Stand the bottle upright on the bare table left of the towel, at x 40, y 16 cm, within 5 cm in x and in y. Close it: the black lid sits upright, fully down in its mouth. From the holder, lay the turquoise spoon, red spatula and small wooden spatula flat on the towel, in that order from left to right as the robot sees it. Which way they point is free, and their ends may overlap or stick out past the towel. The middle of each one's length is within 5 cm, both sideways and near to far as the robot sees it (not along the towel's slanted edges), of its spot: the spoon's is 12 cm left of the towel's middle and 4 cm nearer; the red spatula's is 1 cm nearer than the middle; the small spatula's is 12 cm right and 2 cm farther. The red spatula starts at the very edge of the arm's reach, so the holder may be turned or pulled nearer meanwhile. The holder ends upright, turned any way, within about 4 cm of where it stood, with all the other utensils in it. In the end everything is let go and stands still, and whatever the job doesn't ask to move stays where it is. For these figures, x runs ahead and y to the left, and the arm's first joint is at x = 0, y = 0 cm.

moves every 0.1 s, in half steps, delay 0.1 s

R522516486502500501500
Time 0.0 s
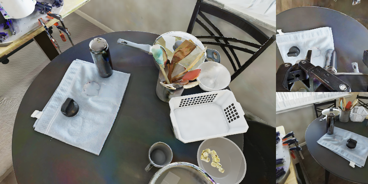C563 R404590421498598482551517585088e303517496

R542530470504498499500
R562544455506498500500
R556542458506498500500
R560542453508500501500
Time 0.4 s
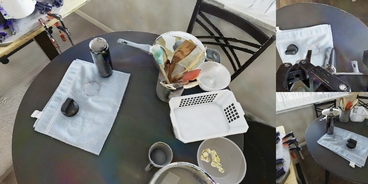C563 R409594419499598482550516585088e307514493

R567540447508500501500
R573540440508500501500
R562532447506498500500
R563536445508498501500
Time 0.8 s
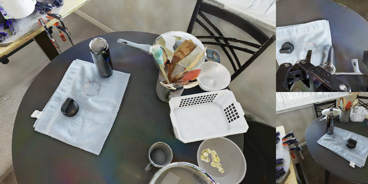C563 R417601414499599486550513586088e318506485

R566538442506496500500
R572542436506496500500
R561534445506496502500
R563538443506496502500
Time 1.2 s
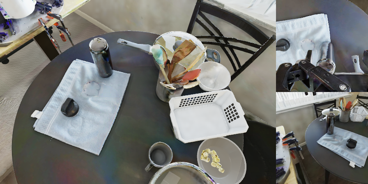C563 R426607408499599489550510586088e330501477

R567540438506496500500
R573542434506496500500
R560536442504496499500
R564538441504496499500
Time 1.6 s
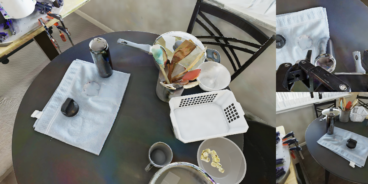C563 R434613402499600492549507587088e342499467

R567540438504496499500
R575544435506494500500
R562536443504494499500
R564540441504496499500
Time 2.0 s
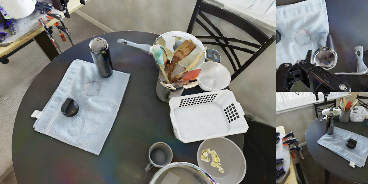C563 R442619397499600495548505587088e353500458

R569542439504496499500
R572542438505496497500
R563536443505496497500
R550542451505496497500
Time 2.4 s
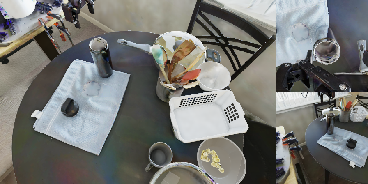C563 R451625391499600498548503588088e363502449

R538542462
R531540470
R525534475
R522526478
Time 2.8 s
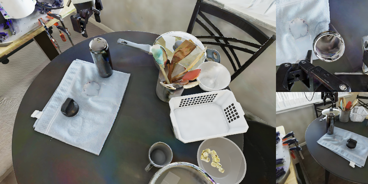C563 R455632387499600500547501588088e369506443

R520518479
R518514479
R515512480
R515512480
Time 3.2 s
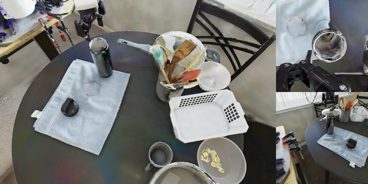C563 R457636386499600500547500588088e372507441

R513514479
R511510480
R508504482
R508500484
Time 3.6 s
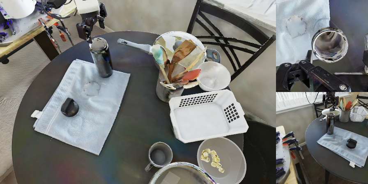C563 R458638385499600500547500588088e374509439

R508496484
R508494484
R505496485
R504498487
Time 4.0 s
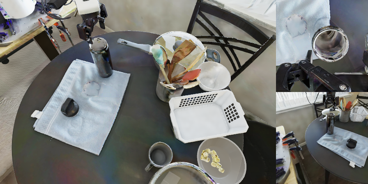C563 R458638385499600500547500588088e374509439

R503500491
R502500494
hold
hold
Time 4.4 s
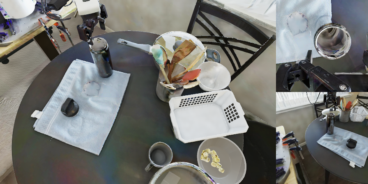C563 R459638383500600500546500589088e375509439

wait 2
R491516501
R484534503
R484552503
R485566506
R490558505
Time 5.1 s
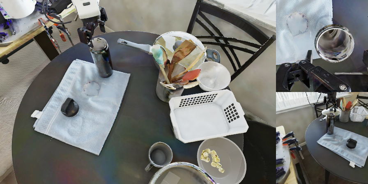C563 R458642383500600500546500589088e376510437

R492548504
R492530504
R495518503
R495508503
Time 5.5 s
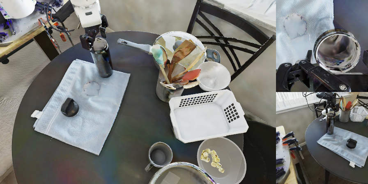C563 R458649383500600500546500589088e379513435

R495502503
R494500504
R494500504
R492500504500500500460
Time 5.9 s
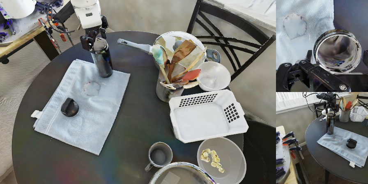C563 R458650383500600500546500589088e379513434

R494500504500500500460
R494500504500500500460
R495498503500500500460
R495498503500500500460
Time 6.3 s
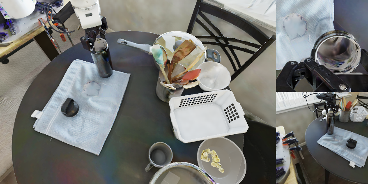C563 R458651383500600500546500589077e379513434

R495498503500500500460
R497498503
R497498503
R497498503
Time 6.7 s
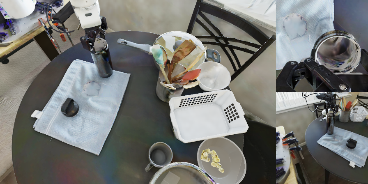C563 R458651383500600500546500589077e379513435

R497498501
R495470509
R493440515
R486440542
R479444569
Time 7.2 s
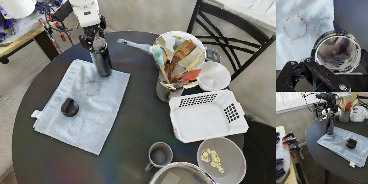C563 R456649384500600499546500589077e377512436

R481458569
R478470583
R477476587
R477478594
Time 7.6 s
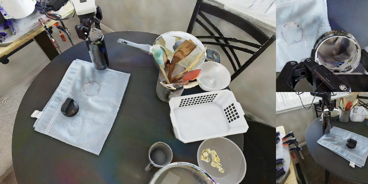C563 R452645393499600499544501590077e372507442

R486478571501506496490
R488478572499506496490
R487478576499506496490
R486480578499506496490
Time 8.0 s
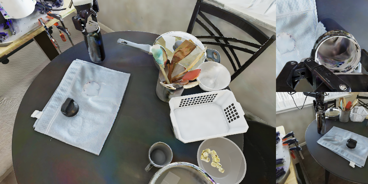C563 R447645405497600500544501590077e368504447

R486480584500504494490
R488480580500504494490
R494480561500504494490
R499492546499506496490
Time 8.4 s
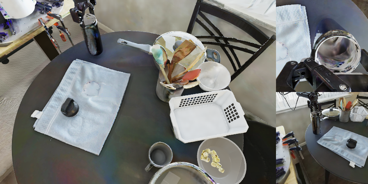C563 R443645416497600500544501590077e364502452

R503502535500506494490
R509510528500506494490
R513508523499506496490
R518508517499504496490
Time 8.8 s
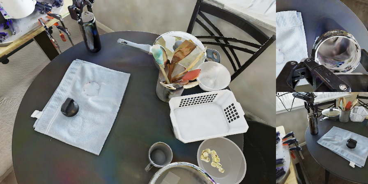C563 R440647421498600500544501590077e362502454

R522508510499504496490
R526512505499504496490
R527514503
R527512501
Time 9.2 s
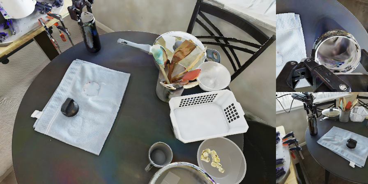C563 R439649423498600500545501590077e363502454

R527512501
R527512501
R528508499
R526502498
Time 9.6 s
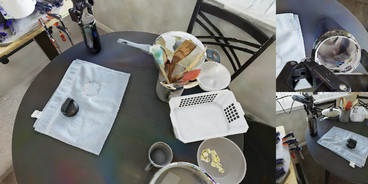C563 R440651423498600500545500589077e365502453

R526500498499502497514
R526500498499502497512
R526500498499502497512
R525500500499504497506
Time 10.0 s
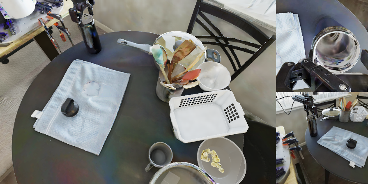C563 R440651423499600500545500589086e365502453

R521502501
R516504501
R510504501
R506504500
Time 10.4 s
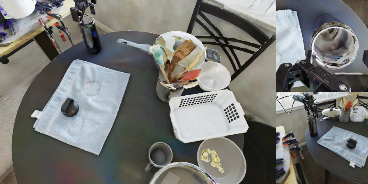C563 R442651423500600499546501589088e366503453

hold
hold
hold
hold
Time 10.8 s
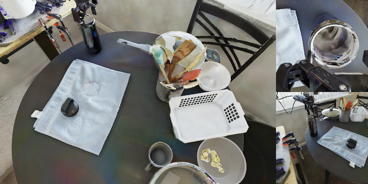C563 R443651423500600500546500589088e366503452

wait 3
R497468501
R497438501
R492420480500508500500
R485410463502516501500
R474436439502526501495
R468470420504534501495
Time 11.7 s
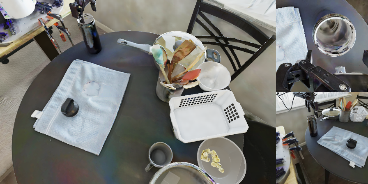C563 R444643419501600499550501587088e362501455

R468496420504536501500
R469514418505538504500
R476522416505538504500
R481524420506536502500
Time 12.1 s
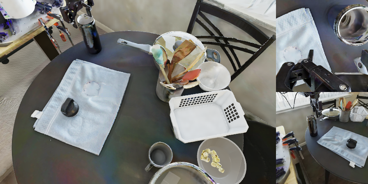C563 R440641407501600498564501577083e360501453

R481526413504536501494
R483526408502538501494
R486524411502536501495
R485526408502536501500
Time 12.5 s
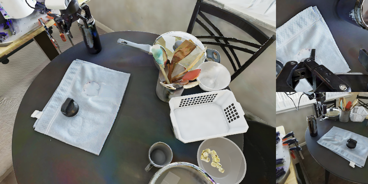C563 R436644395500600500578500563077e363503448

R486526404500536500500
R486526409500534500500
R485526406500536500493
R483528406500538500493
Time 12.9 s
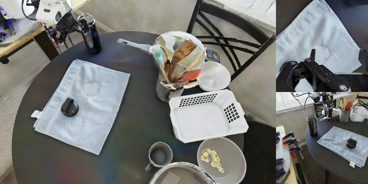C563 R434647383500600500588500548076e367505441

R485526408502536501495
R485526406502536501500
R486528404502538501500
R488526411502536501500
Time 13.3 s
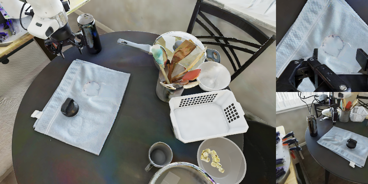C563 R431651369500600499595500531070e370509435

R486528411502538501494
R484528410504538499494
R485524415504536499500
R483524412504538499500
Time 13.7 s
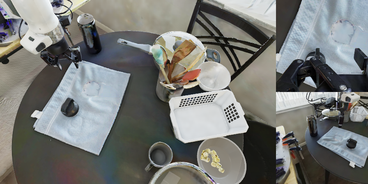C563 R429654356500600498599500513064e373513428

R484524410504540499500
R486524417506536500500
R485526415506536500493
R485528415506538500493
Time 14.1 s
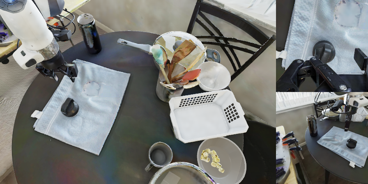C563 R426658343500600498600499494063e376518422

R484528416506536500495
R490522442506526500500
R494530460506518500500
R498536476506512500500
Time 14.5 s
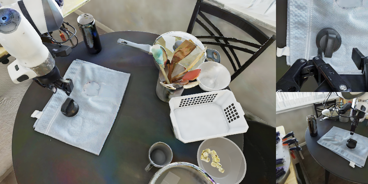C563 R424661332500600498598499479056e378524415

R499538485506510500500
R496536486504508499500
R497530484504506499500
R497522484503506499500
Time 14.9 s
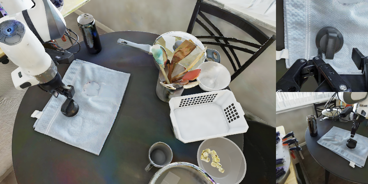C563 R423667330499600499597500475056e380528412

R499518485503506499500
R499516485501506498500
R498516487
R498516487
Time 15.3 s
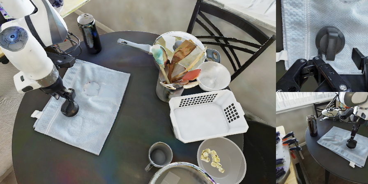C563 R423670329499600500596501473056e381530411

R498512489
R498506489
R497502491
R497498491
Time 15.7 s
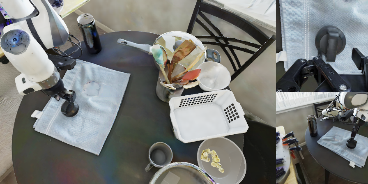C563 R423672329499600500596501473056e382532410

R499498491
R498498493
R498500493
R497500497
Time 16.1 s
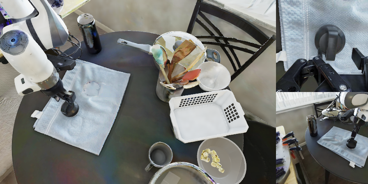C563 R423672328500600500596500471056e382532410

hold
hold
hold
hold
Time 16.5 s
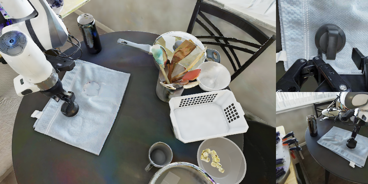C563 R423672328500600500596500471056e382532409

hold
R495522503502508501489
R488544504502516501489
R489552502500514500492
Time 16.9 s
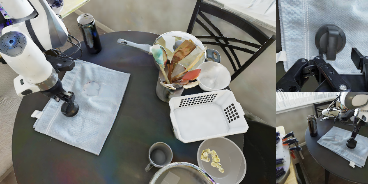C563 R423673328500600500596500471050e382533409

R494552500499512502500
R501538498497508501500
R503524497497508501500
R506510496498506499500
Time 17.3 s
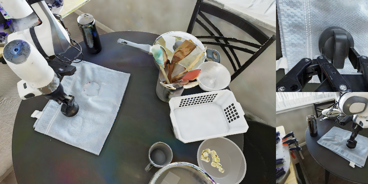C563 R421680329500600501595501468045e383536407

R507502498498506499500
R507498498498506499500
R506498500500506500500
R504498501500506500460
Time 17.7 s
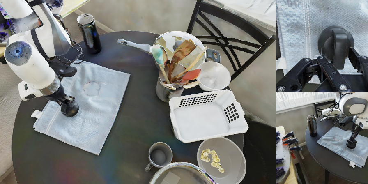C563 R421681328500600500595500468045e384537407

R504500501500506500460
R503500503500506500460
R503500503500504500468
R503500503500502500477
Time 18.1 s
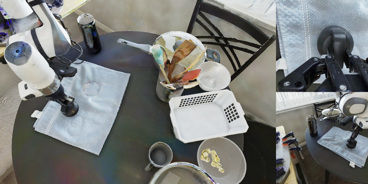C563 R421681328500600500594500466022e384537407

R503500503500500500480
R503500503500500500481
R501500503500498500481
hold
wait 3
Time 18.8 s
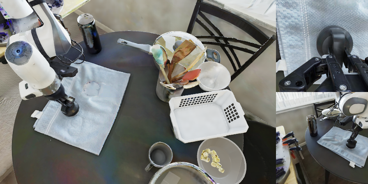C563 R422681328500600500594500465020e384537407

R499462502
R499424502
R503388522502488501490
R503364547504478501490
R504366582507466504490
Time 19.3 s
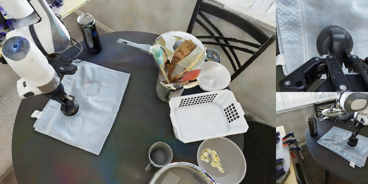C563 R424674327501600499595499468020e382533409

R504378607507454504490
R503394621509448505490
R502404625509446503490
R499408622509444503490
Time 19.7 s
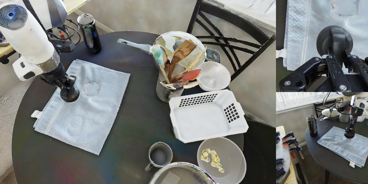C563 R428658338499600501599501488020e378522418

R498408620509444503490
R496408617509444505490
R499408616507444504490
R500408614507444504490
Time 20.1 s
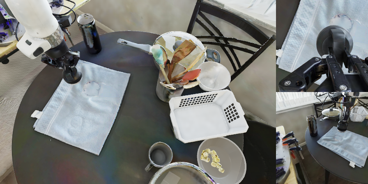C563 R432647354497600504599502515020e373513428

R500410614508444503490
R498410613508444503490
R496410611508442503490
R497412609507442504490
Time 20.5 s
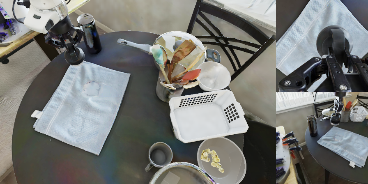C563 R435637367495600505592502538020e368507437

R497412609507442504490
R498422605505448504490
R498434601506452502490
R495446589506458502490
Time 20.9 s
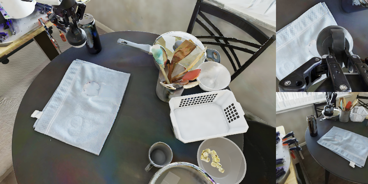C563 R439624384492599506576502564020e362503447

R495462589506462502490
R498472592506466502490
R502478600506466502490
R497482577506476502490
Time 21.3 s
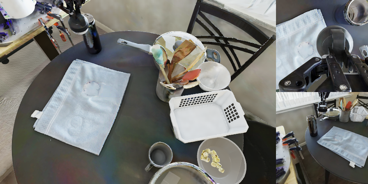C563 R442619397490599505563502577020e358501453

R498488580506478502490
R497492577506480500490
R500496580506480500490
R500496576506482500490
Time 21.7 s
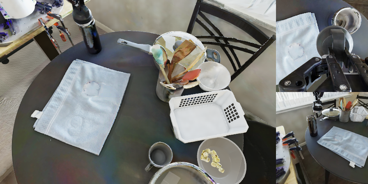C563 R444619408488599505555503584020e357500456

R497494554506486500490
R495502540507490498490
R492508529507492498490
R494514525505494497490
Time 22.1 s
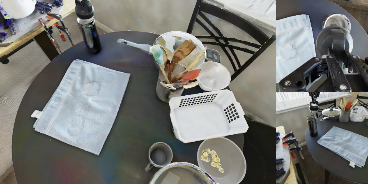C563 R445620415487599504549503587020e357500458

R497514522505494497490
R499514521503496497490
R502516520503496497490
R504516518504496495490
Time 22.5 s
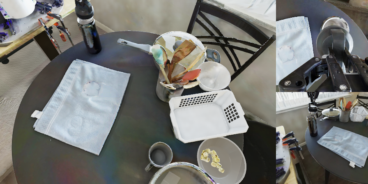C563 R444623417486599505548503588020e357500458

R505518516505496497490
R504514514505496497490
R503508509505498497490
R504504508503498497490
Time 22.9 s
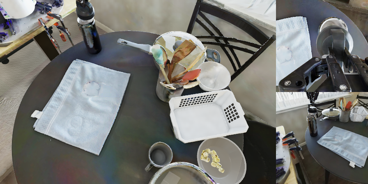C563 R444625419486599505546502589020e358500458

R504500508
R504500508
R502500507
R502500507
R499500504
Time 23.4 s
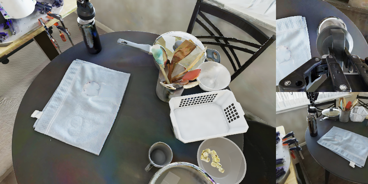C563 R445625419486599505546502589020e358500458

hold
hold
R498496499
R499496497
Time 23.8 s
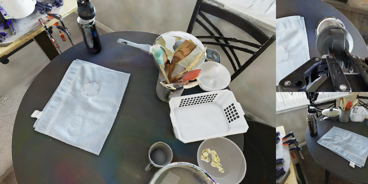C563 R445626420487599506546501589020e358500458

R499496497
R498496499
hold
hold
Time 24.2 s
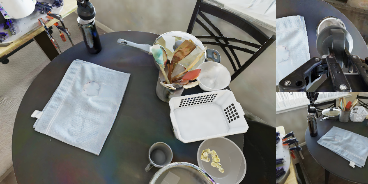C563 R445625420487599506546500589020e358500458

hold
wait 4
R495502503501500503490
R488502504503500503490
R485504506504500506490
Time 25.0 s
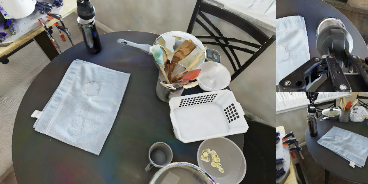C563 R445625420487599506546500589020e357500458

R481502506504500508490
R478502508505500510490
R480502508505500510490
R483506507506500508490
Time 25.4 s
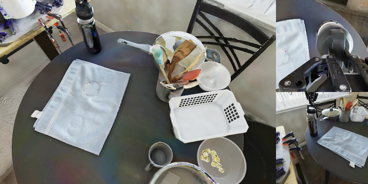C563 R443626421485599507546500589020e357500458

R485510506504500508490
R488512504504500506490
R493516502
R498518499501500503490
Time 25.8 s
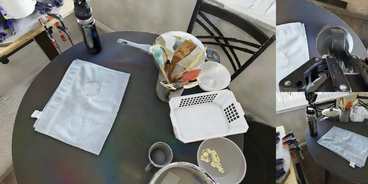C563 R441627421483598509546500589020e357500458

R501516498
R503520499497498495490
R505522497493498489490
R500522500491498482490
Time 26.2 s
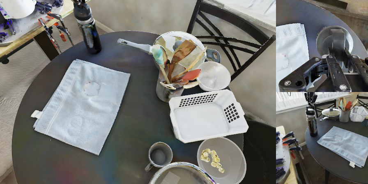C563 R440629421484598508546500589020e357500458

R492518504490500480490
R487510506489500482490
R485504506489500482490
R485504506491498484490
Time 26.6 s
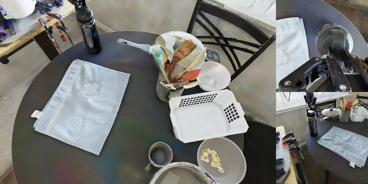C563 R440632422493600504546500589020e355500460

R485504506492498487490
R488508504493498489490
R492512504496500492490
R495512503
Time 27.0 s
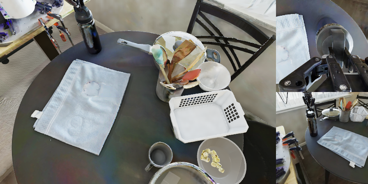C563 R438633422499600500546500589020e351499462

R497516501
R499518502
R502518501
R501518503
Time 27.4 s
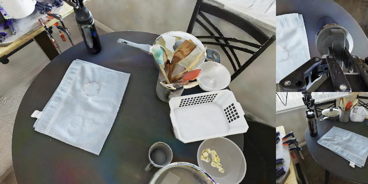C563 R438634422501600500546500589020e350499463

R499518502
R499518502
R499518502
R499518502
R499518502
R500500500500500500490
hold
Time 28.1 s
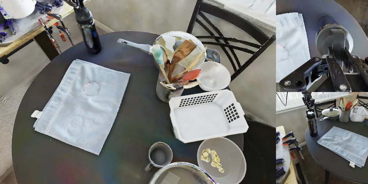C563 R438634422502600499546500589020e350499463

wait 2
R500500500500500500526
R500500500500500500526
R500500500500500500525
R501500498500500500516
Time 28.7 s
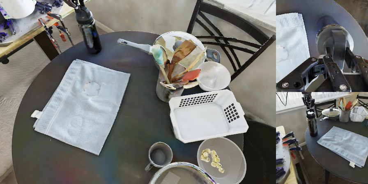C563 R438634423501600500547500588034e350499463

R503498499500500500508
hold
hold
hold
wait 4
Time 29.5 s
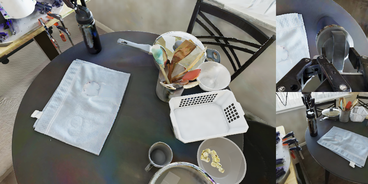C563 R438634423501600500547500588045e350499463

R503468499
R503438499
R524420485498496499500
R544414470496490499500
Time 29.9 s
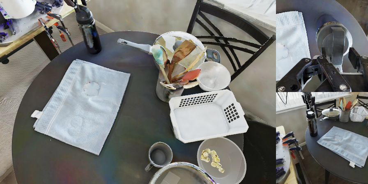C563 R439630422503600499546500589045e349499464

R559438457496488499500
R569468447496486501500
R572494442496486501500
R553510455496488505500
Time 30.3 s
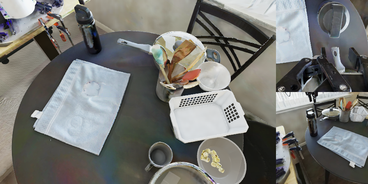C563 R448619417508600496541500591045e348499464

R559516450496488505500
R569516445495488503500
R580512438494486500500
R563512450496488501500
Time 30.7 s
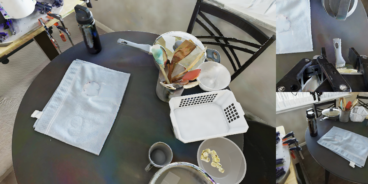C563 R457619411508600495536502593045e355500459

R567514447496488501500
R572514442494488500500
R583510435492486497500
R565514446494490500500
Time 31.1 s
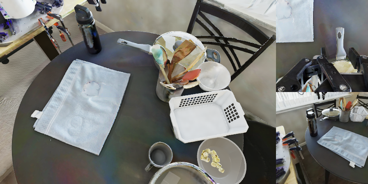C563 R465618406510599494531502595045e361501455

R567516445494488500500
R572516442494488500500
R583512435492486499500
R565514446494488500500
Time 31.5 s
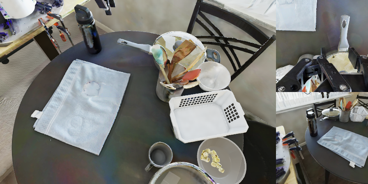C563 R476617399514599492525504597045e368504449

R567516445492488499500
R570516441492488499500
R581514435492486499500
R565516446492488499500
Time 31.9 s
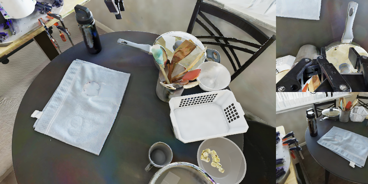C563 R486617392517598491519506598045e374507444

R567518445492488499496
R572518442491488501500
R582516437492486499500
R566518448493490502500
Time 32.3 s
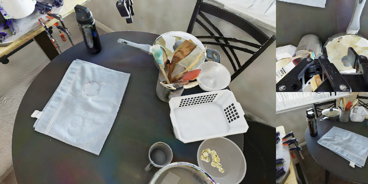C563 R495616385520597489514508599042e380512439

R567522447493488502500
R567522445492488504500
R572520444492486504500
R561520451492490504500
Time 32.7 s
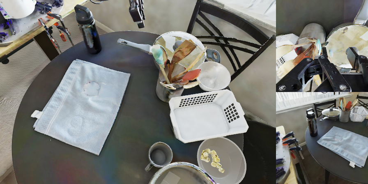C563 R505616379524596488508510599042e386517435

R549534460494492506500
R538546469496494507500
R532550475496494507500
R526550479496496507500
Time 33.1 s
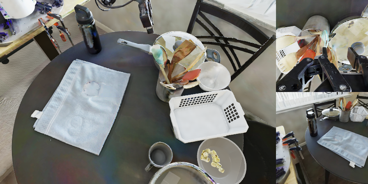C563 R512617373526596488505511599042e391523431

R520544484496496507500
R517540487496496507500
R516536489494496506500
R516534491494496506500
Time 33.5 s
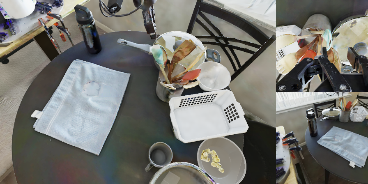C563 R515621371526596488504511599042e394527429

R516534491494498506500
R515534492494498506500
R512530496496498505500
R509526497496498505500
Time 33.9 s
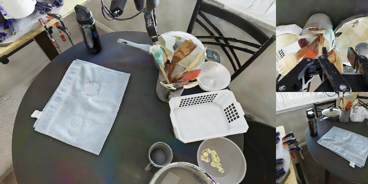C563 R516623370526596488503512599042e396529428

R507522498496498507500
R506520500496498507500
R504520501496498507500
R503522503496498507500
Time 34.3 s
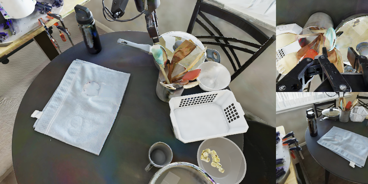C563 R517624369526596488503512599042e396530427

R501520503496498507500
R500514500
R499506497
R499500496
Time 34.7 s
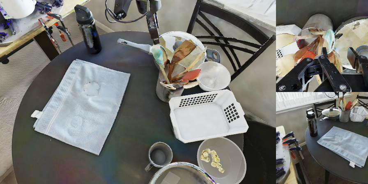C563 R518627370524596487501514599042e398531428

R497496497
R498496499
hold
hold
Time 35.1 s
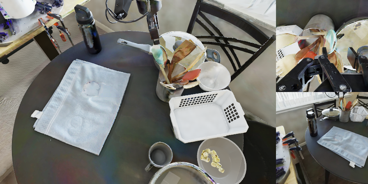C563 R518626370523596486501514599042e398532428

hold
hold
hold
hold
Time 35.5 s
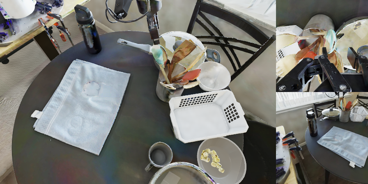C563 R518626370523596486502514599042e398532428

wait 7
R504518495506508500500
R510536489511516498500
R520556484511516498495
R532572479511512498495
R541580478509508497500
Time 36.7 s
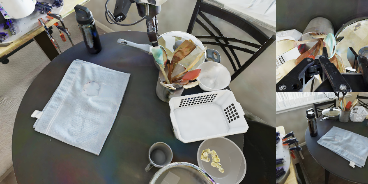C563 R517629370522597487507512599040e399533427

R546582477508504496500
R542568481506504496500
R539554484504502495500
R535536489502502494500
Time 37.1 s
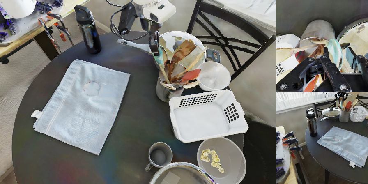C563 R519641367520597489509509599037e403542424

R531522489502502494500
R527512490502502494500
R524508491502502494500
R520506492502500494500
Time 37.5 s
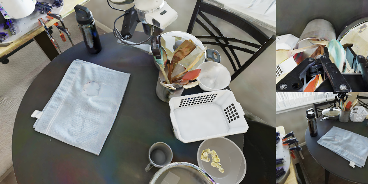C563 R521644367521597490510509599037e405545423

R519506494
R516506495502500494464
R516506495502500494464
R516508495501500496467
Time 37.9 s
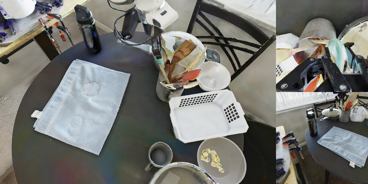C563 R522644367521597490510508599029e405546423

R512506496499500496477
R509504497499498497486
R505502497499498497489
R503502497499498497489
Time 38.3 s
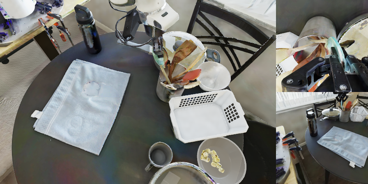C563 R523645366522597490511508599011e406547423

R503502499501498498489
hold
hold
hold
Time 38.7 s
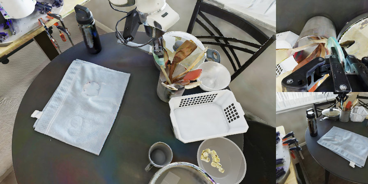C563 R524645366523597490510508599011e406547423

hold
R489494509
R475486517
R461464529
R446442541
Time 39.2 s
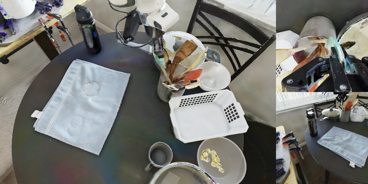C563 R524645366524597490510508599011e406546423

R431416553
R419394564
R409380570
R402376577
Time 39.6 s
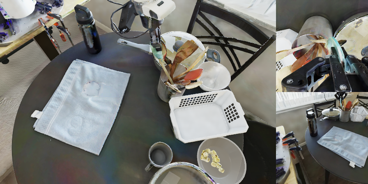C563 R521637370525596489509508599011e402538426

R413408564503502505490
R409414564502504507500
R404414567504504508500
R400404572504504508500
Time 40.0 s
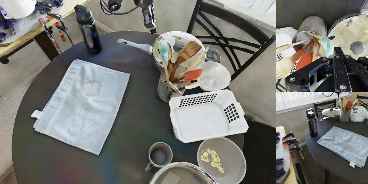C563 R514622377526596489508509599001e394525431

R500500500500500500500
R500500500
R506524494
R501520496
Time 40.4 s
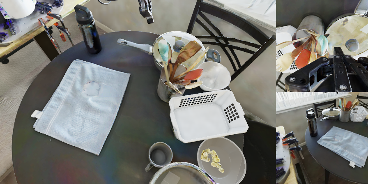C563 R512616380527596489508509599001e390520434

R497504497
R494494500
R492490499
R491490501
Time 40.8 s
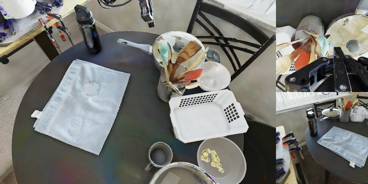C563 R513618379528595489508509599001e391522433

R489492501
R489494502
R489496502
R488496504
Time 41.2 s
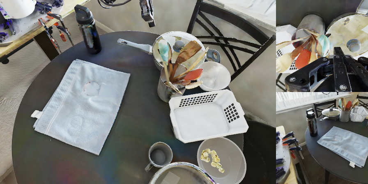C563 R513618379528595489507510599001e391522433

R490496505
R492496504
R494498504
R495502503
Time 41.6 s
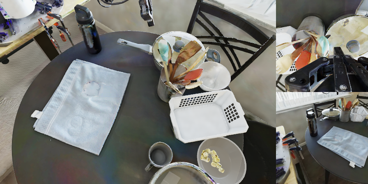C563 R512617379527596489508509599001e391521433

R497504503
R497504501
hold
hold
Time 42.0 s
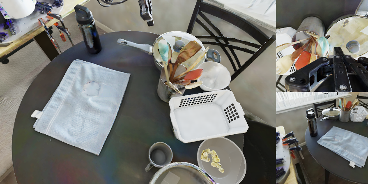C563 R512617379526596489508509599001e390521433

hold
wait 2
R515502492503516499514
R529506484504532501512
R542510476506542502521
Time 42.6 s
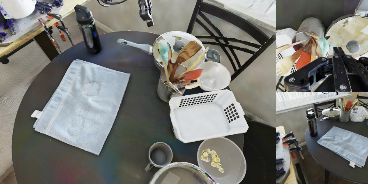C563 R512617379526596489512508599008e391521433

R556514470505548504513
R568522468505550504524
R570526467505548504515
R560524472503536503509
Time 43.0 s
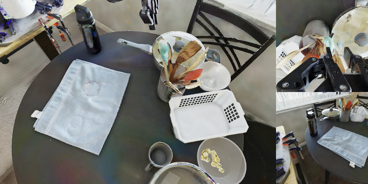C563 R516617377522597487536505593033e395525433

R551530475501522503500
R541532478499514502500
R534532482499508502500
R530532485
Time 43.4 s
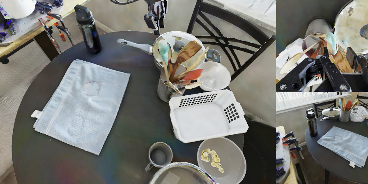C563 R520620374519597486547503588038e400531432

R527530488
R525528489499504502500
R524526491
R522524492
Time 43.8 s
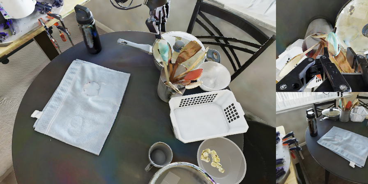C563 R522623373519597486549503587038e402534431

R521518494
R518514496
R518510496
R516510495
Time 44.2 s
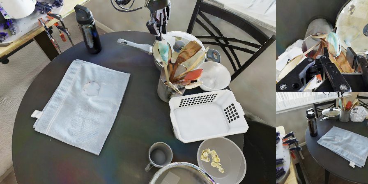C563 R522625373519597486550503587038e403536431

R516510497
R516510497
R513506498
R509502499
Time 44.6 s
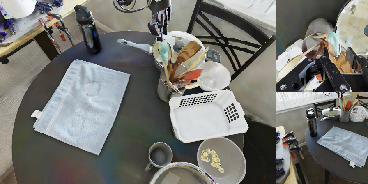C563 R524626373518597485550504587038e405538431

R503498497
R501496498
R497496501
R497498503
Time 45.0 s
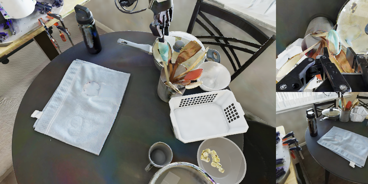C563 R525626372518597485550505587038e406539431

R497500503
R497500503
R497500503
R497500503
R497500503
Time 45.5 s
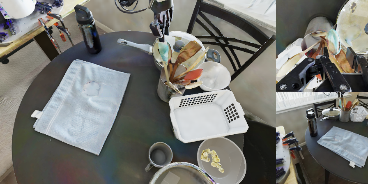C563 R525626372518597485550504586038e406539431

R495500503
R495500503
R495500503
R496500501
R496498501
R497498501
R497496501
R497496501
R503516499497496501500
R508536496496494501500
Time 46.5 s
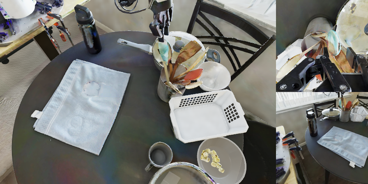C563 R525627372518597485550504586038e406539431

R516556491496494501500
R527572484496494501500
R535578478494494498500
R541578474492496497500
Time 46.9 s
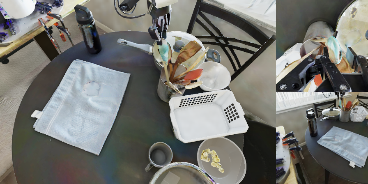C563 R523633373516598486549504587038e406541430

R541564472493496496500
R539550473493496496500
R536534474493496496500
R533524477493496496500
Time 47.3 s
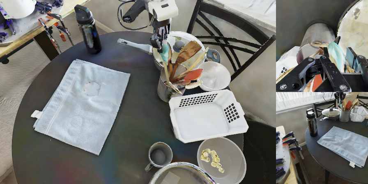C563 R525642372516598487549504587037e409547429

R530516479493496496500
R527512482493496496500
R525508483493496496500
R523508482492496497500
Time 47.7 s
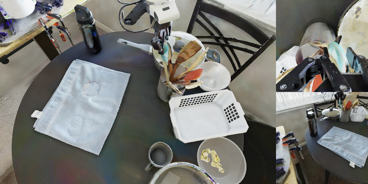C563 R526643371516598487549504587037e410549428

R523508482492496497463
R522510484492498497463
R520510486494498498467
R516506489494498498476
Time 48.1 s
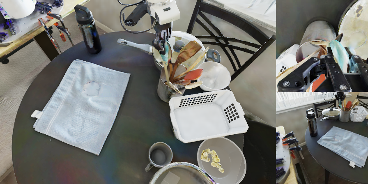C563 R527644370517598486548505588020e410550428

R513500494496500499485
R506498496496500499489
R501498496498500499489
R499498496498500499489
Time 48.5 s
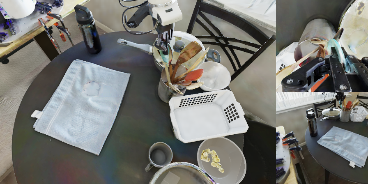C563 R529645370517597484547506588011e411553428

R499498496
R499496496
hold
hold
R489490509
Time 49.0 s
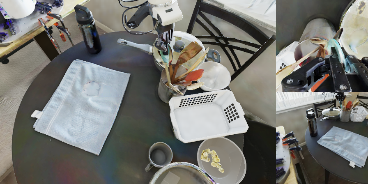C563 R529645369518597484547506588011e411553428

R477480520
R467460535
R457438551
R449416569
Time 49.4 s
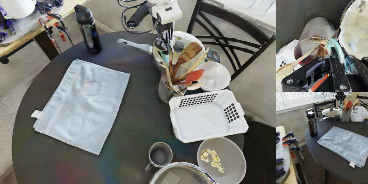C563 R529643370519597483546507588011e410550429

R441402579503504503490
R436392590505504504490
R431390593504504506490
R426392595504504506490
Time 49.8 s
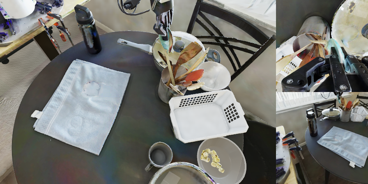C563 R528631376520596482546507589011e407540433

R421394598506506508490
R420394600506506508490
R418394599506504508490
R421396598506504508490
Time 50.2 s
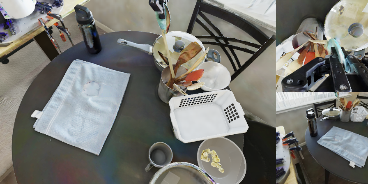C563 R524615386521596482546506588011e400527439

R421398598506504508490
R433430579506504508490
R445464557504504506490
R455492540504504506490
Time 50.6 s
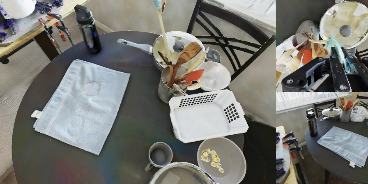C563 R518598397521596482546506588011e391517445

R461508527504504508490
R468510525504502506490
R473506525504502506490
R476500521503502503490
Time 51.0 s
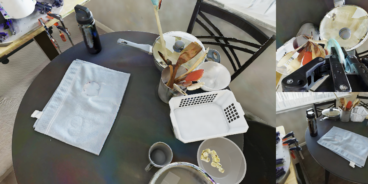C563 R515598399519597483547507588011e389515446

R482494517
R487494508
R491496501
R497500497
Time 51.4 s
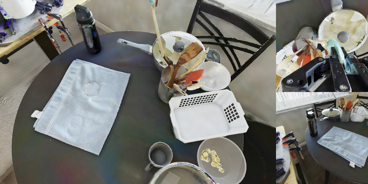C563 R513598402518597483547506588011e387514447

R501504496
R505504497
R507502498
R507502498
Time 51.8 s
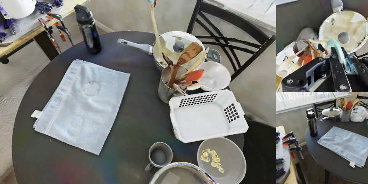C563 R512598402518597484548506588011e386513447

R507502498
R507502498
R507502498
R507502498
R507502498
R507500498
R507500498
R507498498
R505498497
R504498499
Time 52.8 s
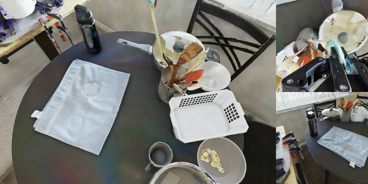C563 R512598401518597484548506588011e387513447

hold
hold
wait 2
R473514493501496496490
R448526487501494492490
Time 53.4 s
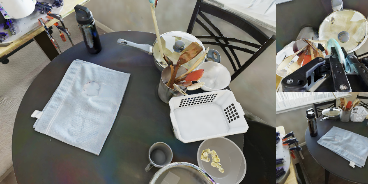C563 R513598401518597484548506588011e387513446

R422538480502492488490
R422528488501492490490
R409524495504492489490
R403522499505490485490
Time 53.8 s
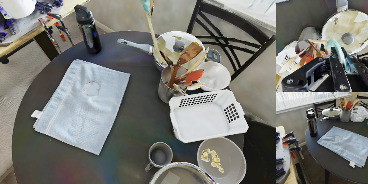C563 R507603397522596483546505589011e383511446

R393528498504488482490
R407522500503492486490
R401524498502492488490
R401524498503492486490
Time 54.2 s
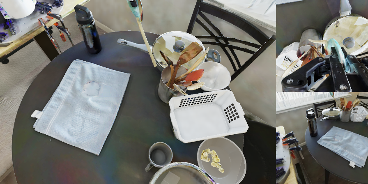C563 R497608394529595485542501591011e375507447

R394528494501490484490
R411520495501492485490
R407522494500492487490
R405522493501492485490
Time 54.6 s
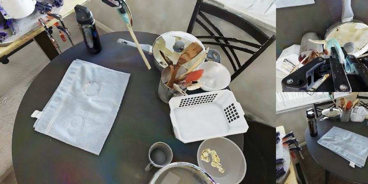C563 R488613392535593488538498592011e370505448

R398528489499492483490
R412520491498494487490
R409520488496494488490
R406522490496492486490
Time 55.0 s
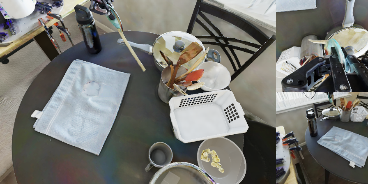C563 R477618390542590491534493594011e366503450

R399526485497492484490
R413518488496494488490
R412520485496494488490
R410522484496494486490
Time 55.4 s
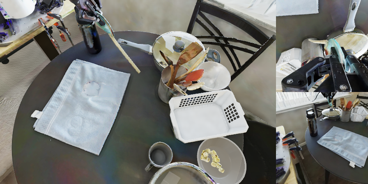C563 R467623388549587494530490595011e363502451

R399530481496492486490
R415522484497494491490
R422530488499494489490
R427538492500494487490
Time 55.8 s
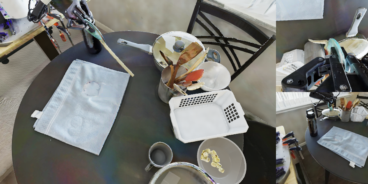C563 R456628385553584494526490596011e362502450

R423550491501492485490
R437542492499494489490
R454556493500498494490
R472570497
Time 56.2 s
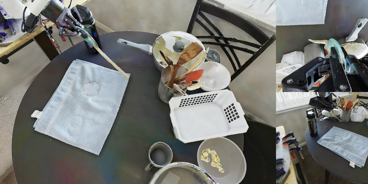C563 R448635383558581496523489597011e362502448

R480588502
R486572497
R491572490
R494570485
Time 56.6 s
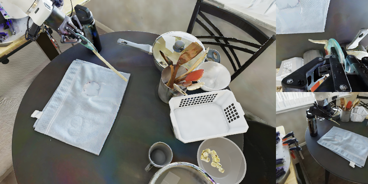C563 R445645385558581497522488597011e367505443

R484570486502502494490
R473572487504504493490
R456570487510506491490
R446566490512508489490
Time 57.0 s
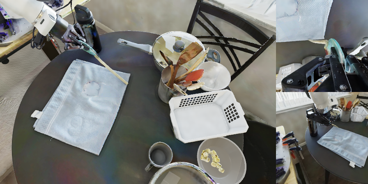C563 R445655385560580499521485597011e373509437

R436570495516510491490
R429580504520510492490
R425588509521508494490
R427590511523504495490
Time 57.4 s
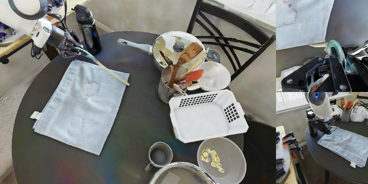C563 R440663384566575504522476594012e374513430

R432592513523502493490
R437592512523498493490
R444592511523496495490
R449588508520494496490
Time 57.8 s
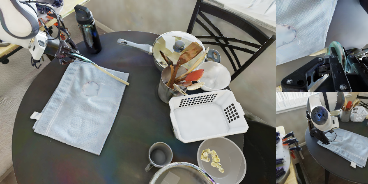C563 R434671385570571511521465591013e376518421

R457580509518494498490
R465562509513496500490
R470554509510496501490
R472546509508496503490
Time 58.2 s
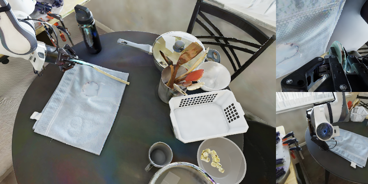C563 R431681385573566520517455588013e377527411

R472542507508496503490
R470540507508496503490
R468538506508498501490
R468538506508498501490
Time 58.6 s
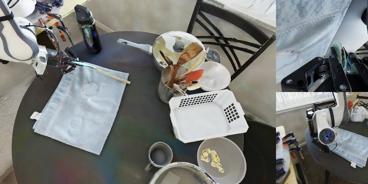C563 R430684386573564523513453587013e378531408

R468538508508498503490
R470534507507498504490
R472528507504498506490
R474522508504500506490
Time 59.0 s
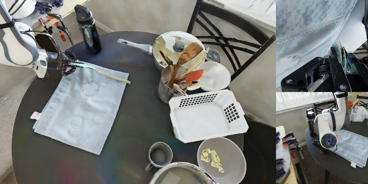C563 R430687386574562526511450586013e378534405

R474518508503500505528
R474516508503502505528
R475514506503502505527
R480508502501502504519
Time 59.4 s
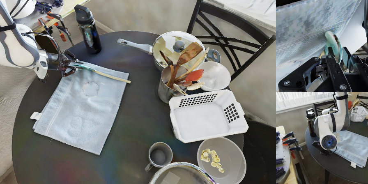C563 R428689386573562527511449586026e378535404

R490498499499502502510
R496492499
R500490500
R502490501
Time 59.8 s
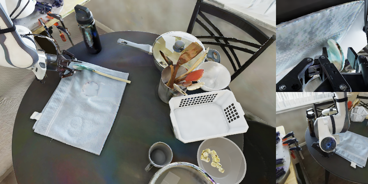C563 R426691386573563527513449585041e379536404

R502490501
R502490501
R502492501
R502494501
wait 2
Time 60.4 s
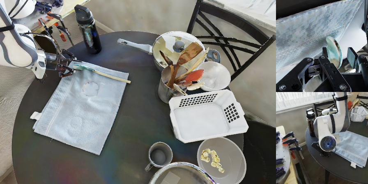C563 R426689387573563527513449585041e378535404

hold
R501504498
R501504498
R501504498
R501504498
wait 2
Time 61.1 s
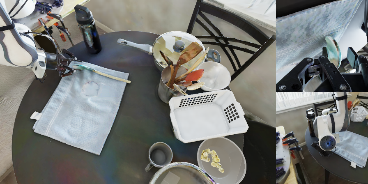C563 R426689387573563526513450585041e378535405

hold
R481488494
R464472488
R441438474499498502500
R427402465501498504500
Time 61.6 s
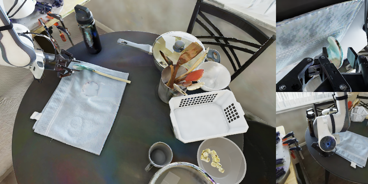C563 R424689385572564525514450586041e377534405

R472372457499502515500
R522354455496504524500
R564350460493504533500
R587354468491502539500
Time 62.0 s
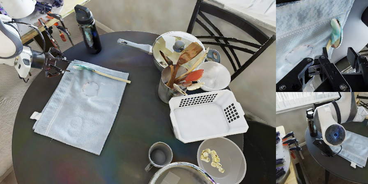C563 R419675376567571523520453586041e373523413

R599366474490504541500
R601378475488506540500
R592406476487506533500
R585430478487506527500
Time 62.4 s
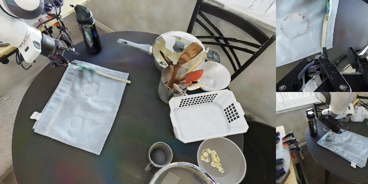C563 R435655372551584517530463588041e372512430

R578450482487506521500
R554472483490504516500
R560478486489504515500
R567482489487504514500
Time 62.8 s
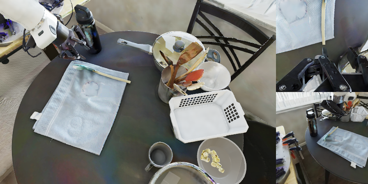C563 R448646370543590510536473589041e374509436

R582480494483504513500
R571486495486502510500
R575494498486502510500
R578500495484502509500
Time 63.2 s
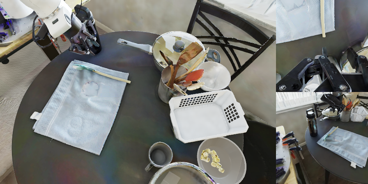C563 R458641371539592503538481590041e376510440

R587502493482502511500
R574506493484502509500
R578508493484502509500
R581508491482504509500
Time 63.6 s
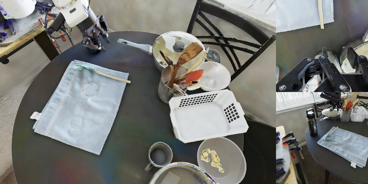C563 R470639374536593495540489591041e381511442

R590506490480504510500
R575508490482502509500
R579508491482502509500
R582508490480504508500
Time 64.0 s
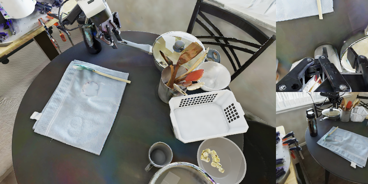C563 R482638376534593487541498591041e387514445

R592504489478504509500
R578508488480502508500
R582508490480502508500
R584508488480502510500
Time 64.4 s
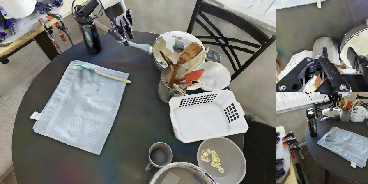C563 R492636377532593480543505590041e393517450

R593506487477504511500
R578510488482504511500
R579512491481504513500
R582510490480504514500
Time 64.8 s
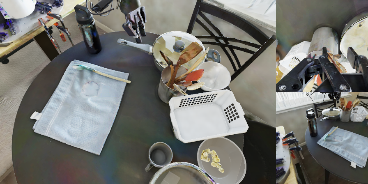C563 R505635379530591470544514589041e401524456

R584508488478504514500
R576508488481502513500
R562524479484502511500
R546538469487502513500
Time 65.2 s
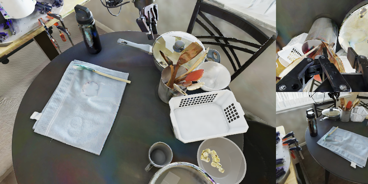C563 R517633381528589464544522587041e407531460

R534544463490504511500
R527542465490504511500
R524538468492502510500
R518534470492502510500
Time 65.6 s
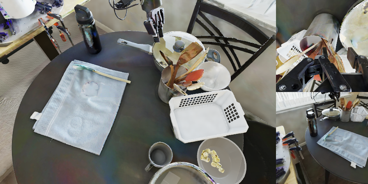C563 R522636380526588460545525586041e411537461

R517530470495502509500
R514530471495502509500
R511530472495502509500
R509530473495502509500
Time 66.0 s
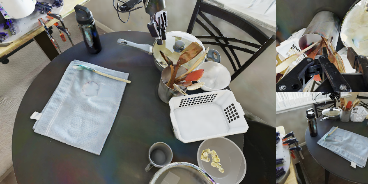C563 R525639378526587458545527585041e414541460

R506526477497502509500
R501522479497502509500
R498518480497502508500
R496518480497502508500
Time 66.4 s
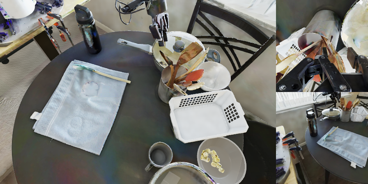C563 R527640378525587458545528585041e415543460

R494518479497502508500
R498516482498502506500
R499512489
R503508499
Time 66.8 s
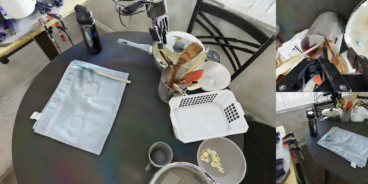C563 R526641375523587456545531584041e416545459

R503502505
R502500507
R500498506
R499498504
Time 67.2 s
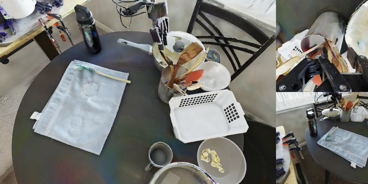C563 R526642375522587456545531584041e416546458

hold
R497498501
R497498501
R497498501
R497496503
R497496503
R497496503
R497498501
R496500501
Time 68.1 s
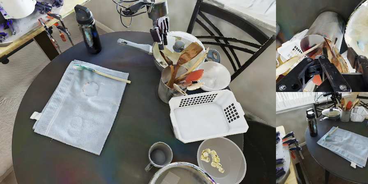C563 R527642375522587456545531584041e416546458

R496500501
R496502501
R496502501
R495502503
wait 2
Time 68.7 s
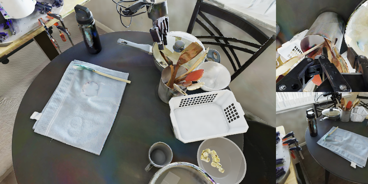C563 R526642375522587456545531584041e416545458

hold
hold
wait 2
R508520490499500502493
R513538481499500502493
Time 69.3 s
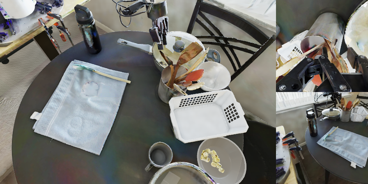C563 R526642375522587457545530584041e416545458

R522560467497502501494
R532576454
R538572451
R540564457
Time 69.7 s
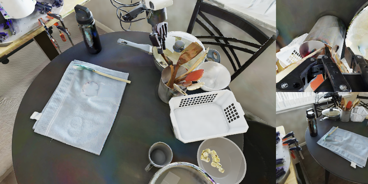C563 R526648373520588457545530584032e418549456

R536548468
R533534477
R529522484
R525516489
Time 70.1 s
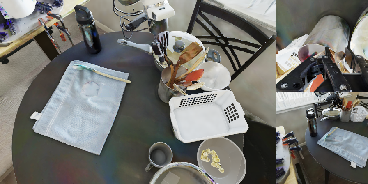C563 R528655369520588456544532584032e420556452

R522514492
R519512494
R517514493501502498468
R515512492501500498468
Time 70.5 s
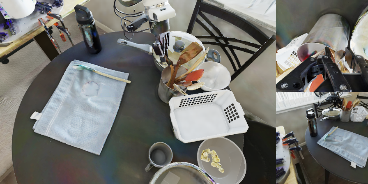C563 R529655369521587456545532584031e420557452

R514508496501500498471
R511502499501500498481
R508498503501500498490
R503496503
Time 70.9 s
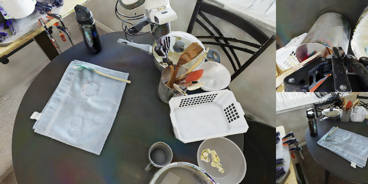C563 R530657367521587456545532584005e421560451

R499496502
R499496502
R499496502
R499496502
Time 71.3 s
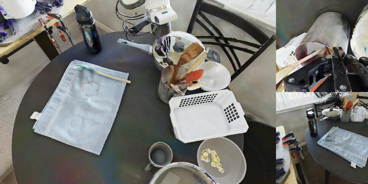C563 R531657368521587456546531583005e421560450

R499496502
R499496502
R490486511
R480478521
R475456538
R470436551
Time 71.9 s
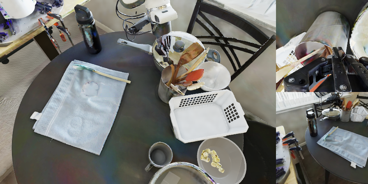C563 R531656368522587456546531584005e420559451

R466418562
R462406569
R456400574
R449398576
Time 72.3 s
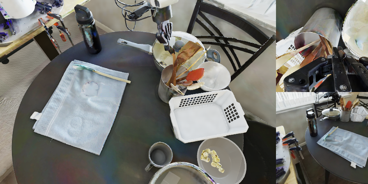C563 R531644376524587456545530584005e418550457

R445398576500504506496
R443398576500504506496
R442398571500504506496
R443400569501504504496
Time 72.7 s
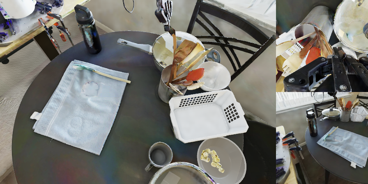C563 R530628388524587456544531584005e412538465

R443402567501506504496
R443402567501506504496
R450434547501504504496
R458464526
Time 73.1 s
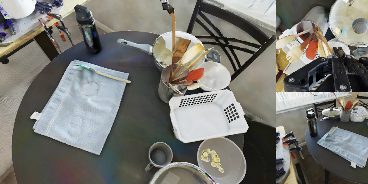C563 R527613399524587456544530584005e405528470

R463492504
R467504493499504504496
R472508490497504503496
R477504494
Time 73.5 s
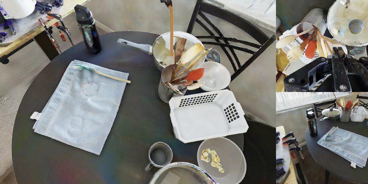C563 R525610401523587457544530585005e402525471

R482500498
R489496501
R495494503
R500496500
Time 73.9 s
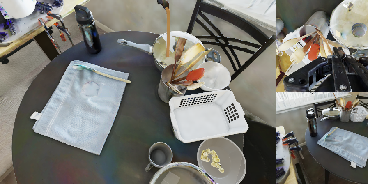C563 R522610401521587456545531584005e401524471

hold
hold
R503502497
R504502499
R504502499
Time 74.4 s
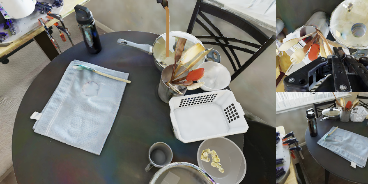C563 R521610401521587456545531584005e400523471

R504500499
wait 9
R479506480504500501496
R456512462506498500496
R434516444510496501496
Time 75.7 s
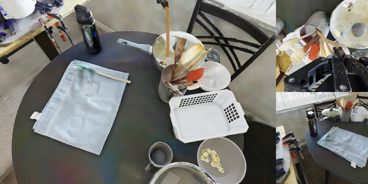C563 R521610401522587456545531584005e400523471

R438510454510494501496
R430506457513492500496
R427504465515490499496
R419508464517490499496
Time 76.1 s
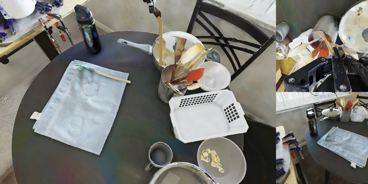C563 R513613390521588457546530584005e398521467

R434506476517490499496
R434506476517490499496
R432506475518490498496
R424510468520490498496
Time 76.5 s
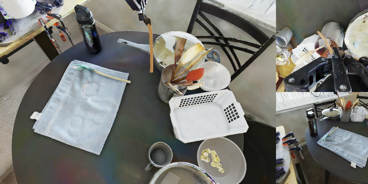C563 R504615383521590461544527585005e393517463

R438506477516490497496
R435504474516490497496
R433504473516490495496
R427508467516490495496
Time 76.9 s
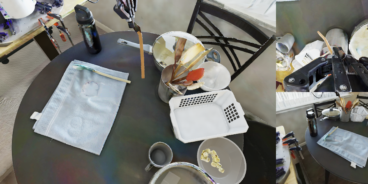C563 R494617376521591466543523587005e389514458

R441504474514490496496
R439504473513490494496
R438504471511490493496
R430506464511490491496
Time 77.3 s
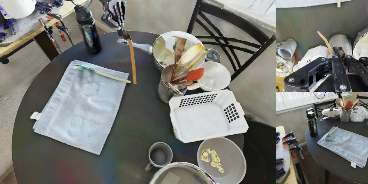C563 R485619368522593470541519589005e386512453

R441502474511490493496
R440502471509490492496
R438500471510490491496
R430504464510490491496
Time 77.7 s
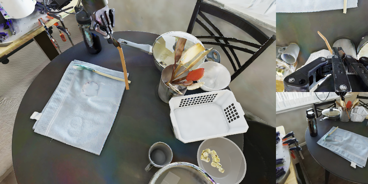C563 R476621361525593474540515591005e382510449

R442502472507490492496
R441500469506490489496
R441500469506490487496
R432502462504490487496
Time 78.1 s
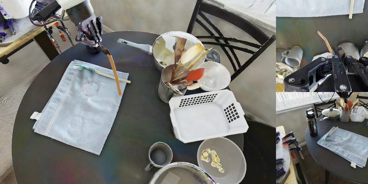C563 R467623354528593477538511592005e379509445

R444500471504492489496
R443500468502492488496
R442500466503490486496
R434502459503490484496
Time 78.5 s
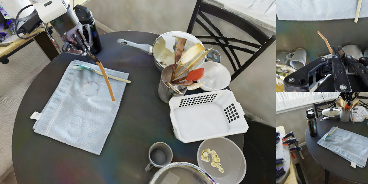C563 R458625347532593479537508593005e376509442

R445498469502492488496
R446498467500492487496
R447500469501490485496
R439502462502490482496
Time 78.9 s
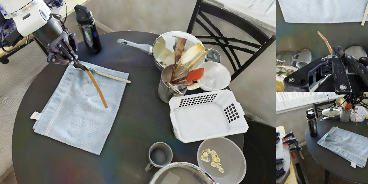C563 R448626340536591480536506593005e374509438

R449500470501490485496
R448502468501490485496
R450502466501490484496
R446506459502488482496
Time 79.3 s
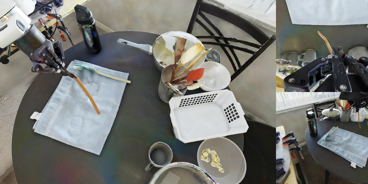C563 R439627333542589480534505594005e371509435

R458504467501490484496
R459510459501490484496
R463516454499490483496
R457522445499490483496
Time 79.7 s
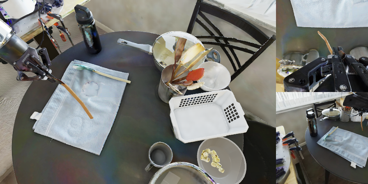C563 R430629328546587481533503594005e369509432

R469518454499490485496
R481538462498492487496
R495556471498492487496
R500574475498492487496
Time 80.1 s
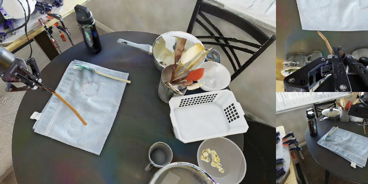C563 R421634322551584482531501595005e368512425

R505588479499492489496
R509592480499494491496
R515570482497494491496
R514560484496496492496
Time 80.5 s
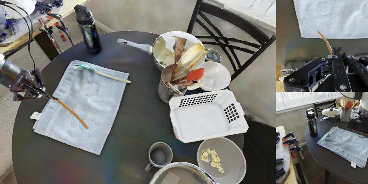C563 R419648321552584484530499595005e371518419

R507554485496496492496
R489548490494496492496
R470546496494498492496
R458546500494498492496
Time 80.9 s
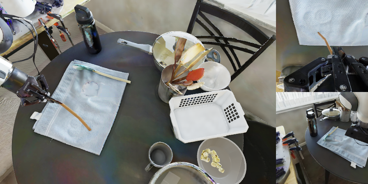C563 R417657321553584484529499596005e373523414

R453550507496498492496
R453558514498496493496
R454562516498496493496
R461566516498496493496
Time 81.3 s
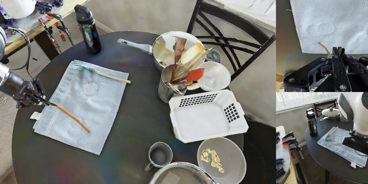C563 R409665322553583484530500595005e372525410

R465566516498496493496
R470568513498496493496
R475568511496496492496
R481566506496496492496
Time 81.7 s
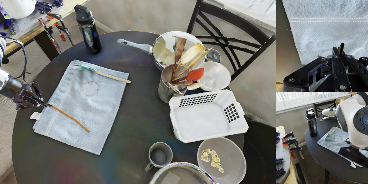C563 R402675325553584485529499596005e371530405

R489562501496498492496
R496552494494498492496
R503534491494498492496
R506526487494498492496
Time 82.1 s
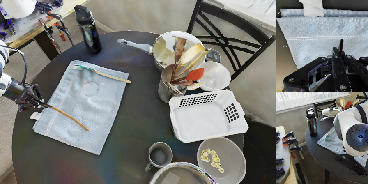C563 R398685327553584485529498596005e371535401

R509520486494498492496
R509518486494498492496
R509518486494498492496
R509518486494498492496
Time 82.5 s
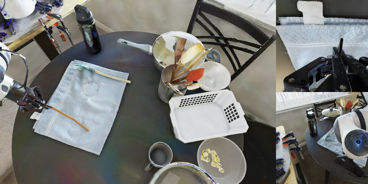C563 R397688328552584485529498596005e372537400

R508518488494498492496
R508518488494498492496
R510514489494498492496
R511510487494498492496
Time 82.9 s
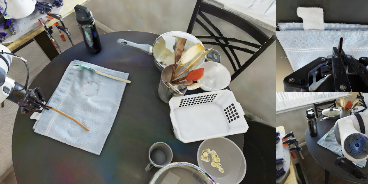C563 R396691328552584486529498596005e372539398

R513504487492498491496
R513500487492498491536
R513498487495498490536
R513496487495500490533
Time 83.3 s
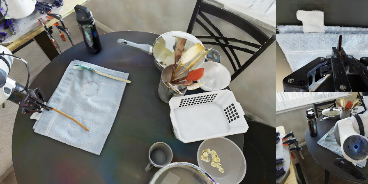C563 R397693328552584485528499596012e372540398

R509496486494500492524
R505496491496500494516
R504498495499500497507
hold
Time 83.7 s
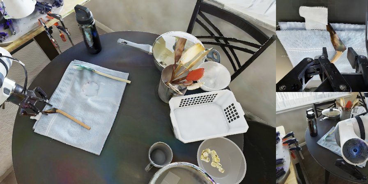C563 R398692326556582484528500596041e371541397

hold
hold
hold
hold
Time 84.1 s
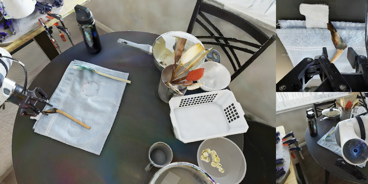C563 R398692326556581483528500596041e370541397

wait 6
R485480506
R473462510
R458426526
R445392543
R473392569501498503500
R502402587503498503500
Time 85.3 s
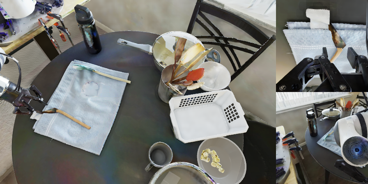C563 R393686327554582483529501596041e369536399

R528422604504498506500
R527448589504498508500
R531458589503498509507
R532462587503500509507
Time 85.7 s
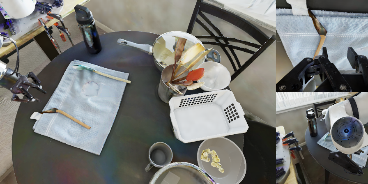C563 R396677337554583485527500596042e368525408

R535460590501502509500
R525464570502502507500
R526466572500502506500
R527468577500502506500
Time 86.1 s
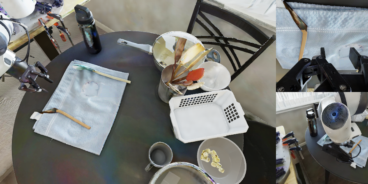C563 R402674348551585487526499597048e370521414

R529470582499502508500
R535476590501500509500
R538480593499498508500
R531484582499500508500
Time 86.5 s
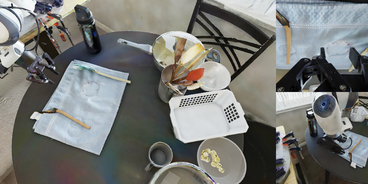C563 R408673358548587488526499596048e372517419

R529490582499500508500
R529496582497498508500
R523496569497498508500
R523500569497496508500
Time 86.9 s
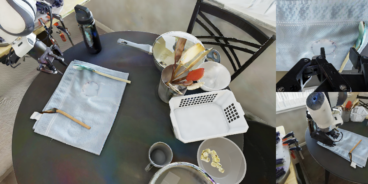C563 R415673370546588489527498596048e375516424

R523500565496496507500
R519500561496496505500
R510498546496496505500
R506498538496496505500
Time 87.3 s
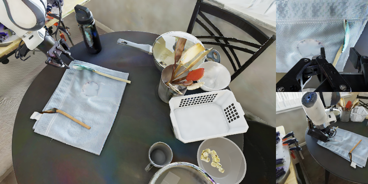C563 R420675379545589490527498596048e378516427

R502498530496498505500
R502500530496498505500e516496527
R502500530498498506500e518496527
R502502526498498506500
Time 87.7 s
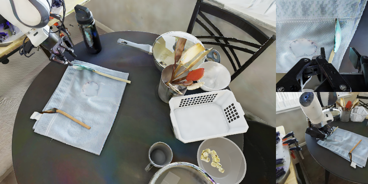C563 R423675384544589490526498596048e380516429

R499502523498498506500
R496502518
R493504515
R493504515
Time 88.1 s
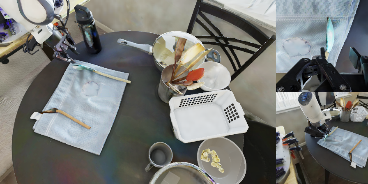C563 R425676387544589490525498597048e382516431

R490502509e513500519
R488500504496500505500e511498518
R487500502
R489498502
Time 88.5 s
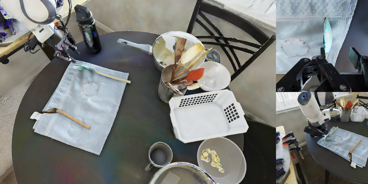C563 R425676388543590490525499597048e384516433

R489500502
R489498502
R491498503
R493498502
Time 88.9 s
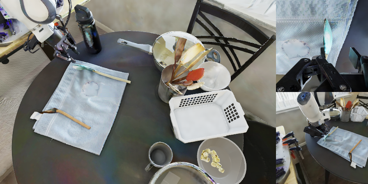C563 R424677389542590489526500597048e384516433

R497496501
R498496499
R499496497
R499496497
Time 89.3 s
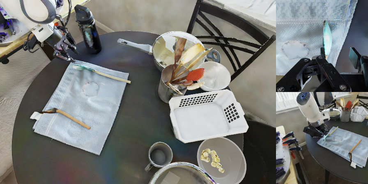C563 R424677389542590489526500597048e384516434

R501496498
R501496498
R503496499
R502496501
hold
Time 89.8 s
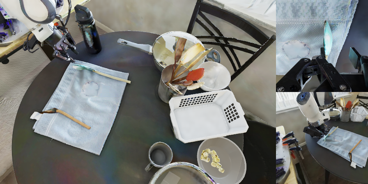C563 R424677389541590489525500597048e384516434

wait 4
R499516489
R502532475
R506548468
R513564462
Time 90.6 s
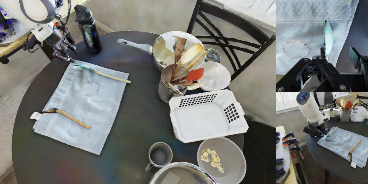C563 R423677388541590488526501597048e385517434

R520574467e566564474
R527582471e572570480
R524578472
R524572472
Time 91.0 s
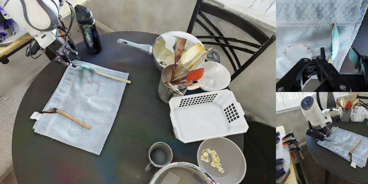C563 R425683385542590488526501597048e390522431

R517554468
R509540461e537542491
R503528459e528532493
R501522460
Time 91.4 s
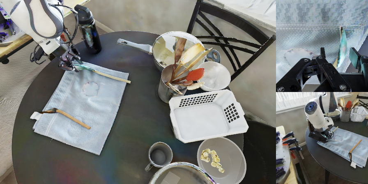C563 R426688381541590488525502597048e395527430

R501520466
R502520469
R503522478
R503524480507500498500
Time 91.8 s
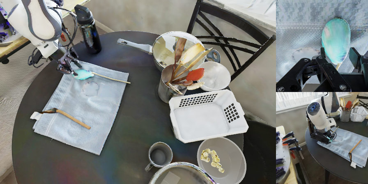C563 R425688377541590487525503597048e396528429

R503526480507500498500
R503526480507500498500e518526489
R501526477507502498500e518528489
R499526477
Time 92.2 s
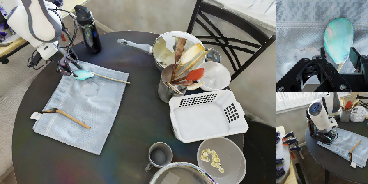C563 R425689375541590487525503597048e396529429

R500526481
R502524488
R504524493
R506522496
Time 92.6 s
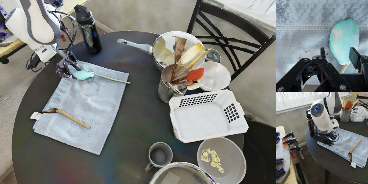C563 R424689373541590487525502597048e396530428

R506522496
R506520496
R504520495
R501516496
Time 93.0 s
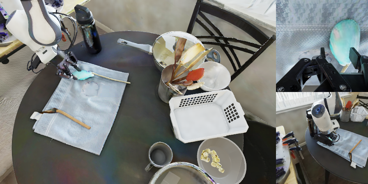C563 R425690372542590489525501597048e397531427

R501508498
hold
hold
R502494501
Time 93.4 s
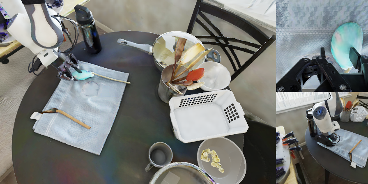C563 R425693372541590490526499597048e398533427

R501494503
R501494503
R499494502
R499494502
R499496502
R499496502
R499496502
R499496502
R499496502
R499496502
R497498503
R497498503
hold
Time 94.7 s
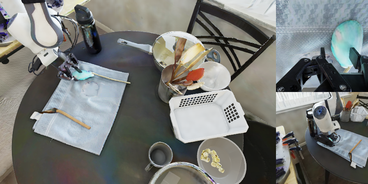C563 R425692372542590489525500597048e398532427

hold
hold
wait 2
R497470501
R496438505
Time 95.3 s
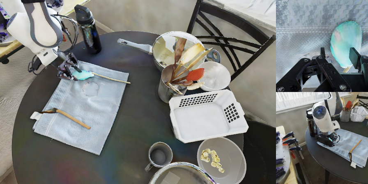C563 R425692372542590489526499597048e398532427

R510402501499494497500
R525376496499490496500
R551364486499484491500
R570362479500478487500
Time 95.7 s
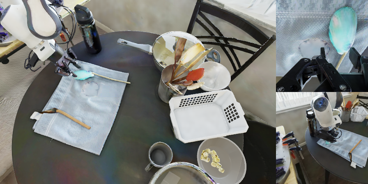C563 R428680372543590492521499598048e392524430

R585370474501474485500
R594378473503472486500
R592406472503474486500
R590430471503476486500
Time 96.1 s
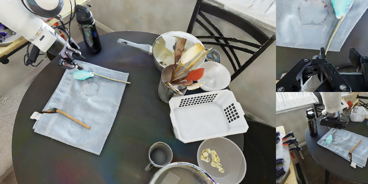C563 R441660369550587499507498600048e383515435

R588450471504478489500
R566472474503482492500
R569484471503482492500
R578492469503482491500
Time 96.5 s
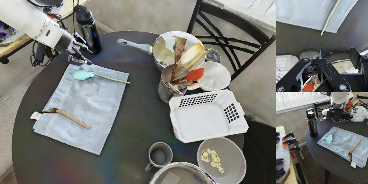C563 R452651367555584505496497600048e381513436

R591496463503480491500
R575506464502484494500
R582514464502482494500
R589520467504482493500
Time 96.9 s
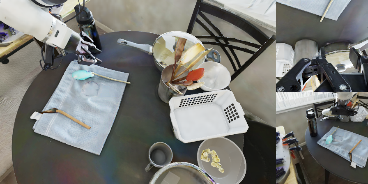C563 R463646365558580511486497599048e384516434

R602520467505480491500
R585522467503484492500
R589526467503482492500
R595526469503480492500
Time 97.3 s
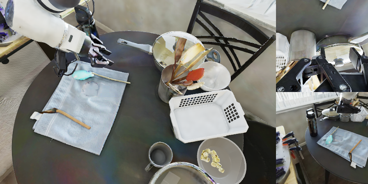C563 R474646363560578517477496597048e389521430

R606524468503478491500
R588526471503482492500
R591528469503482492495
R595528469505482491495
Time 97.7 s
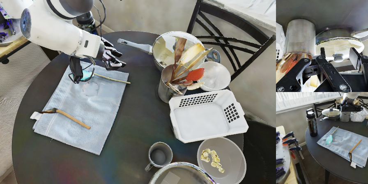C563 R486646361561575523467497594047e394528426

R606526468506480489500e534598436
R588526471505484491500e528588442
R591528469503482491500
R596526471503480491500
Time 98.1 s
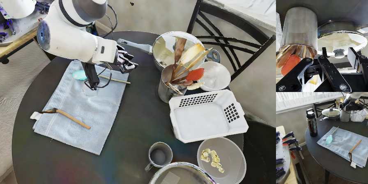C563 R497646359562573529460498591042e397535422

R603526471504480489500
R591526476505484491500
R578538482504488493500
R567544489504490495500
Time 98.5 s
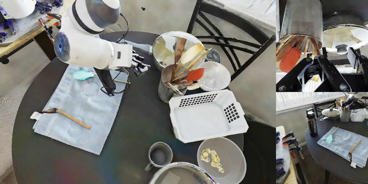C563 R509647357562570535451499587042e402547417

R559544495504492495500
R549540498504494495500
R541536497504496495500
R535532497506496496500
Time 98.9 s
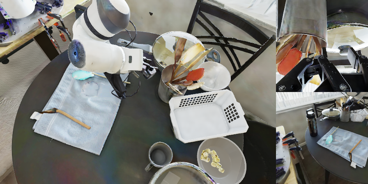C563 R516650357561570537448500585042e404556415

R530528498505496497500
R528526497505498497500
R527526496
R526526498503498497500
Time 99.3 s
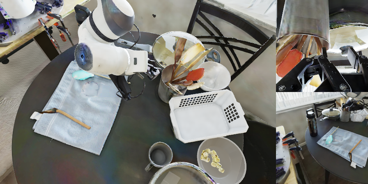C563 R520652358561569538447500585042e405561414

R520524498503498497500
R515520499
R511518498
R509516497
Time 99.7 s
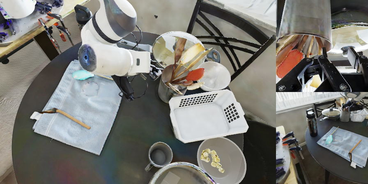C563 R522653358561569538447500585042e406563414

R507516498
R507518498
R505516497
R505510497
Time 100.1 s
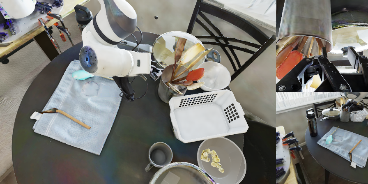C563 R522655358561569539447500585042e406565413

R505502497
R504496499
R502494501
R499496502
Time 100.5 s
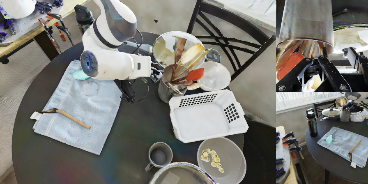C563 R523656357562568540446499584042e406568412

hold
R497500503
R497500503
R497500503
R497500503
R497500503
R497500503
R497500503
R497500503
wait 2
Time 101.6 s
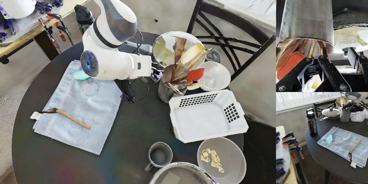C563 R523656357562568540446499584042e406568412

hold
hold
hold
hold
hold
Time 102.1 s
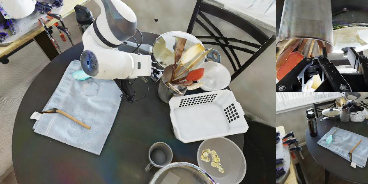C563 R523655358562568540446499584042e406567412

hold
hold
hold
R515516505500500500491
R527530513500500500491
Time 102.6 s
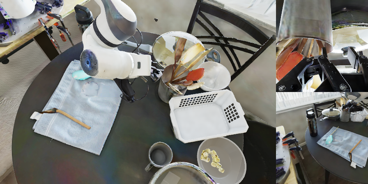C563 R522655358562568540446499584041e406567413

R536538518500500500491
R541546516
R542542508
R539534498
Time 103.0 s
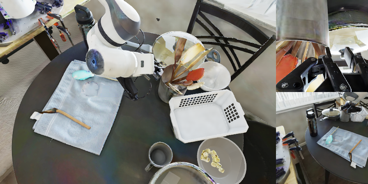C563 R525658362561568542445498583031e407569414

R532532494
R525534494
R522532492
R518528491
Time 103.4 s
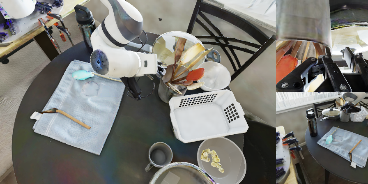C563 R527660363561567542445498583031e408572414

R516524491498504499490
R513522492498504499490
R511520491500504500492
R510520495
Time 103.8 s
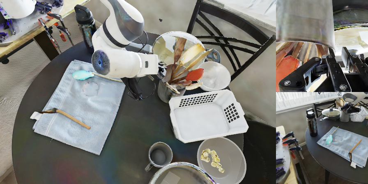C563 R528661363561568541445499584021e408574414

R508514494
R504508495
R502500494
R499494496
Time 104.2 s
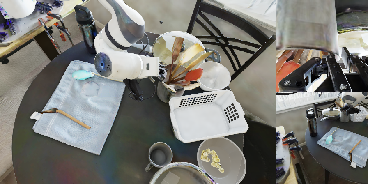C563 R530664363562568540446499584020e408578414

R499492496
R497492495
R494490500498500499493
R490490505498500499493
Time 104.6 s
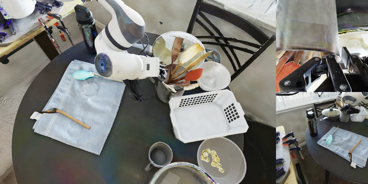C563 R530664362562568540446499584019e408579414

R484490509500498500489
R480490514500498500494
R480488514500498500489
R481490513500498500493
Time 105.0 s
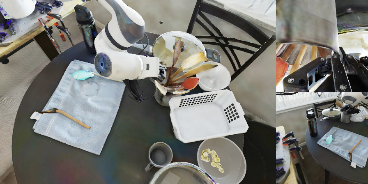C563 R530664362562568540447499585007e408578414

R485486512499498497495
R487486513499498497495
R487486513499496497495
R489486513
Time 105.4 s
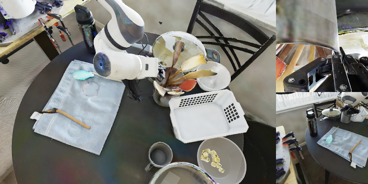C563 R529664362562568540447498585005e408577414

R490486511
R494486511
R497488509
R500492513503510499495
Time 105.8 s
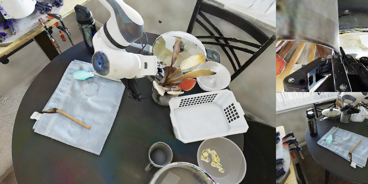C563 R528663363561568540445500584005e408574414

R504498514503520499495
R511498518500532500495
R513498523502542501495
R513496525501548503495
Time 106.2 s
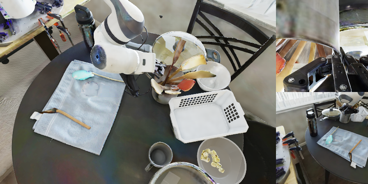C563 R530663365566567533455500589005e409568417

R511496525501550503495
R509494518501550503495
R511494510504552501495
R515492499504554501495
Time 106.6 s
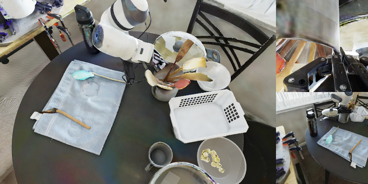C563 R533663369572568515479501598005e412559425

R520492490504554499495
R525492481504556499495
R533492477503556497495
R539492473503556497495
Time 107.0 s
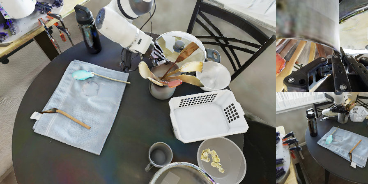C563 R534663371572569496505501600005e414557431

R546492469502556494495
R555494464501556492495
R560496459499556491495
R557500456496550492495
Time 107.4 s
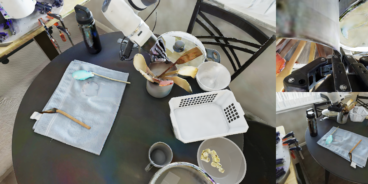C563 R535663371567571478532500595005e418560438

R558496460494542492495
R552498465492538491495
R551496473492530491495
R552498477492530491495
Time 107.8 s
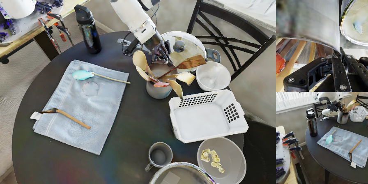C563 R537663367560571464552500585005e422568447

R554496484492524491495
R559498488494528494495
R561502493493534496495
R565504496492536497495
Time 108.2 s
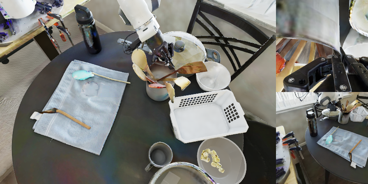C563 R538662362554570453567499575005e424577455

R563510508490528499495
R561518519490526499495
R557528524492524499495e489586475
R553534524493522502495e488574460
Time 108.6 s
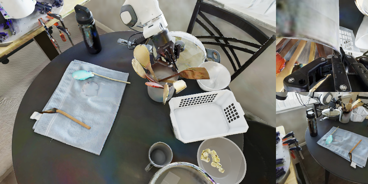C563 R540658357545569443579498561005e424586459

R549534523494520504495
R547532518494520504495
R543532523494510504495
R540538531494502504495
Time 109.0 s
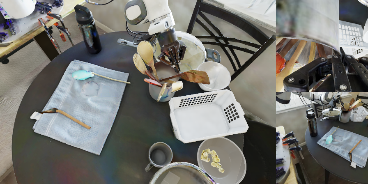C563 R543657354534568436589498545005e423591456

R534546537494494506525
R530548542494492506525
R528548543496492507523
R524558548497492508514
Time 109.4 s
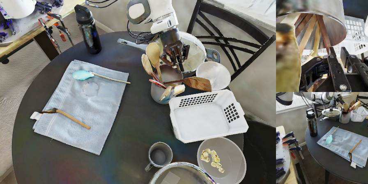C563 R544655353533567434590498543021e423593452

R525560551498492506505
R529552552499492502500
R529544552502492501500
R524542548504492501500
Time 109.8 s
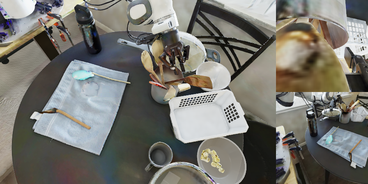C563 R544657353532566432590501543031e422594451

R523540546504494501500
R523540546504494501500
R523540546504492499500
R523538546504492499500
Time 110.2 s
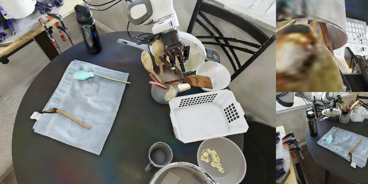C563 R545657353531566432590502543031e422595451

R523538546504492499500
R523538546504492499500
R523538546504492499500
R523538546504492499500
R523538546504492499500
R523538546504492499500
R523538546504492499500
R523538546504492499500
R515518549504492499500
R509498554504492499500
R502476558504492499500
R499456565506490500500
R500436574510488501500e515404581
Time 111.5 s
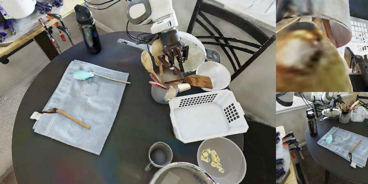C563 R543656352531565431591502542031e423593453

R502424581515486505500e510386575
R503414583522482510506
R509406585526478511506
R510404588531476515509
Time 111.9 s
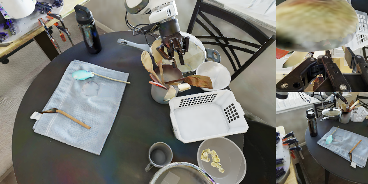C563 R541645353531567432590502543032e424583459

R512404590533476515500
R515436587528478511500
R521468581521480507500
R524496573513482504500
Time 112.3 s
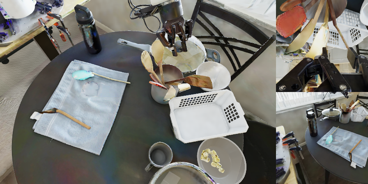C563 R539628356530576442588502548041e423568460

R524514565509484503500
R526516561508486503500
R528510560506486502500
R525500551504488499500
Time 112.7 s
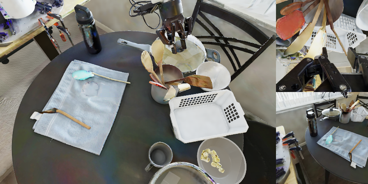C563 R539629359530579446586502550041e423565461

R520492534503492499500
R511490516
R504494501
R497500495
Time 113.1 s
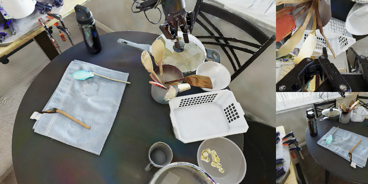C563 R542629365532579449584501554041e422564462

R496504494
R496504494
R499502496
hold
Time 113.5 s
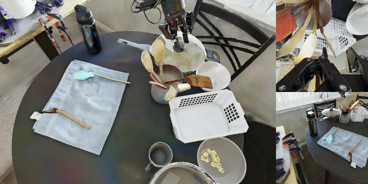C563 R542629365532580449584501554041e422563462

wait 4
R482498477508488494500
R463496458518478489500
R442494440530468487500
R431484436535464484500
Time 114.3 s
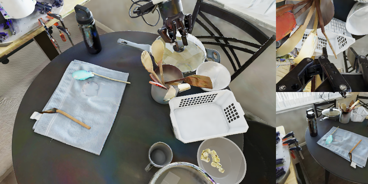C563 R540630361537580453581498559041e421560458

R429474442537462483500
R431470454537460483500
R433474461537460483500
R432484464539458484500
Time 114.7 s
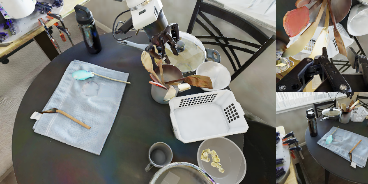C563 R530628348550583474568482571041e415549443

R430494464537460485500e438462397
R427504460535464484500
R441508468528472486500
R443518468525476487500
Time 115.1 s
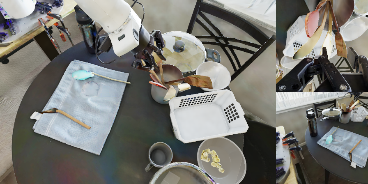C563 R518626340557582497552466578041e406543429

R446528473523478489500
R448532474520480490500
R456532475518486491500
R475540479513490492500
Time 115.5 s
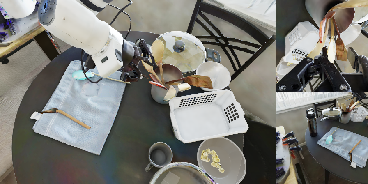C563 R509628335560579511541457580041e401543420

R496546488511492493500
R508550494510494495500
R512550496509496497500
R509544492509496497500
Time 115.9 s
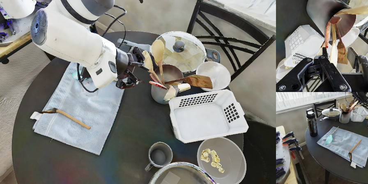C563 R506632334562577516537453580041e400545416

R507540492508498496500
R504536489508498496500
R503534491508498496500
R503532491508498496500
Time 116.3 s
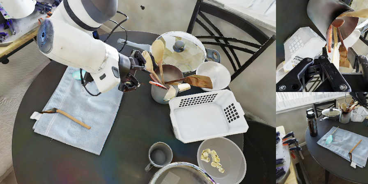C563 R507636334561577518536453580041e401549415

R503528492508498496500
R500522494508498496500
R500518494508498496500
R499516496507500498500
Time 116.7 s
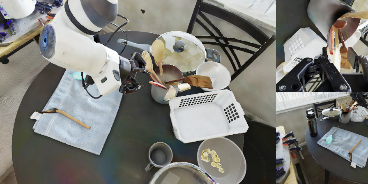C563 R508638333562577519535452580041e401551413

R499516496507500498500
R499516496507500498500
R497516495
R498512493
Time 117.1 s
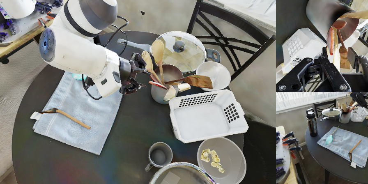C563 R508639334562575520534450580041e401552413

R499506496
hold
hold
hold
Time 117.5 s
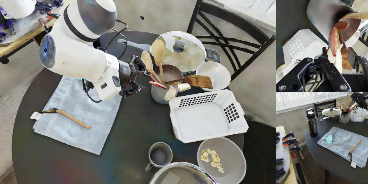C563 R508640333563575521534449579041e401554412

hold
hold
R499502504
R499502504
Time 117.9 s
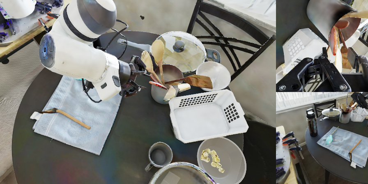C563 R508640332563575521534449579041e401554412

R499502504
R497502503
R497502501
R496502501
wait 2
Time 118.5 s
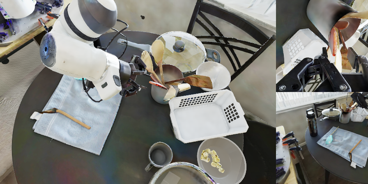C563 R508640333562575521534449579041e401554412

hold
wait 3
R511512504503504499492
R523526508503506499492
R537540510503506499492
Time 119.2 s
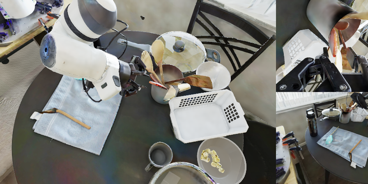C563 R508641333563575522535449578036e401554412

R548554508
R556558502
R563556496
R556546491
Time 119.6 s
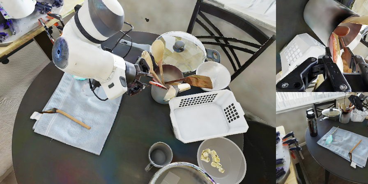C563 R512647337562575522536448577030e403558413

R548538489
R539526486
R532518486
R524510485
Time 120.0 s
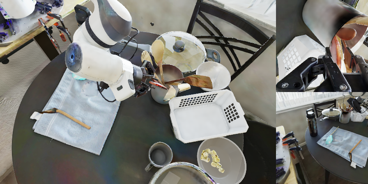C563 R517652338562575522536448577030e405566412

R518506485
R516504484
R513504486
R511504485499502496470
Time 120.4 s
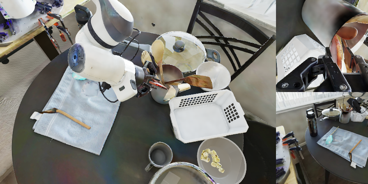C563 R518653338562575522536448577030e405568412

R510506484499502496470
R509504486499502496473
R508502490499500496483
R504500493499500497492
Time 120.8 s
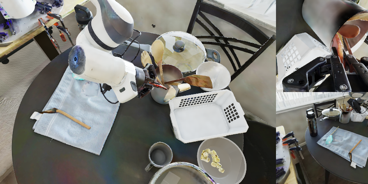C563 R519653336563574521536447577008e405570411

R501502496500500500492
R501502498499500502493
hold
hold
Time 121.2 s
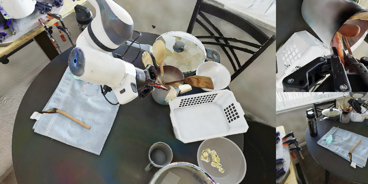C563 R520653335564574521536447577008e405571410

R497502503
R497502503
R486488504
R478474503
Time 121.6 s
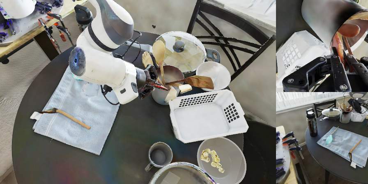C563 R520653335564574521536447577008e404571410

R467454497
R458432494
R448410487
R443398487
R433388486
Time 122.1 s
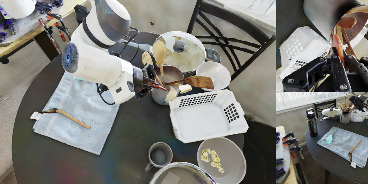C563 R518648332564574519537448577008e404567410

R425382485504496501493
R421380484506496500493
R419378483506496500493
R419380483506496500493
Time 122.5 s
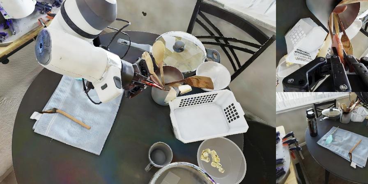C563 R510631325564574518537449578008e400557409

R421380484506496502493
R425380485506496502493
R427382486506496502493e453436497
R446412497506498500493e463448498
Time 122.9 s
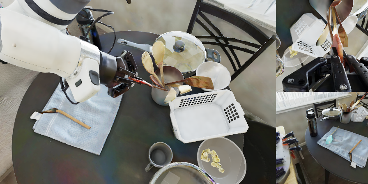C563 R501617320564575518537449578008e395550408

R467442510507496498493
R485470520507496498493
R495486526507496498493
R497488527507496498493
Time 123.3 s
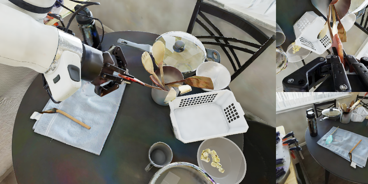C563 R495607316564575518537450578008e391545407

R494488523507496498493
R492488518504498499493
R491486514
R492488510
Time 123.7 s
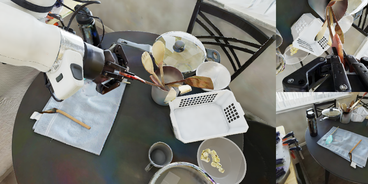C563 R495607318563575520537448577008e391545407

R496492507
R499496504
hold
R502504501
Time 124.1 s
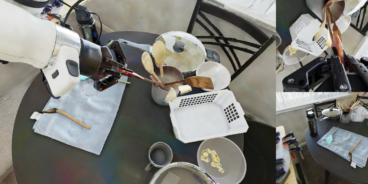C563 R494605319564574521537447577008e390543408

R503504499
R503502499
R503502497
R503500497
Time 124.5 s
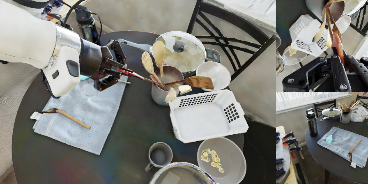C563 R494605320564574521536447576008e390542408

R503500497
R501500496
R502500494
R502500494
R502500494
R502500494
R502500494
R502500494
R501502496
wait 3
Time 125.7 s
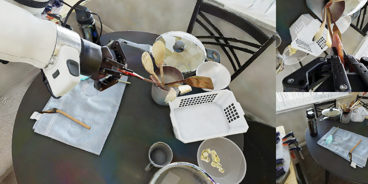C563 R494605319564574521536448577008e390542408

hold
R475510511496500505493
R450520523493502508493
R425528536489502513493
R432518540494502513493
R421516553492502512493
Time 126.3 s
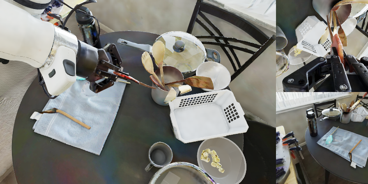C563 R490609319561577516539452579008e390538411

R412516559489502513493
R400524565487502514493
R418518563492500512493
R414518566489500509493
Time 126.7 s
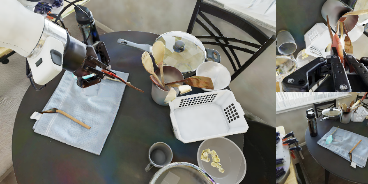C563 R481612322557581510543460581008e388529418

R411520565483500507493
R401526568479502506493
R419518564485500506493
R419516570482500502493
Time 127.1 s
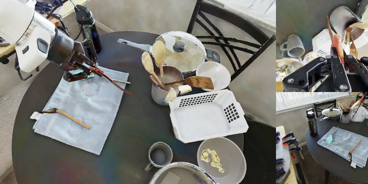C563 R471615326555583502546468583008e384521425

R416516567475500498493
R414518568472500495493
R412528572470500494493
R416534573471498492493
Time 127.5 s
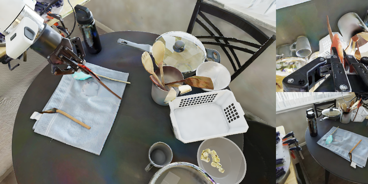C563 R459620331555583488548480586008e378513432

R421538571471498492493
R440554560479498495493
R457566545484496497493
R475576532490496499493
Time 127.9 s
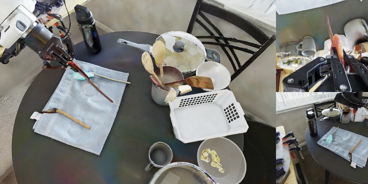C563 R448628338558578476548491587008e374510436

R488556517494496500493
R496564507
R503572503
R501574504
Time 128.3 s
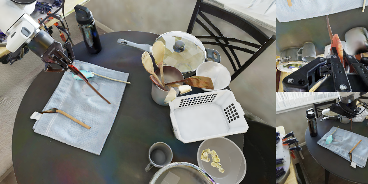C563 R445637341558578475548493587008e376511434

R497574503501498498493e519530458
R481560506504500495493e504520463
R467548510507502492493
R459538516510504489493
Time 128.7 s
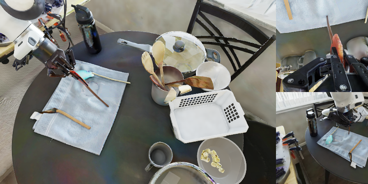C563 R441649342556578474549493587008e379515430

R449542525512502489493
R442552533515502492493
R438560538515502492492
R441566537518500491492
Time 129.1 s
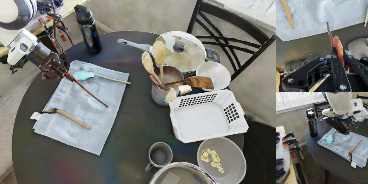C563 R434653344559577476552486584008e378516427

R446568535518498491492
R452570530518496489492
R456570530518496489492
R461572529518494489492
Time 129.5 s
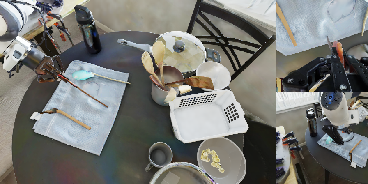C563 R426661347561577481553479582008e376517424

R463576530518492489492
R468578527518490489492
R470580526519488487492
R482558515514490490492
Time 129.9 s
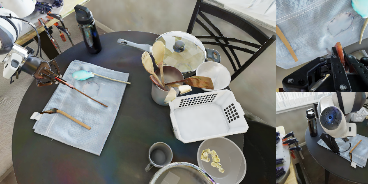C563 R418672351565575488550469581008e377522416

R488556511514490490492
R493550508511488491492
R495548509511488491492
R499536508509490492492
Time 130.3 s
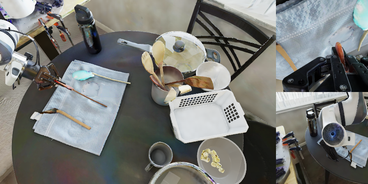C563 R415680353568574495547463580008e378528410

R502532507509492492492
R504528508509492492492
R506526508510492491492
R506524508510492491492
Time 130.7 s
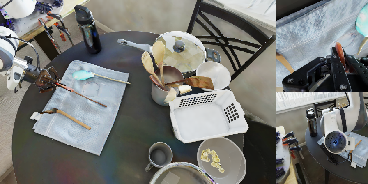C563 R413685353569573498544460580008e378532407

R506524508510492491492
R506522508509492492492
R506522508509492492492
R508516509507494492493
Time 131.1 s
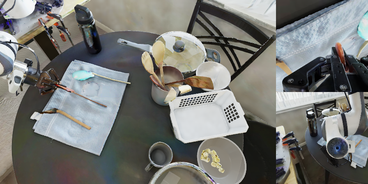C563 R413688354570572501542458580008e378536404

R508510507506494494493
R510506508506496494493
R510502508506496494532
R510502508506496494533
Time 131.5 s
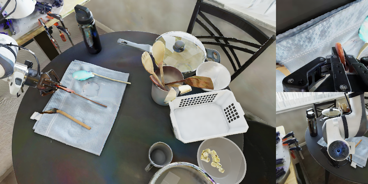C563 R412690354570571503541457580009e378537403

R510502508506496494531
R509500505504498495522
R507498504503500497513
R505498504
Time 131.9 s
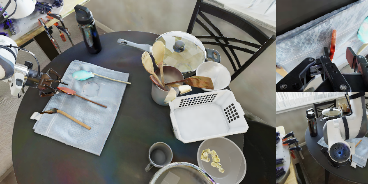C563 R413690354571570505539455581039e378538402

R505496504
R504496501
R502496501
hold
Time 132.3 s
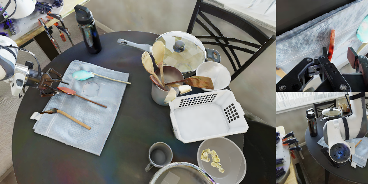C563 R414690355572569505538454580041e377538402

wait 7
R484482499
R469468498
R442440497
R420416498
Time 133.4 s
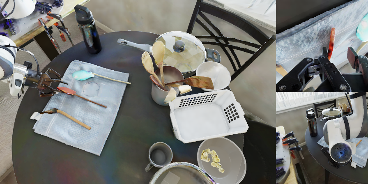C563 R412688354572570506538454580041e376537402

R439384498501502498523
R468362502501502496523
R505350504501502496540
R529346508501500498536
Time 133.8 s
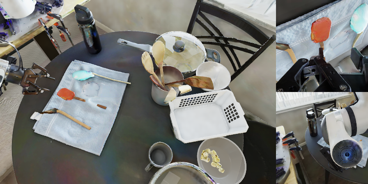C563 R403674351571570505539454580057e370527407

R527390513501500498527
R515436518500500500518
R500480519501502504509
R492506516
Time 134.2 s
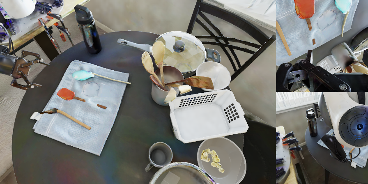C563 R408657350574567505537453580088e365517417

R492512512
R496510507
R499506504
hold
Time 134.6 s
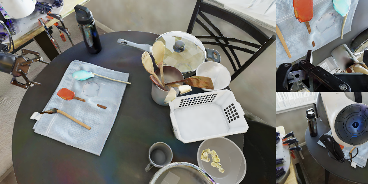C563 R407657352573569506538453580089e365516418

hold
hold
hold
hold
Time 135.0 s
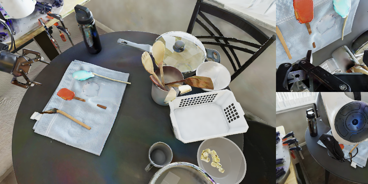C563 R407658352571570506539454580089e366516418

hold
hold
hold
hold
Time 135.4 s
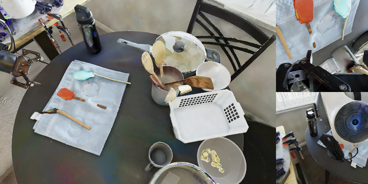C563 R406658352571570506539454580089e366516418

hold
hold
hold
hold
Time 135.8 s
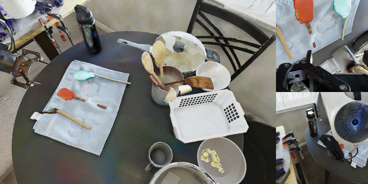C563 R406658352571570505539454580089e366516418

hold
hold
hold
hold
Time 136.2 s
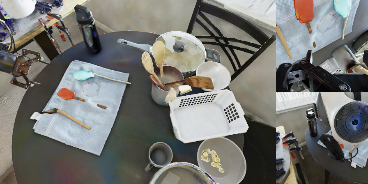C563 R406658352571570505539454580089e366516418

done
